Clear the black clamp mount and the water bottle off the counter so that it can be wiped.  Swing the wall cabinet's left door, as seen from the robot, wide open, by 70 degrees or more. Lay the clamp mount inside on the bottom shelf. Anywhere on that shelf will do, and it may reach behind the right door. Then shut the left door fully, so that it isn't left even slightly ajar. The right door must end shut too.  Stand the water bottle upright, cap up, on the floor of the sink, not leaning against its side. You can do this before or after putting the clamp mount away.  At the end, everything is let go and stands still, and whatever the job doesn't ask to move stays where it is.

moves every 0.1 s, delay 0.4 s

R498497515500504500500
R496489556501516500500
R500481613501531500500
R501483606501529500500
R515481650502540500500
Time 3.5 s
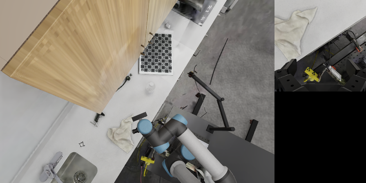C578 R512811251501600497593501537085

R516488618501531500500
R535489648502539499500
R531494613501530499500
R546497626501533499500
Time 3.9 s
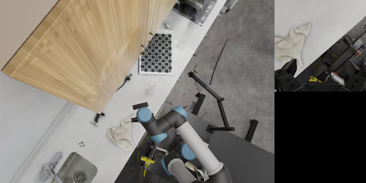C578 R511807274500600498599501516085

R538499593501524499500
R538501582501522500500
R527502555500515500500
R518502535500509500500
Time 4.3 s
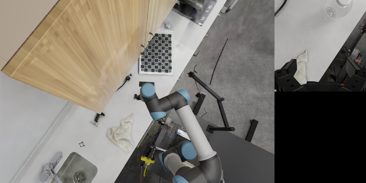C578 R518804305500600499599500488085

R511502520500505500500
R506502510
R503501505
R502501502
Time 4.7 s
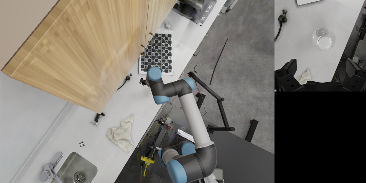C578 R526804323500600500596500472085

R501501501
hold
hold
hold
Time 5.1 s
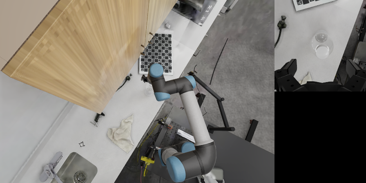C578 R527804325500600500595500470085

hold
R500506500500500500492
R500512500500500500492
R500512500500500500492
R501517500
R501519501499500500491
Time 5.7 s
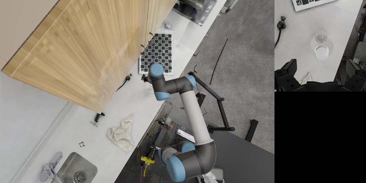C578 R527804326500600500595500470085

R501517500499500500492
R501519501499500500485
R501520501500500500485
R501517500500500500491
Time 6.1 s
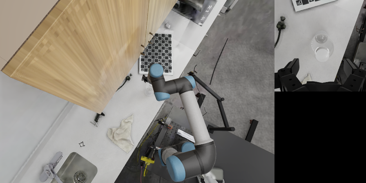C578 R527807326500600500595500470077

R501518500500500500486
R501519500500500500492
R501516500499500500493
R501516500499500500493
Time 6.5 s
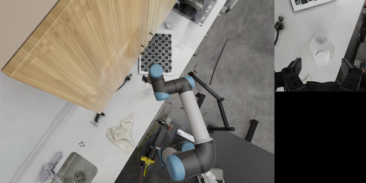C578 R528811326500600500595500469063

R501515499
R500512499500500500460
R500509499500500500460
R500506499500500500460
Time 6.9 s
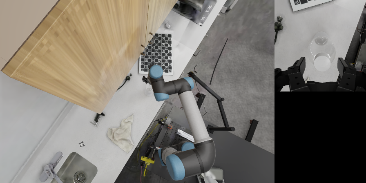C578 R528815327500600500595500469055

R500504499
R500503498499499500460
R500503498499499500472
R500501498499499500472
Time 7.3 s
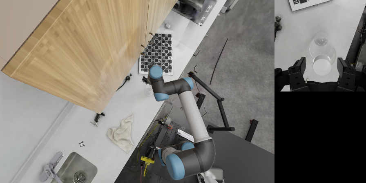C578 R528817327500600500595500469042

R500501498499499500472
R500501498
R500501498
R500501498
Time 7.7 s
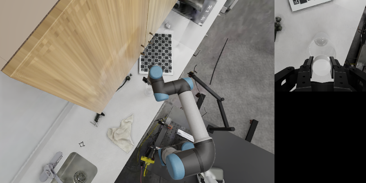C578 R528817327500600501595500469028

hold
R500495499
R500489499
R500483499
R500478500
R500481500
R500479500
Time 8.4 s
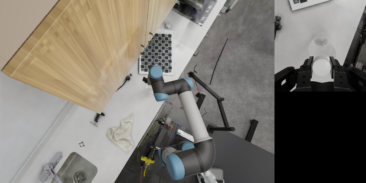C578 R528817326500600500595500470027

R500477500
R500480500
R500484501
R500488501
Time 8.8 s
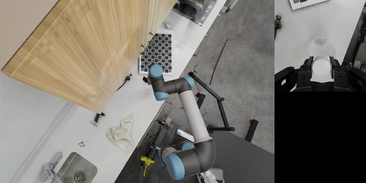C578 R528813326500600499595500470027

R500491501
R500493500
R500494500
R500494500
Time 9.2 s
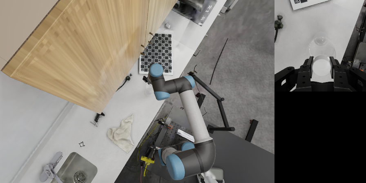C578 R528810326500600499595500470027

R500496500
R500497500
hold
hold
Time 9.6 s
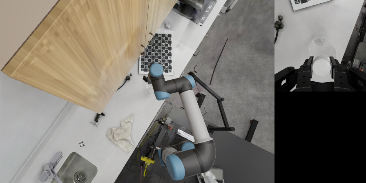C578 R528809326500600499595500470027

hold
hold
hold
hold
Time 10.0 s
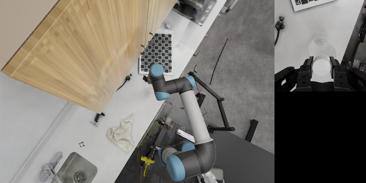C578 R528808326500600500595500470027

hold
R493500495500499500490
R475498479500494500490
R450494453500486500490
R425489420501477500490
R406485386501468500490
R423488401501473500490
R422486378500468500490
R446491407500476500490
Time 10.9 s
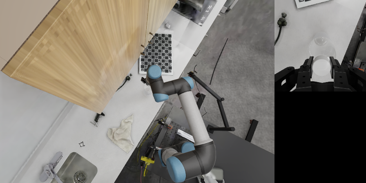C578 R521807320500600500597501476027

R445489384500471500490
R448488364500467501490
R460491387500472500490
R467490374500470501490
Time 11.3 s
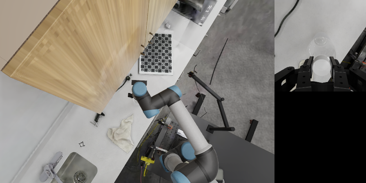C578 R500803295499600501600501501027

R477491376500470501490
R485492382500471500490
R492494402500476500490
R497496432500483500490
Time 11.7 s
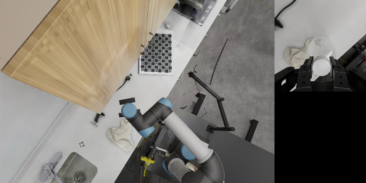C578 R489800267498600501597501524027

R500499458500490500490
R501500477500495500490
R501501488
R501501493
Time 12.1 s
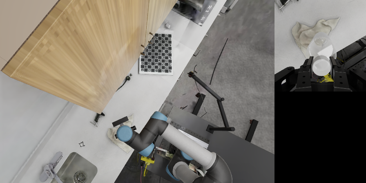C578 R485798241497600501589502545027

R501502496
R501502497
R501501498
hold
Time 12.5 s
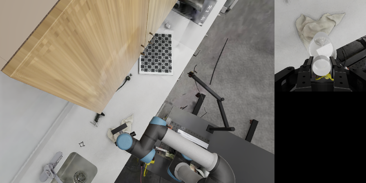C578 R485798236497600501587502548027

hold
hold
hold
hold
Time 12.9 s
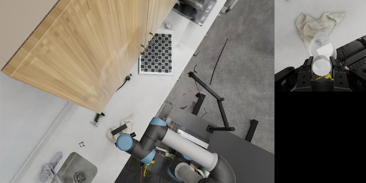C578 R485798235497600501587502549027

R497499501
R487495500500498500490
R472489498500495500490
R453484494500492500490
R434479489500489499490
R415477482500487499490
R399479473500484499490
R386483462500482499490
R378490449500481499490
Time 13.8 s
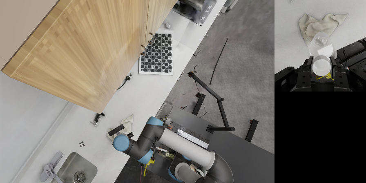C578 R478795234497600500585502552027

R404495457500485499490
R402502446500484499490
R402510435500483499490
R397519420500482499490
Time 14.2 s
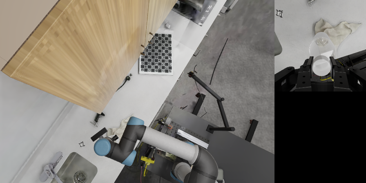C578 R454790228498600500578501563027

R419518433500485500490
R421525424500485500490
R427530419500485500490
R430536411500484499490
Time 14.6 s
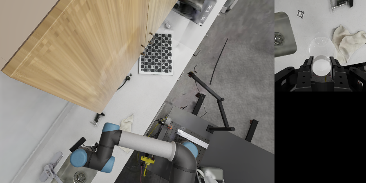C578 R430790214499600500568501573027

R436540408500485499490
R447540412500486499490
R459536424500488499490
R472529442500491500490
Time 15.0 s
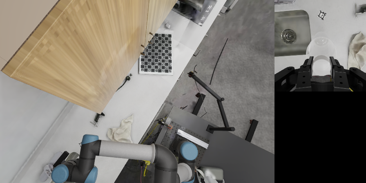C578 R411796196499600500558501581027

R482520462500494500490
R490512478500497500490
R494507489
R497504495
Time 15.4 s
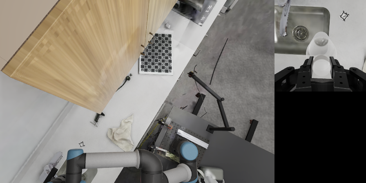C578 R399805176500600500549500587027

R498503497
R498503498
R499502499
hold
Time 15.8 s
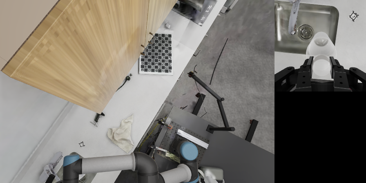C578 R396807171500600500547500588027

hold
hold
hold
hold
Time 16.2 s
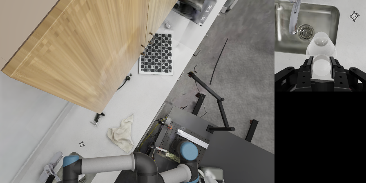C578 R396808171500600500547500588027

R500506500
R500512500
R500517500
R501520500
R502520500
R502520500
R502518500
R502518500
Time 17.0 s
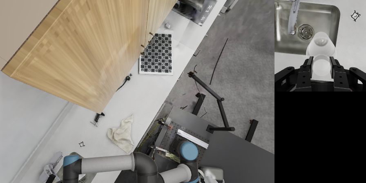C578 R396812170501600500547500588027

R502518500
R502519500
R502519499
R502520499
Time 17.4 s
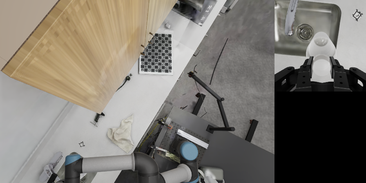C578 R396817170501600500547500588027

R502520499
R501517500
R501517500
R501517500
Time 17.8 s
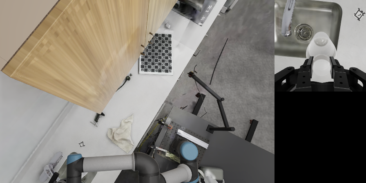C578 R396823170501600500547500588027

R502518500
R502519500
R502520500
R502520500
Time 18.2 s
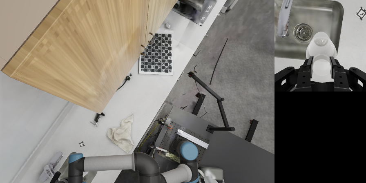C578 R397829170501600500547500588027

R501518499
R501518499
R501518499
R502520500
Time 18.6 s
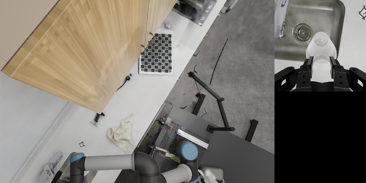C578 R397834170501600500547500588027

R502522500
R502523500
R502524500
R501522500
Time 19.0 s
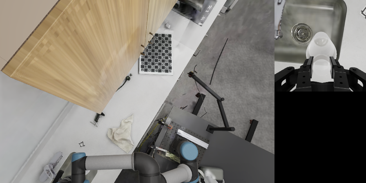C578 R397839170500600500547500588027

R501522500
R501521500
R501519500
R501517500
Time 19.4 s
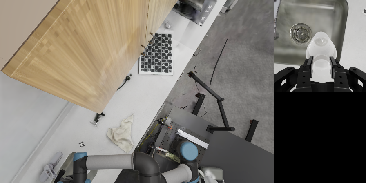C578 R397844170500600500547500588027

R501515500
R500513500
R500511500
R500508500
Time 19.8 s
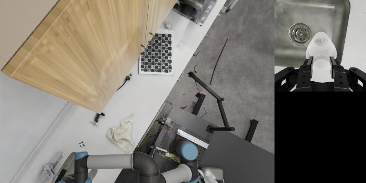C578 R397848170500600500547500588027

R501506500
R501504500
R501503500500500500524
R501502500500500500524
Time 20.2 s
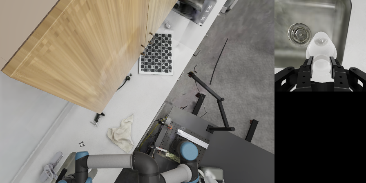C578 R397851170500600500547500588027

R500502500500500500524
R500501500500500500524
R500500500500500500519
hold
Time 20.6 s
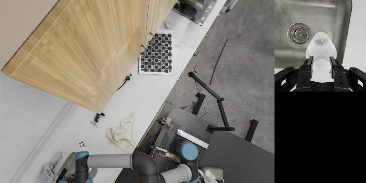C578 R397852170500600500547500588027

hold
hold
hold
hold
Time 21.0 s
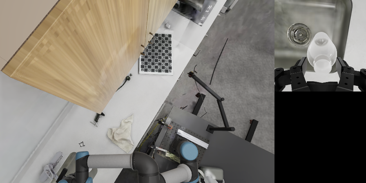C578 R397852170500600500547501588051

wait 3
R500494500
R500488500
R500482500
R499477500
R499473499
R499471499
R499475500
R499481500
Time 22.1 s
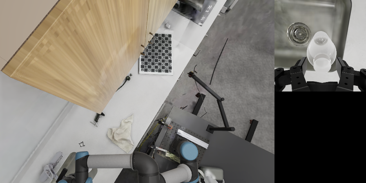C578 R398850170501600500547500588051

R498486500
R498490500
R498492500
R498493500
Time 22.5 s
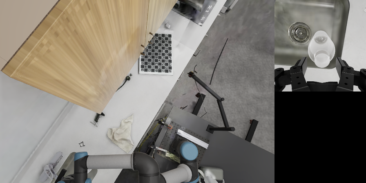C578 R398846170501600500547500588051

R499494500
R499495500
R499497500
hold
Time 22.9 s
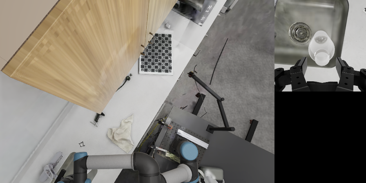C578 R398844170501600500547500588051

hold
hold
hold
hold
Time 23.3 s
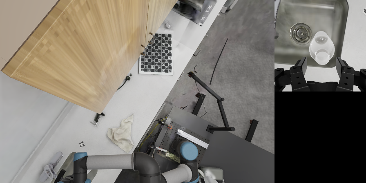C578 R397843170500600500547500588051

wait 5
R503498508
R511487531500501498500
R526470564500503497500
R547451602499505496500
R543456591499504497500
R565445615498506496500
R552458587498505497500
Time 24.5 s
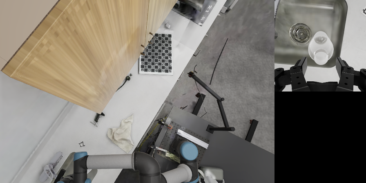C578 R399841174501600500547500588051

R579449608498507496500
R565461582498505497500
R596453600497507496500
R578464576497505497500
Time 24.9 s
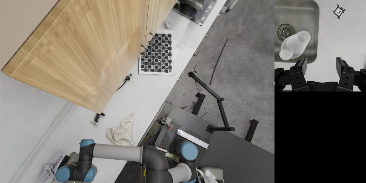C578 R410830198504600499551499586051

R611459588496507496500
R588470566496506497500
R619468571495508497500
R594477551496506498500
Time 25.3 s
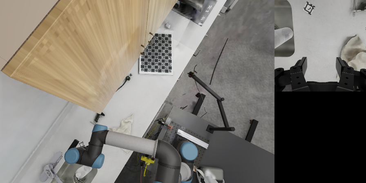C578 R428819220507600496555499584051

R621478551495508497500
R594485535496506498500
R616488531495508498500
R628493522493509498500
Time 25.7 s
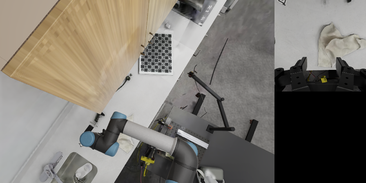C578 R453811238509599493559501581051

R605497514494507499500
R608502505494508499500
R599508496494507500500
R589511492495507500500
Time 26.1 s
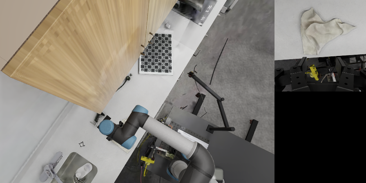C578 R478807247511599488564502577051

R571511490496505500500
R547509492497504500500
R528506494498502500500
R515504497
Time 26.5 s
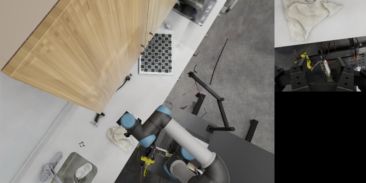C578 R504807248510598483568506573051

R507502498
R504501499
R502501500
hold
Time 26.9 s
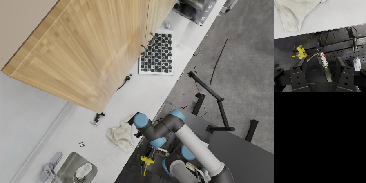C578 R515809246510598480570507571051

hold
hold
R498499503500500501500
R492495510499500505500
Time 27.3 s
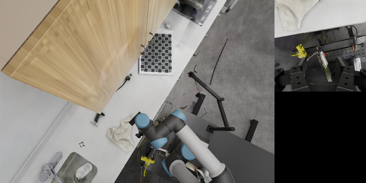C578 R516809246510597480570508571051

R483489523498500511500
R473480541498500519500
R465470561499500527500
R461459582502499534500
R461447603506498539500
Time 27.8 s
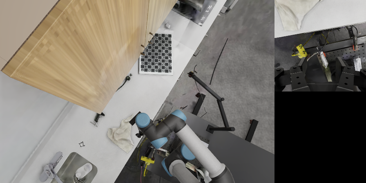C578 R515809247508597479570510570051

R467435622512497543500
R477446600511497534500
R487437611516496536500
R499429620522496536500
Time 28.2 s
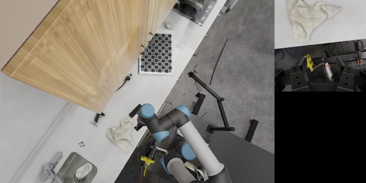C578 R507802262485596478566526570051

R503442597519497528500
R515431609525497530500
R528423614531497529500
R526437592526498523500
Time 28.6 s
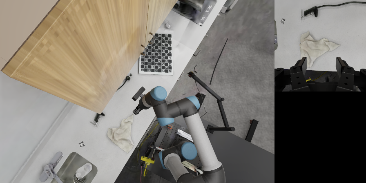C578 R502788288456589486554538575051

R538430597530498522500
R547427595533499520500
R540442574527499515500
R546440572529499514500
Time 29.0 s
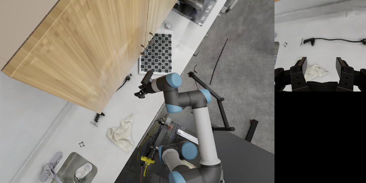C578 R505771313435576503543534584051

R548443564528500512500
R547447557526500510500
R540456545521500508500
R528470531515500505500
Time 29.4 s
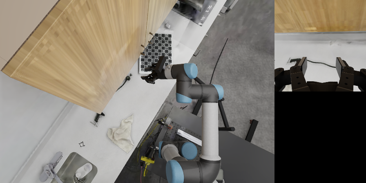C578 R515756333424563519538519591051

R517481519509500503500
R508490511505500501500
R504495506
R501497504
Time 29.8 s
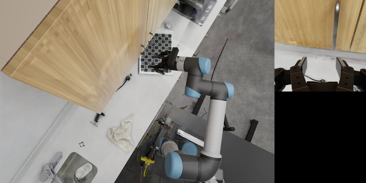C578 R525745346420551530537504593051

R501498503
R500499502
hold
hold
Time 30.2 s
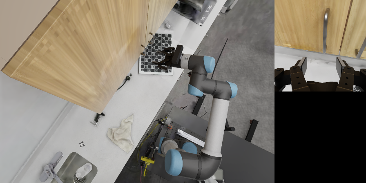C578 R527742348419549532537500593051

hold
hold
hold
R491501504
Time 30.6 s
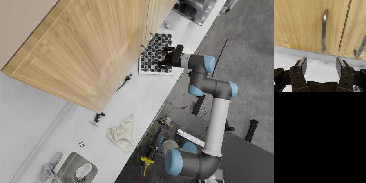C578 R528742348419549532537500593051

R472503514
R452505522
R446506524
R455505519
R469503512
R482502506
R491501502
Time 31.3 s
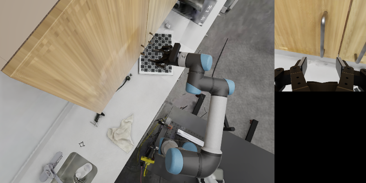C578 R521743352419549532537500593051

R495500501
R497500500
hold
hold
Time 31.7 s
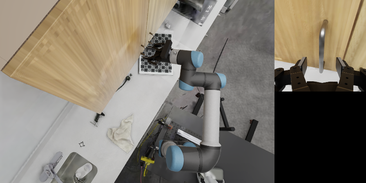C578 R514743355419549532537500593051

hold
hold
hold
R501500500500500500460
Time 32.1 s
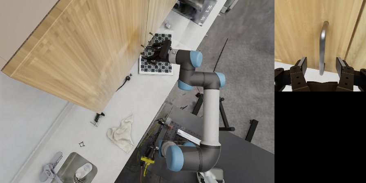C578 R513743355419549532537500593051

R501500500500500500460
R501500500500500500460
hold
R501500500500500500462
R501500500500500500476
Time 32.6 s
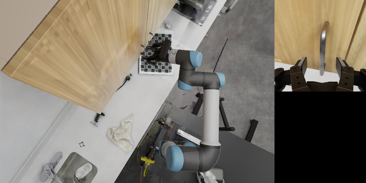C578 R513743355419549532537500593051

R501500500500500500489
R501500500500500500489
R500500499500500500492
R500500500500500500492
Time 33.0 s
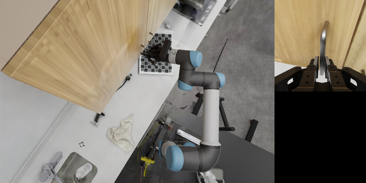C578 R513744355419550532537500593011

R500500500500500500492
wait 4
R504500496
R509500492500502500492
R513500488
R517500486500503500492
R518500484
R519500484500503500492
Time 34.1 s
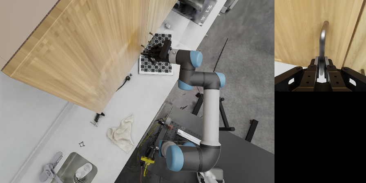C578 R514744355419550532537500593008

R516500486
R516500485
R516500485500503501492
R516500483
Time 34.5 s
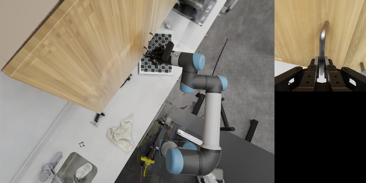C578 R518744352420550534539500592008

R517500483500503500492
R517500482500503500492
R517500482500503500492
R515500484
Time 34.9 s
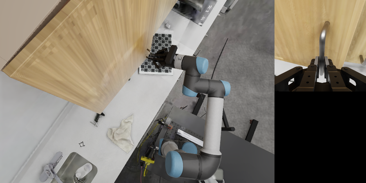C578 R522744348421549536541500591008

R515500483500503500492
R514500483
R515500482500503500492
R515500481
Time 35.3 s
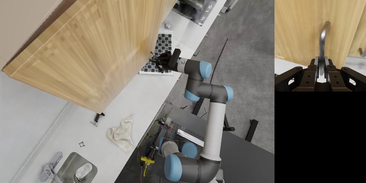C578 R526744344422550538543500590008

R515500481500503500492
R515500480500503500492
R513500483
R513500482500503500492
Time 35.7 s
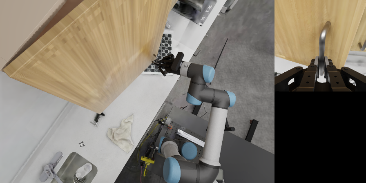C578 R529744340423550539545500589008

R513500482
R513500481501503501492
R513500480
R513500479501503501492
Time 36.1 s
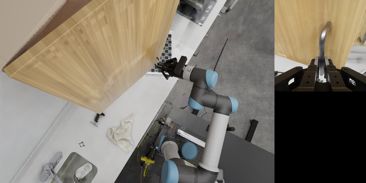C578 R533744336424550541547500588008

R513500479
R512500481500503500492
R511500481
R511500481500503500492
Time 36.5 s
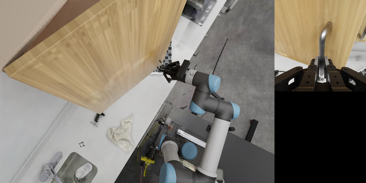C578 R536744331424549543549500587008

R511500480
R511500479500503500492
R511500478
R511500478500503500492
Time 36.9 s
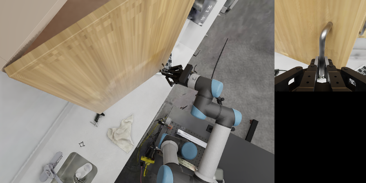C578 R539744327425549545551500586008

R510500481
R509500480
R509500480500503500492
R509500479
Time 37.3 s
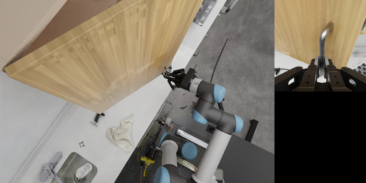C578 R542744322426550546553500585008

R509500478500503500492
R509500478500503500492
R509500477500503501492
R508500480
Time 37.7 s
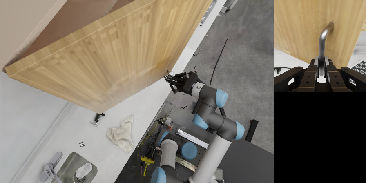C578 R544743317428550548555500584008

R505500485501502501526
R503500491501501500526
R501500495500501500526
R500500498500500500526
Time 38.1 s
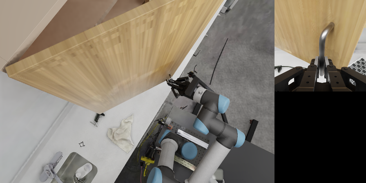C578 R546743311429550549557500582008

R500500499500500500517
hold
hold
hold
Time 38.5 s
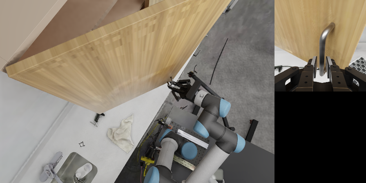C578 R547743309429549550558500582032

hold
hold
hold
hold
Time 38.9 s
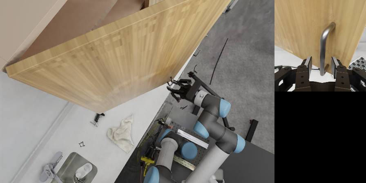C578 R547743309429549550558500582034

hold
R505499497500498500500
R511498495499496499500
R516497492499494499500
R514497493499494499500
R517497494499492499500
R518498495499490500500
R518498496500490500500
R517500502500487502500
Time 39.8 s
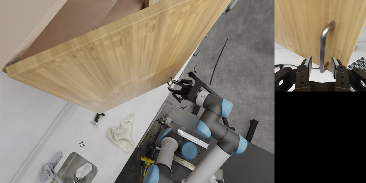C578 R550743308428550548555500584034

R516502508501485503500
R515503512501482505500
R514504516501481506494
R514504517502480506494
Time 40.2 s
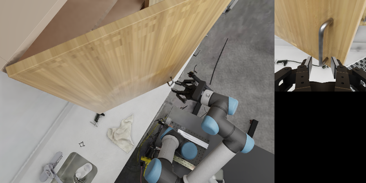C578 R553742307424550542548500588034

R513505518502480506494
R510504514501484505490
R509504515501484506500
R508504516501483506500
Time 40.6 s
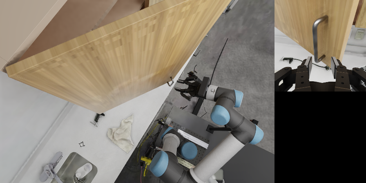C578 R557743309417547531535501594034

R508504516501482506500
R505505518501481508493
R502506519500480509494
R499506520500481509494
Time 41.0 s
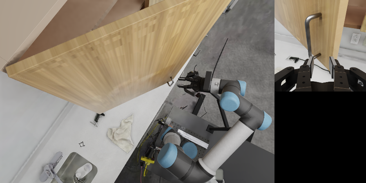C578 R560744313412543519522501598025

R496506520499481510487
R494506521499481510492
R492506521499481510493
R491506521499480510486
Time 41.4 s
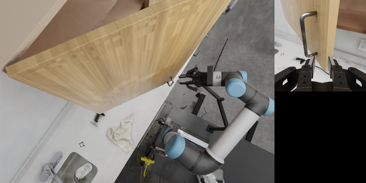C578 R561745318407537506506501600019

R491506521499480510492
R491506521498480510493
R492505517499484508493
R490505515498485508495
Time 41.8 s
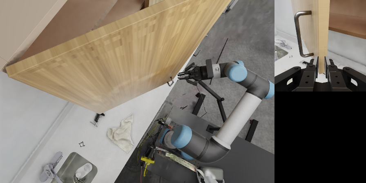C578 R560746322405529491491501600011

R487505514498485508500
R485505514498484509500
R487505512498487507500
R484505509497486507500
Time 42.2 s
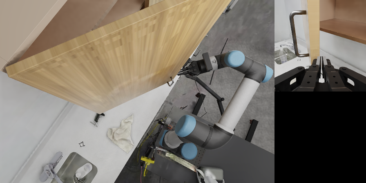C578 R558747327405522477476501597004

R482505506497486507500
R479504504497486507500
R478504503497486507499
R479504497497486506499
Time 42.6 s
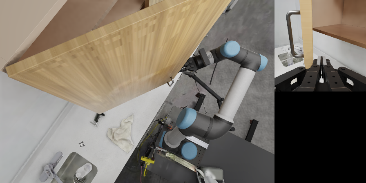C578 R555748330407516466465500594001

R480504492497486505499
R482503487497486504499
R483503483498486503499
R485503484498488502499
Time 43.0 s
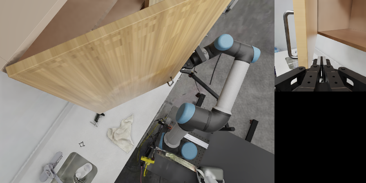C578 R551748331411510455455500589001

R489503481500488501499
R493503480501488499499
R496503478502488498499
R498503476503488496499
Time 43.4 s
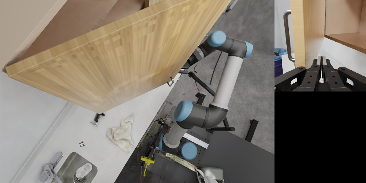C578 R547749328416506446445500584001

R499503476503488496499
R500502475504488496499
R500502475504488495499
R500502474504488495499
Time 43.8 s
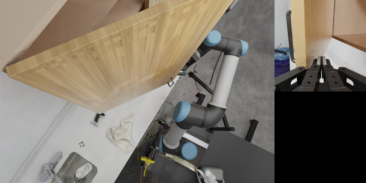C578 R545749323422507438438499578001

R500502473505488495499
R500502475504489495499
R500502475505488496499
R500502475505488496499
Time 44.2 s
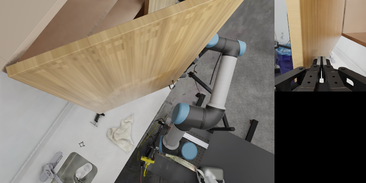C578 R545750317428512431431499572001

R499503475505487496499
R499503474506487495499
R499502478505488496499
R497502478505490496499
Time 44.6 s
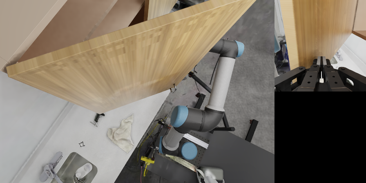C578 R546750312436517426424499565001

R496502477505491496499
R495502476505491496499
R494502475505491496499
R493502475505491497499
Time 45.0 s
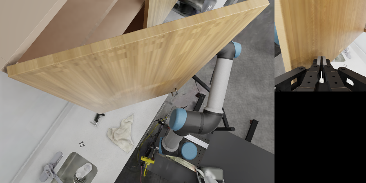C578 R546751306444523420418499558001

R494501479504493497499
R493501480503495498499
R491501480502497498499
R490501479502498498499
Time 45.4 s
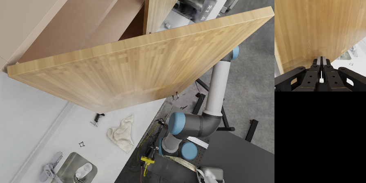C578 R545751301450528418414500552001

R488501477502498498499
R488501477
R487501477502499499499
R488501479
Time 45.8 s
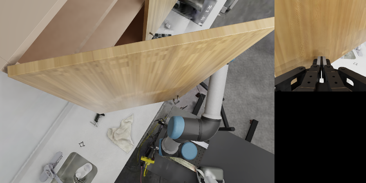C578 R543751296454531417413500549001

R488501479502500499499
R488501479
R487501478502500499499
R486501478
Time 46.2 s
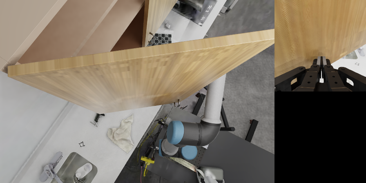C578 R541751291455532417412500548001

R486501478502500498499
R486501478
R486501477502500498499
R487500480
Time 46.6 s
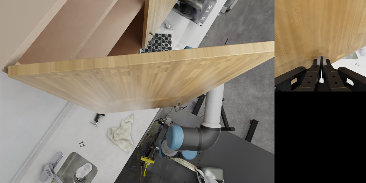C578 R538752286455534418412500548001

R486500480502500499499
R485500481502500499499
R484501481502501499499
R483501481
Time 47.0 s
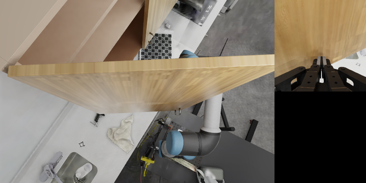C578 R535752281455536418413500548001

R482501481502501499499
R482501481502501499499
R481501481503500499499
R484501483
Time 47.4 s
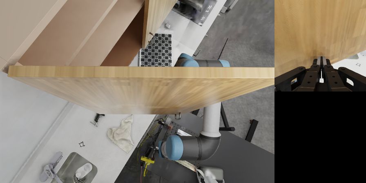C578 R531751277455537419413500549001

R483501483502500499499
R483501483502500498499
R482501483
R481501482502501498499
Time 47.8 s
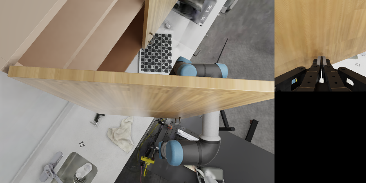C578 R527752273454539420413500550001

R481501482
R481501482502501499499
R481501482502501499499
R483501484
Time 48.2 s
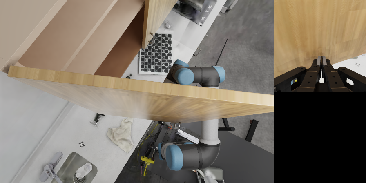C578 R523752269454541421413500550001

R483501483503501498499
R483501483503501498499
R483501482503502498499
R483501481503502498499
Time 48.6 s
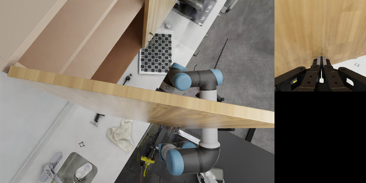C578 R519752265454543422414500551001

R483501480503502498499
R483501480503503498499
R483501479503503498499
R484501482503502498499
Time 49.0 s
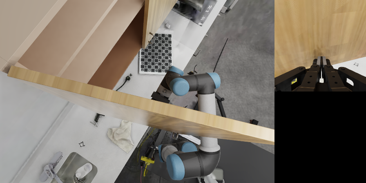C578 R515752262453545424415500552001

R484501482503502498499
R484501482503503498499
R483501481503503498499
R483501481503504498499
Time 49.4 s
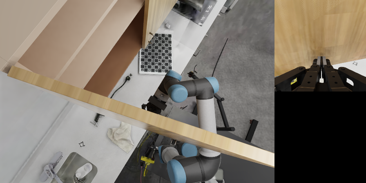C578 R511752257452548426416500554001

R483501481503504498499
R483501481503504497499
R482501480503504497499
R484501482503503497499
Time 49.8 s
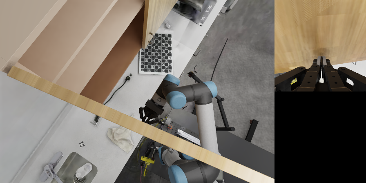C578 R508752253451551429418500557001

R483501483503503498499
R482501484504503497499
R481501484504504497499
R480501485504504497499
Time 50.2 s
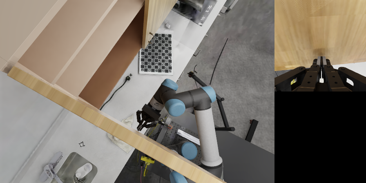C578 R504752249450554432420500559001

R479501485504505497499
R479501485504504497499
R480501485504504497499
R482501486503504497499
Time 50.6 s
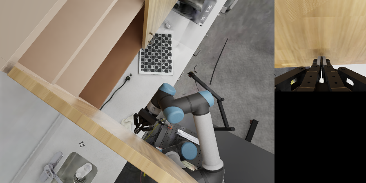C578 R499752245449557435421500562001

R484501487502503498499
R487501488
R490501491
R492501492
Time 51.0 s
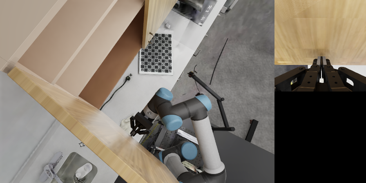C578 R495752242448560439424500565001

R498496497500500500537
R502492501500500500537
R506488505500500500537
R509484508500500500537
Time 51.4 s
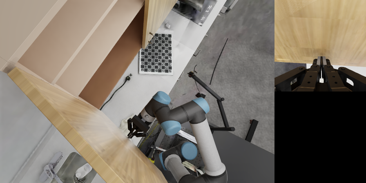C578 R492752240448561441425500566001

R510483510500499500525
R510484510500499500510
R508488508
R505492506
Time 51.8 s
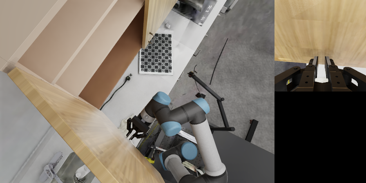C578 R492750240448561441425500566028

R503496504
R502498502
R501500502
hold
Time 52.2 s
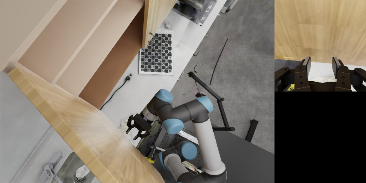C578 R495746242448561441425500566038

hold
hold
hold
hold
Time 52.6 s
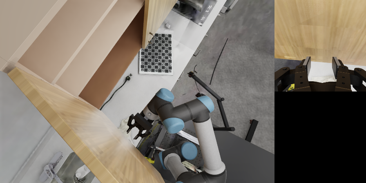C578 R495746243448561441425500566038

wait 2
R496508509499501499500
R486531533495504497500
R474566564489507494500
R463609593482511491500
R468597580484509492500
R466627587481511490500
R476598561485509493500
R476624563482510491500
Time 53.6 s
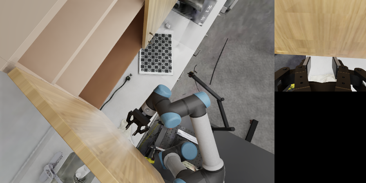C578 R491755253448560439427506568038

R484596544486508493500
R485615543484509492500
R488617535484509491500
R491605527486508492500
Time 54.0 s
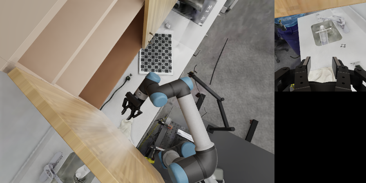C578 R484782272447555435434521572038

R494578517489506494500
R497549509493504496500
R498527504496502498500
R499514502
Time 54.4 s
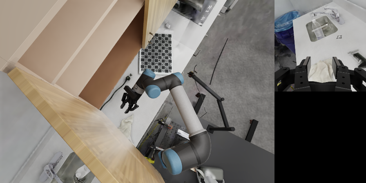C578 R480808282446550432441535573038

R499507500
R500504500
R500502500
hold
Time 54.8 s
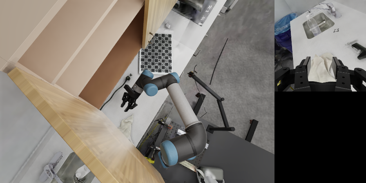C578 R479820285445548431444541573038

hold
hold
hold
hold
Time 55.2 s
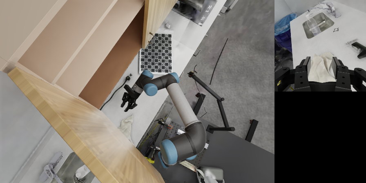C578 R479821285445547431445541572038

R497503505501499501500
R490513518504496502500
R479530537507492503500
R465551557512486505500
R453575573515482506500
R443596580517478508500
R453580563514482506500
R451590560514481507500
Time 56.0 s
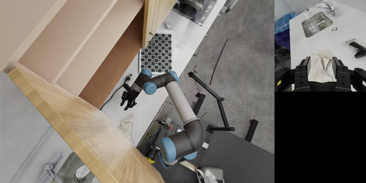C578 R477825290447549431442538572038

R453594552514482506500
R455594546513483506500
R463580536511486505500
R474557523508490504500
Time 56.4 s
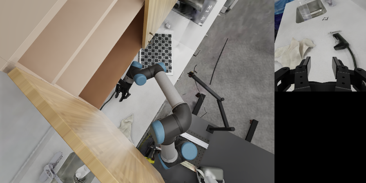C578 R465845308455555430429526565038

R483535513505493502500
R490518506503496501500
R494509502
R496504500
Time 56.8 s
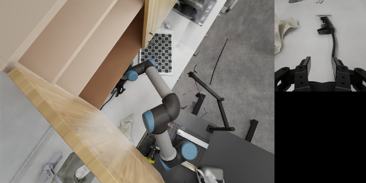C578 R455866319461560430420516558038

R497502500
R498500499
hold
hold
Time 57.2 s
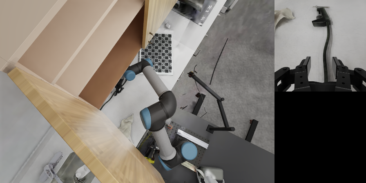C578 R454870320463561430418514556038

hold
hold
hold
hold
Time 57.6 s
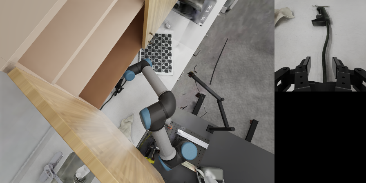C578 R453870320463561430418514556038

R497503497
R494507494
R492511490
R492511490
R491514488499501500500
R491515487
R492514488
R492516487
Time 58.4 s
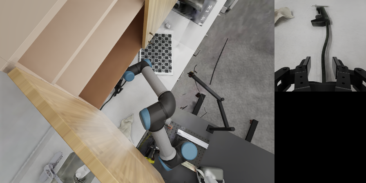C578 R452872319463562430418514556038

R492517486
R494515489
R494515489499501500494
R495514489499501500494
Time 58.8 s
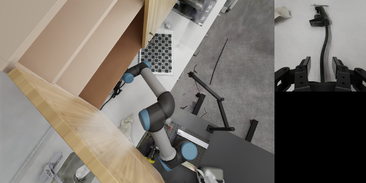C578 R449874316463561430418514556038

R495513489499501500491
R495512490500500500491
R497510492500500500492
R498507494500500500493
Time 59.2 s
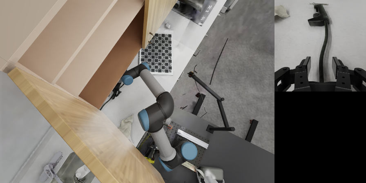C578 R448877314462561430418514556038

R499505496
R500504497
R500503498
R500503498
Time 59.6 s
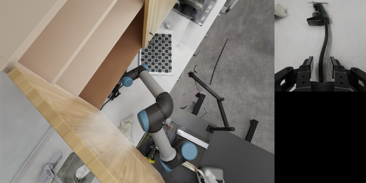C578 R447879312462561431418513556029

R500502498
R500502499
hold
hold
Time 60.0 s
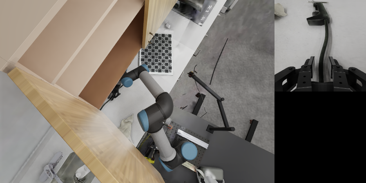C578 R447880311462561431419513556025

hold
R500500500500500499475
R500499500500500500475
R500499500500500500475
hold
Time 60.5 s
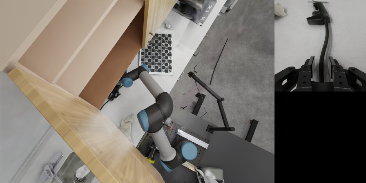C578 R447881311462561431419514557025

R500499500500500500487
R500499501500500500489
R500499501500500500490
R500499501500500500490
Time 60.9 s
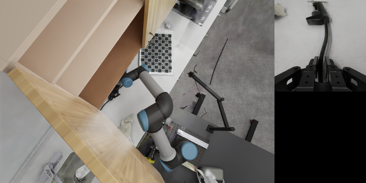C578 R447881311462561430419514557011

hold
hold
hold
hold
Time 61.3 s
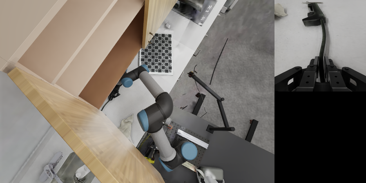C578 R447880311462561430419514556010

R501494502
R502489503
R502487503
R502482504
R502479505
R502480505
R503478506
R503476507
R503478506
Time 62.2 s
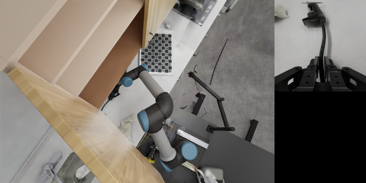C578 R447878311462561430419514556010

R502483505
R502487504
R501491503
R501493503
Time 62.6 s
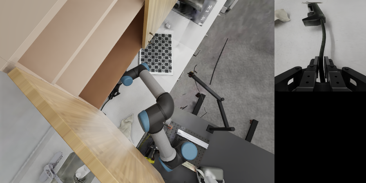C578 R447874312462561430419515556010

R501495502
R501495502
R501496502
R500497502
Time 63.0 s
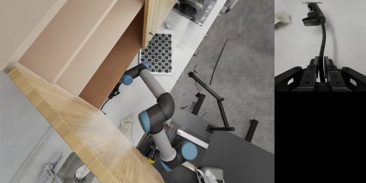C578 R448872313462561430419515556010

hold
hold
hold
hold
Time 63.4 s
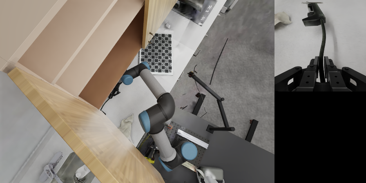C578 R448871313462561430419514556010

hold
R501499500
R505494500500502498490
R510485502501505495490
R518475503502508492490
R525464504502512489490
R533455504503516486490
R541447503504520483490
R548441502504524481490
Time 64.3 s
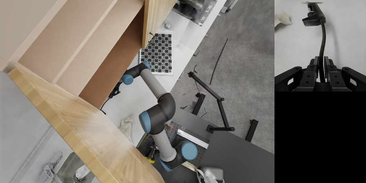C578 R449868314462562432420515558010

R554436499505527479490
R560434495505531479490
R565434491505534478490
R568435487506538478490
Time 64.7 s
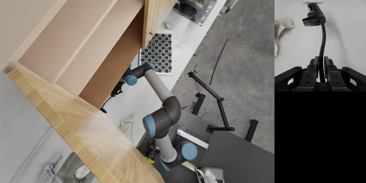C578 R457856315461569439431523569010

R571438483506541479490
R572442479506543480490
R572448476506544482490
R570454473506545484490
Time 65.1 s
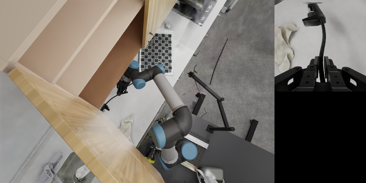C578 R472840314460578452456529585010

R568460471506545486490
R564467470506545488490
R560473470506544490490
R555479471506541492490
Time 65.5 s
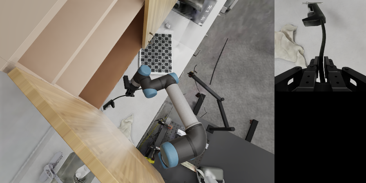C578 R489826309460587471494529596010

R550484472505538494490
R544489475505534496490
R537493479504529497490
R529496483503524498490
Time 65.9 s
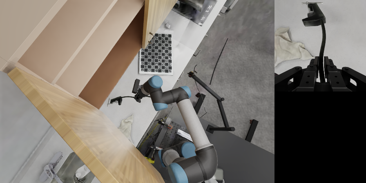C578 R504817302462592490531523592010

R521498488502517499490
R513500492501511499490
R507501495501506500490
R504502497500503500490
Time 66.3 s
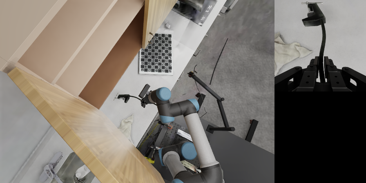C578 R514814297464593504556518581010

R502502499
R501502500
R500502500
hold
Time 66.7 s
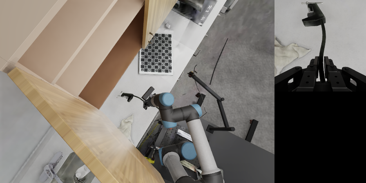C578 R517813295465593508563517576010

hold
R500496501501501499490
R501484505501503498490
R503464510502507495490
R505439515504512493490
R507414517506517491490
R510391517508522490490
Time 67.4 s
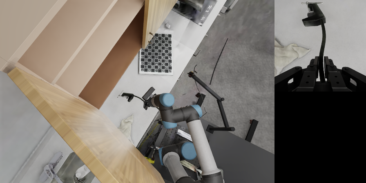C578 R517813295466594509564516575010

R514371512510526490490
R512395507508521492490
R515386500510523493490
R519379493512525494490
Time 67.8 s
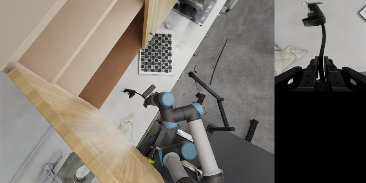C578 R519798299473595516573510568010

R524368485514528495490
R520394485512522497490
R523393479512522498490
R525398475513522499490
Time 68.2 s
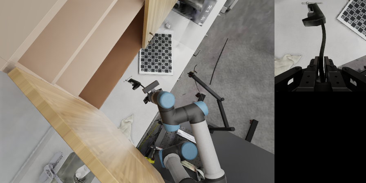C578 R523771301484595527585500552010

R526401471513521500490
R525412471512519500490
R521432476510515501490
R514455483506510501490
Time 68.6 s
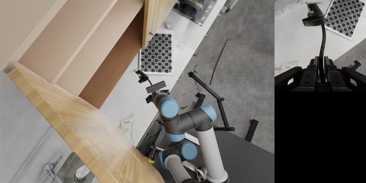C578 R528743297493591540594492533010

R508473489504506500490
R504486494502503500490
R501493497
R500496498
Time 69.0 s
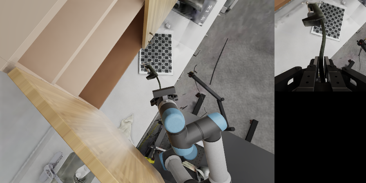C578 R534724291500587549598490518010

R500498499
hold
hold
hold
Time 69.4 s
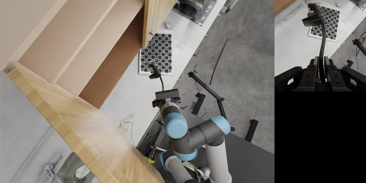C578 R535721289501586551598490515010

hold
hold
R497501504500499501490
R488504513501497503490
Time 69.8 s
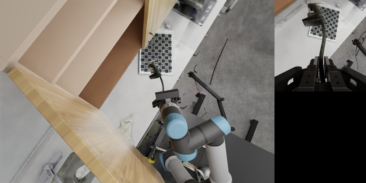C578 R535720289501586551598490515010

R476508528503495506490
R463514544506492510490
R451519559509489513490
R442523570511486515490
R437525576513484517490
R436526577515482517490
R438526573516481516490
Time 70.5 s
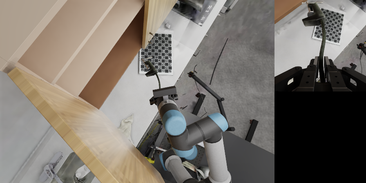C578 R528722296494585553598495520010

R444525566517482515490
R452523556516483513490
R462520544514486511490
R473515531511489508490
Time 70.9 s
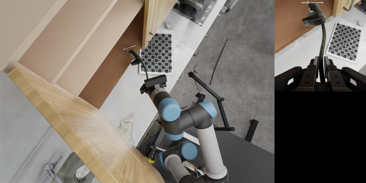C578 R513728314475576560594505533010

R484511520507493505490
R491507512504496503490
R496504507502498502490
R499503504
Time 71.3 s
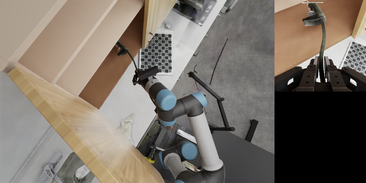C578 R502733327459565564588510547010

R500502503
R501502502
R501502502
R501501501
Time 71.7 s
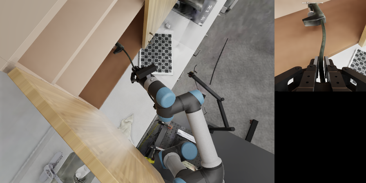C578 R499734329455561565586510550010

hold
hold
hold
R500500503500502500490
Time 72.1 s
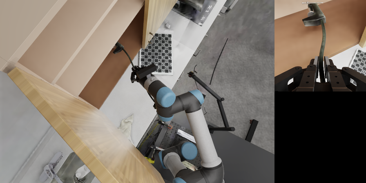C578 R499734330454561565586511550010

R500500512498506500490
R500501527495513500490
R498501543493520500490
R496502559491528501490
R494504571490535501490
R491507579491541502490
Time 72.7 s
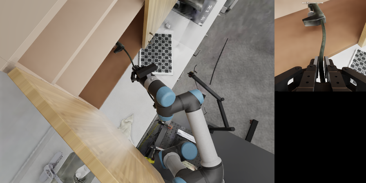C578 R500735332456562565587511548010

R488510582493545502490
R484512582497548502490
R481513577501548502490
R478514569505546502490
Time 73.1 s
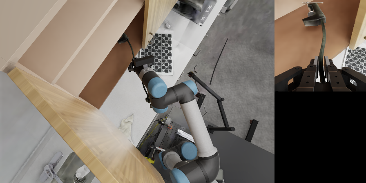C578 R499736346472567569596515524010

R477514559508542501490
R477513548509536501490
R479510537509529501490
R482507525508521500490
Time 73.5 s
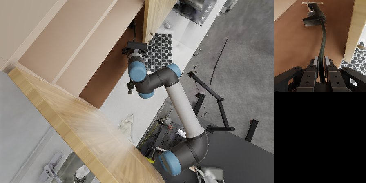C578 R496739367500569573597517484010

R487504515506513500490
R491502507504508500490
R494500503502504500490
R496499500
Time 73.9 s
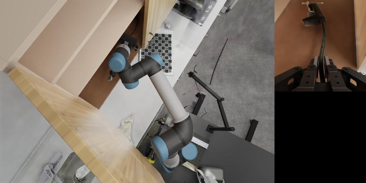C578 R492742378521564574589519458010

R497499499
R498499498
R498499498
R498499499
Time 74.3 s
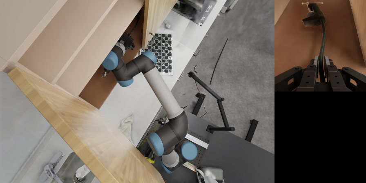C578 R490743381526562574586521453010

hold
hold
hold
hold
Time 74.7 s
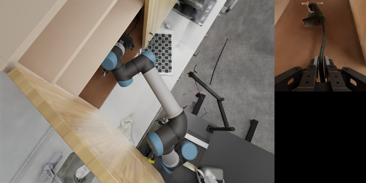C578 R489743380526561574586521453010

R501506500
R501512500
R501514500
R501515500
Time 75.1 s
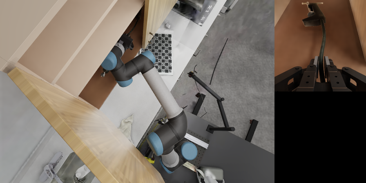C578 R489743380526561575586521453010

R501514499
R502511499
R502509499
R502506498
R502504498
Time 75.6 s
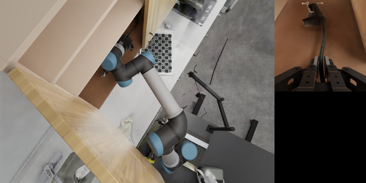C578 R489747380526562574586520453010

R502501498500500500524
R502499499500500500524
R502498499501500500524
R502498499501500500524
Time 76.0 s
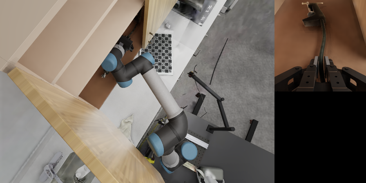C578 R489750380526562574586520453010

R502498499501500501516
R501498499
R501498499
hold
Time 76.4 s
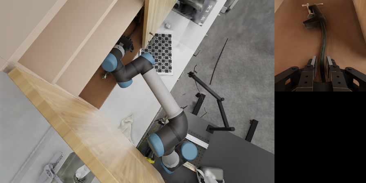C578 R489750380526562574586520453033

hold
hold
hold
hold
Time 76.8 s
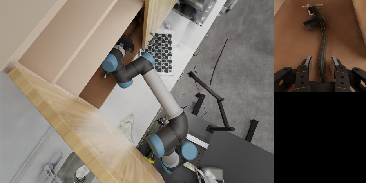C578 R489750380526561575586521453034

hold
R500496498
R499490495
R498490495
R497486493
R496483491
R496485492
R495483491
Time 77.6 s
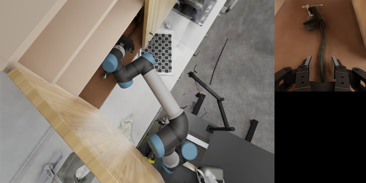C578 R489749380526561575586521453034

R495481490
R495484491
R496489493
R496493495
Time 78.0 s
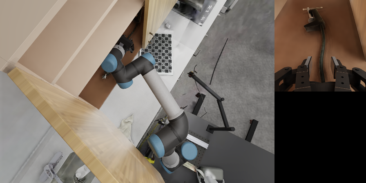C578 R489746378526561574585521453034

R497497497
R497498498
R497499499
R497499499
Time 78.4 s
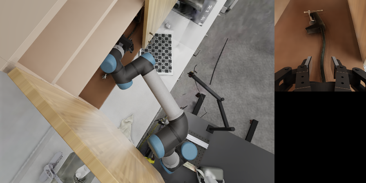C578 R489742377526561575585521453034

R498500499
R498501500
R499502501
R500503501
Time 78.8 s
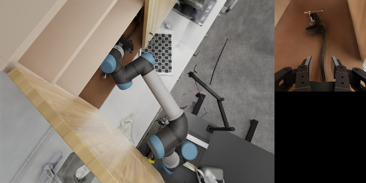C578 R488741376526561575585522453034

R500502501
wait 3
R503501499
R508501495501501499500
R517500489502502498500
R529498481503503498500
R541498471505505497500
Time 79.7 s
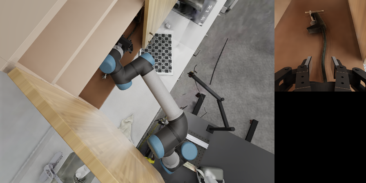C578 R488741376526561575586521453034

R552500462506506497500
R563504453508507496500
R571509444509508496500
R577515436509508496500
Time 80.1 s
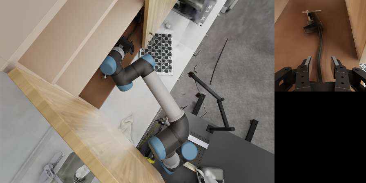C578 R492743373528560575585520452034

R580521430509509496500
R581526427509509496500
R579530426509508496500
R574531429508508496500
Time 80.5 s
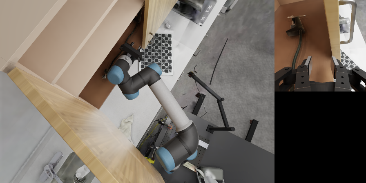C578 R506745362534554577583520448034

R566530435507507497500
R555527445506506497500
R542520458505505498500
R528512472503503499500
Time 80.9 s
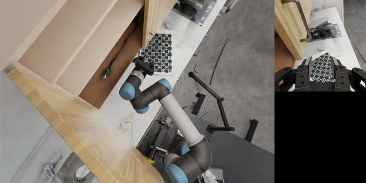C578 R524752345541548578580521444034

R517506484
R510502491
R506499495
R504498497
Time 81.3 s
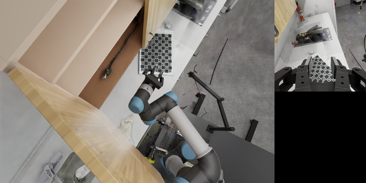C578 R536758333546543578578522442034

R504498498
R503498499
R502498499
hold
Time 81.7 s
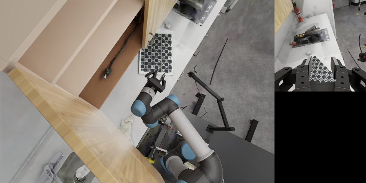C578 R538759331547543577578522441034

hold
hold
hold
hold
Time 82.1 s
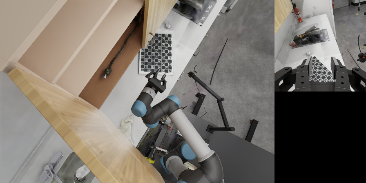C578 R539759331547543578578522441034

R499503500500500499500
R499509497498501496500
R499519493496501491500
R498532488494502484500
R497543482492503477500
R495552475490503469500
R493557468489502462500
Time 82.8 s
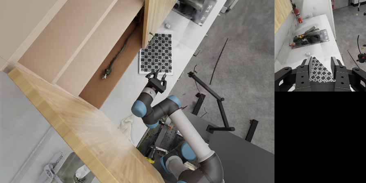C578 R539759330548542577578521440034

R490558462489501455500
R486556456490499449500
R481552451492496443500
R473547447494493439500
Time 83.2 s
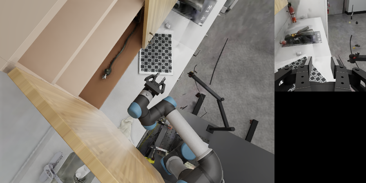C578 R539769325558537573578501437034

R464542444497489436500
R455537441499485434500
R445535437502482433500
R437535433505478433500
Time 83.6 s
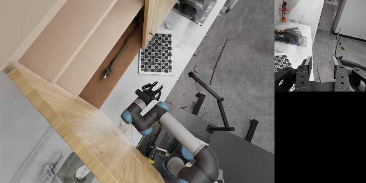C578 R536782315569515571571464439034

R430536429507475434500
R427539425508472437500
R426542422509470441500
R430545420509469446500
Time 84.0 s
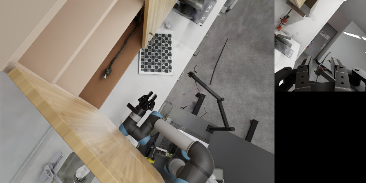C578 R526791301558480579548430446034

R436547421509470452500
R444547424509471458500
R454544431508474464500
R465538442506479471500
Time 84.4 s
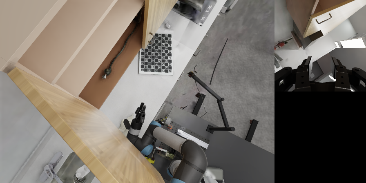C578 R509799284521453585520416449034

R475530456504484479500
R484520471502490487500
R491513482501494492500
R495508490500497496500
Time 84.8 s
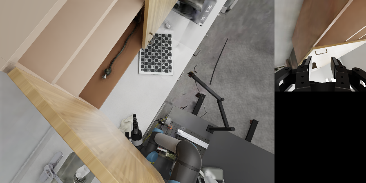C578 R496809266484445582503416445034

R497505495500498497500
R498504497
R499503498
R499503499
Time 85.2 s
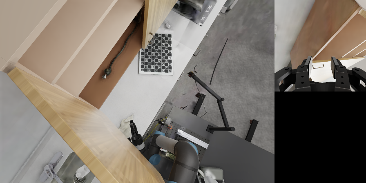C578 R492813260472446580499417444034

R500502499
hold
hold
hold
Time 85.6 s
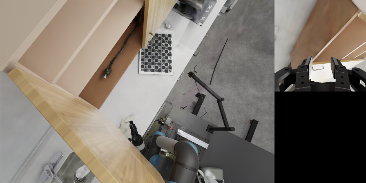C578 R492814259471446579498417444034

hold
R497493496502500502500
R489477484506498505500
R479452466512497510500
R473424442517495516500
R474399419522495523500
R481414430518496520500
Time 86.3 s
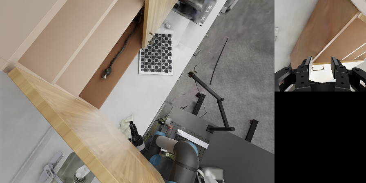C578 R492814258470446579499418443034

R492402415518497526500
R508397405516498530500
R512416422512499525500
R527413415510500529500
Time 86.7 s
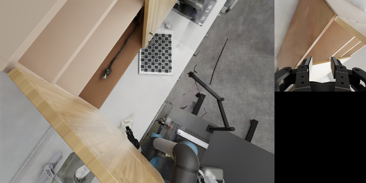C578 R485796244475432569511427432034

R540417415507501531500
R551421417504502532500
R555431426501502531500
R549448444499502525500
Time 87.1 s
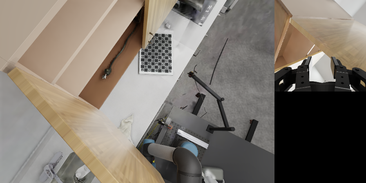C578 R485775224489420559527441424034

R536466463498502517500
R523480479498501510500
R513488490499501506500
R507493496499500503500
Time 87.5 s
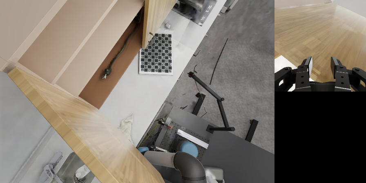C578 R496757205510418556539452422034

R505495498
R503496499
R503497500
R502498501
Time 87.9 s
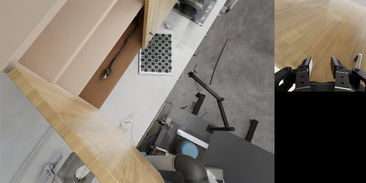C578 R501753200517419557542454422034

R501499501
hold
hold
hold
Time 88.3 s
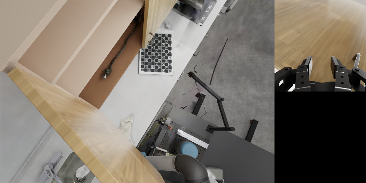C578 R502752200518420557543454422034

hold
R502500505500500500475
R506500510500500500475
R509500515500499500475
R511501518
R512501520501499499488
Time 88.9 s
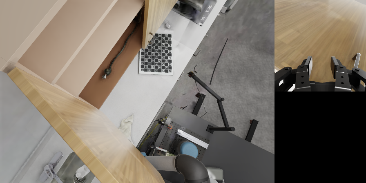C578 R502752200518420557543454422034

R513501521501498499500
R513501521
R512501519
R510501520500498499491
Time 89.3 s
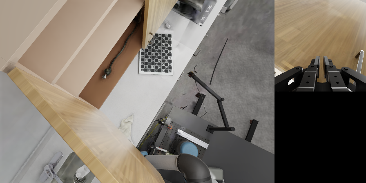C578 R504752203518420558544454423009

R507501522500497499491
R505501523501496499491
R504501524501496500491
R503501525501496500500
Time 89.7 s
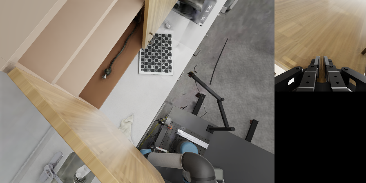C578 R507752208517420557545454423009

R503502525501496499500
R503502525501496499500
R503502525501496499499
R502502525501496499499
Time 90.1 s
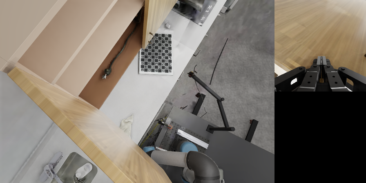C578 R509752213515419557547455424001

R501501525500495499499
R500501525500495499499
R500501526500495499499
R499502526501495499499
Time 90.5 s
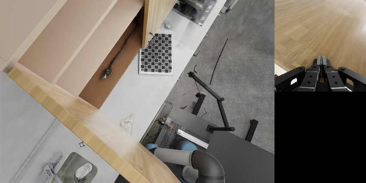C578 R509752219513419557550456426001

R499502526501495499499
R499502526501495499499
R499502525501495499499
R499502519501497499499
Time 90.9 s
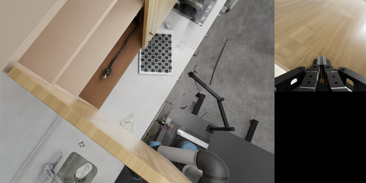C578 R510752225510419557553456428001

R498502519501497499499
R497502520501496499499
R496501521501496499499
R495501523501495499499
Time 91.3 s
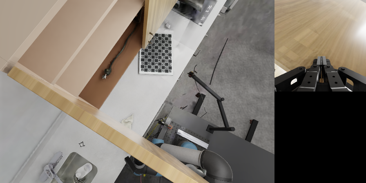C578 R509752231508418557556456430001

R494501524500495499499
R494502525500495499499
R494502525500495499499
R494501525501495500499
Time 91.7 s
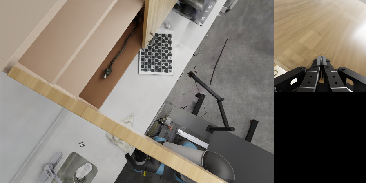C578 R509752236506418557558457431001

R493501524501495500499
R492500524501495500499
R490500523501494500499
R490500523501494499499
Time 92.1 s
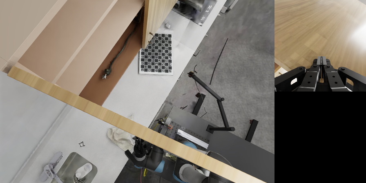C578 R507752242503418557561456434001

R489500523501494499499
R489500523501494499499
R489500524501494500499
R489500523501495500499
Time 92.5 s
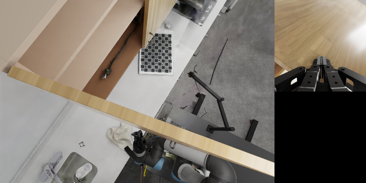C578 R505752247501417556564457436001

R490500524501494500499
R491501524500494499499
R492502525499493499499
R493502525499493499499
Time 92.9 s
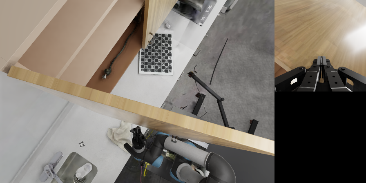C578 R503752252498417555567458439001

R494501526499493499499
R495501526499493499499
R495500526499493499499
R495500523499493499499
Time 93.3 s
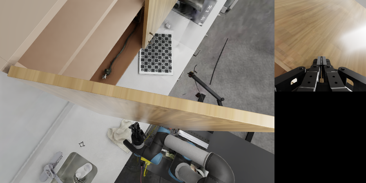C578 R501752258495417555570458443001

R496500523499493499499
R497501523498493499499
R497501524498493499499
R498501525497492499499
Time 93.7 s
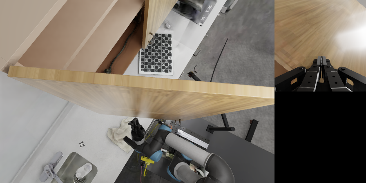C578 R500752264491417555573457448001

R498501525497492499499
R498500526497492499499
R498500526497492499499
R498500526497492499499
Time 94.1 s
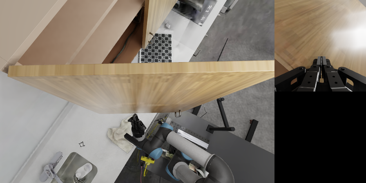C578 R499752269487418556576456453001

R497500525497492499499
R496501525498492499499
R494501525498492499499
R493501525498492499499
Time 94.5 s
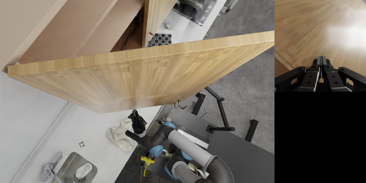C578 R499752275483420557579454459001

R493501525497492499499
R492501526497492499499
R492502526497492498499
R492502526497492498499
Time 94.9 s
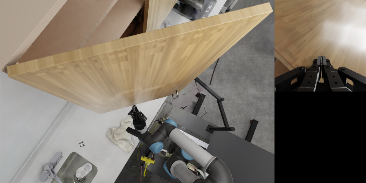C578 R498752281479421557581454465001

R490502525497492498499
R489503524497492498499
R488503524497492498499
R487503524497492498499
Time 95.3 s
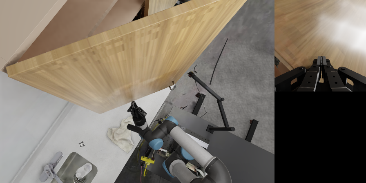C578 R497752286475422557583452472001

R486503524497492498499
R486503524497492498499
R486503524497492498499
R486503523497492498499
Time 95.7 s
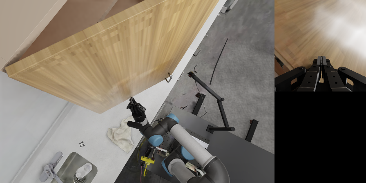C578 R494752292470423557584451478001

R489503519498494498499
R489503517498494498499
R489503515498495498499
R488503515498495498499
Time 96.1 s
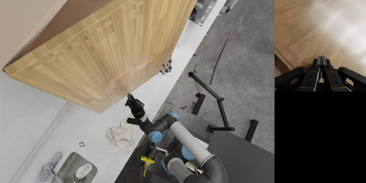C578 R491752297465425556585450485001

R488503514498495499499
R488503513498495499499
R489504513498495499499
R490504512498496499499
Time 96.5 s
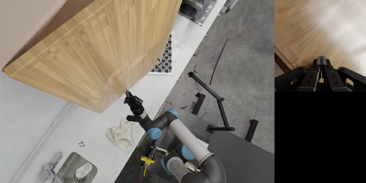C578 R489752300462426555585449490001

R491504511498496498499
R492503510498497498499
R493503509498497498499
R493503508499497499499
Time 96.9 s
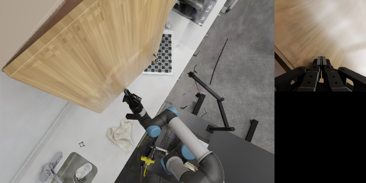C578 R486752303459426554585448494001

R494503508
R494503507499498499499
R495503507
R495503506499498499499
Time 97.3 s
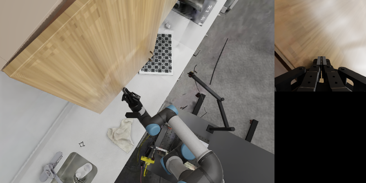C578 R484752305457427554585447497001

R496503506
R496503506
R496503506
R496503506499498499499
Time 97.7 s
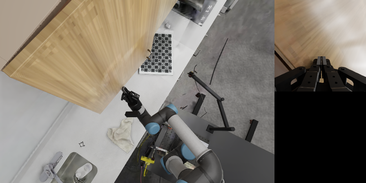C578 R483752306456428553585447498001

R496504506
R496504506
R496504506
R496503506499499499499
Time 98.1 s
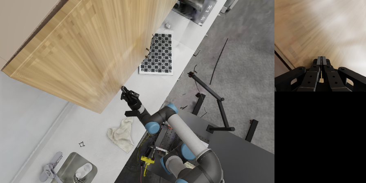C578 R483752307455428553585447499001

R496503506
R497503505499499499499
R497503504
R498503504
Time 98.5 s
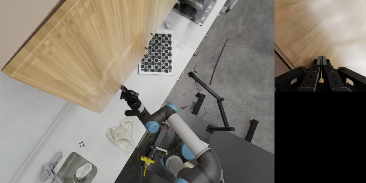C578 R482752308454428552585447500001

R499504503
R499504503
R499503503
R499503502
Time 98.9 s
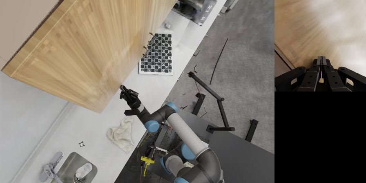C578 R481752308454428552584446501001

R500502501
hold
hold
hold
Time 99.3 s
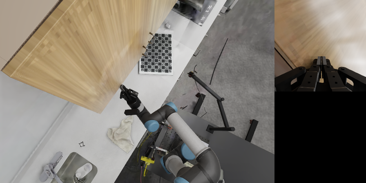C578 R481752309453429553584446502001

R499500500
R498500501
R497500501
R496499502
R496499501
R497499500
R498499499
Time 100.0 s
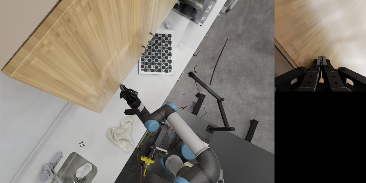C578 R481753309453429553584446502001

R498499499
R504498495
R509498492
R510499491
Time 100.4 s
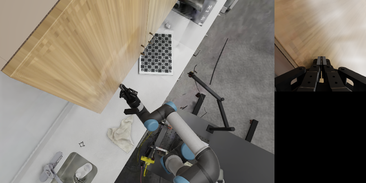C578 R480753310453429553584446502001

R514496490500499500524
R515493489500499500524
R517490489500500500524
R515491490500500500524
R514489491500500500540
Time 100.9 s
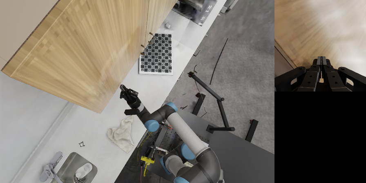C578 R482753308453429553584446502001

R514487491500500500534
R514484491500500500534
R515482491500500500534
R513485492500500500521
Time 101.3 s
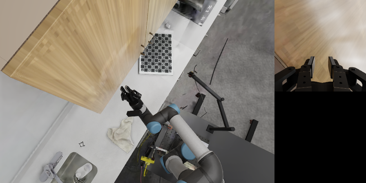C578 R485750306453429552584446502025

R513484492500500500533
R513484492500500500525
R513482492500500500525
R512484493500500500525
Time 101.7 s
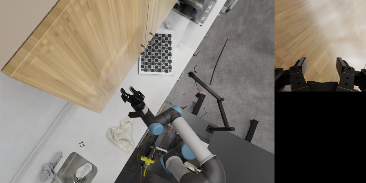C578 R488747304453429552584446502059

R509487494500500500513
R506491496
R504494497
R503496498
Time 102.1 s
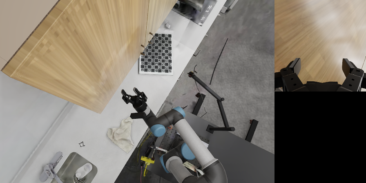C578 R490743303453429553584446502084

R502497499
R502497499
R502498499
R501498500
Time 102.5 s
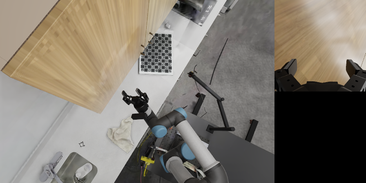C578 R491742302453429553584446503085

hold
hold
hold
hold
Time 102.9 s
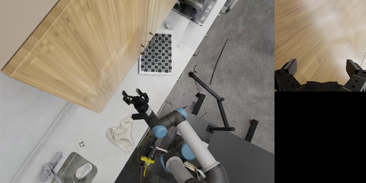C578 R492741301453429553584446502085

hold
hold
hold
hold
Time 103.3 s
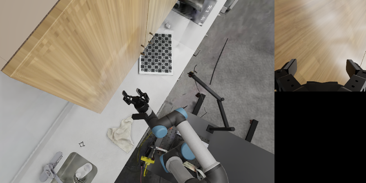C578 R492741302453429552584446502085

hold
hold
hold
hold
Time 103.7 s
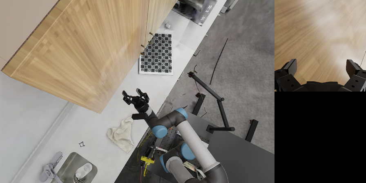C578 R492741302453429552584446502085

hold
hold
hold
hold
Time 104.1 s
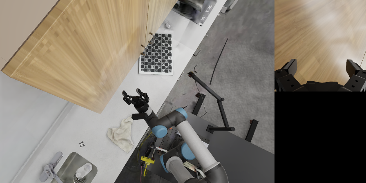C578 R492741302453429553584446502085

done
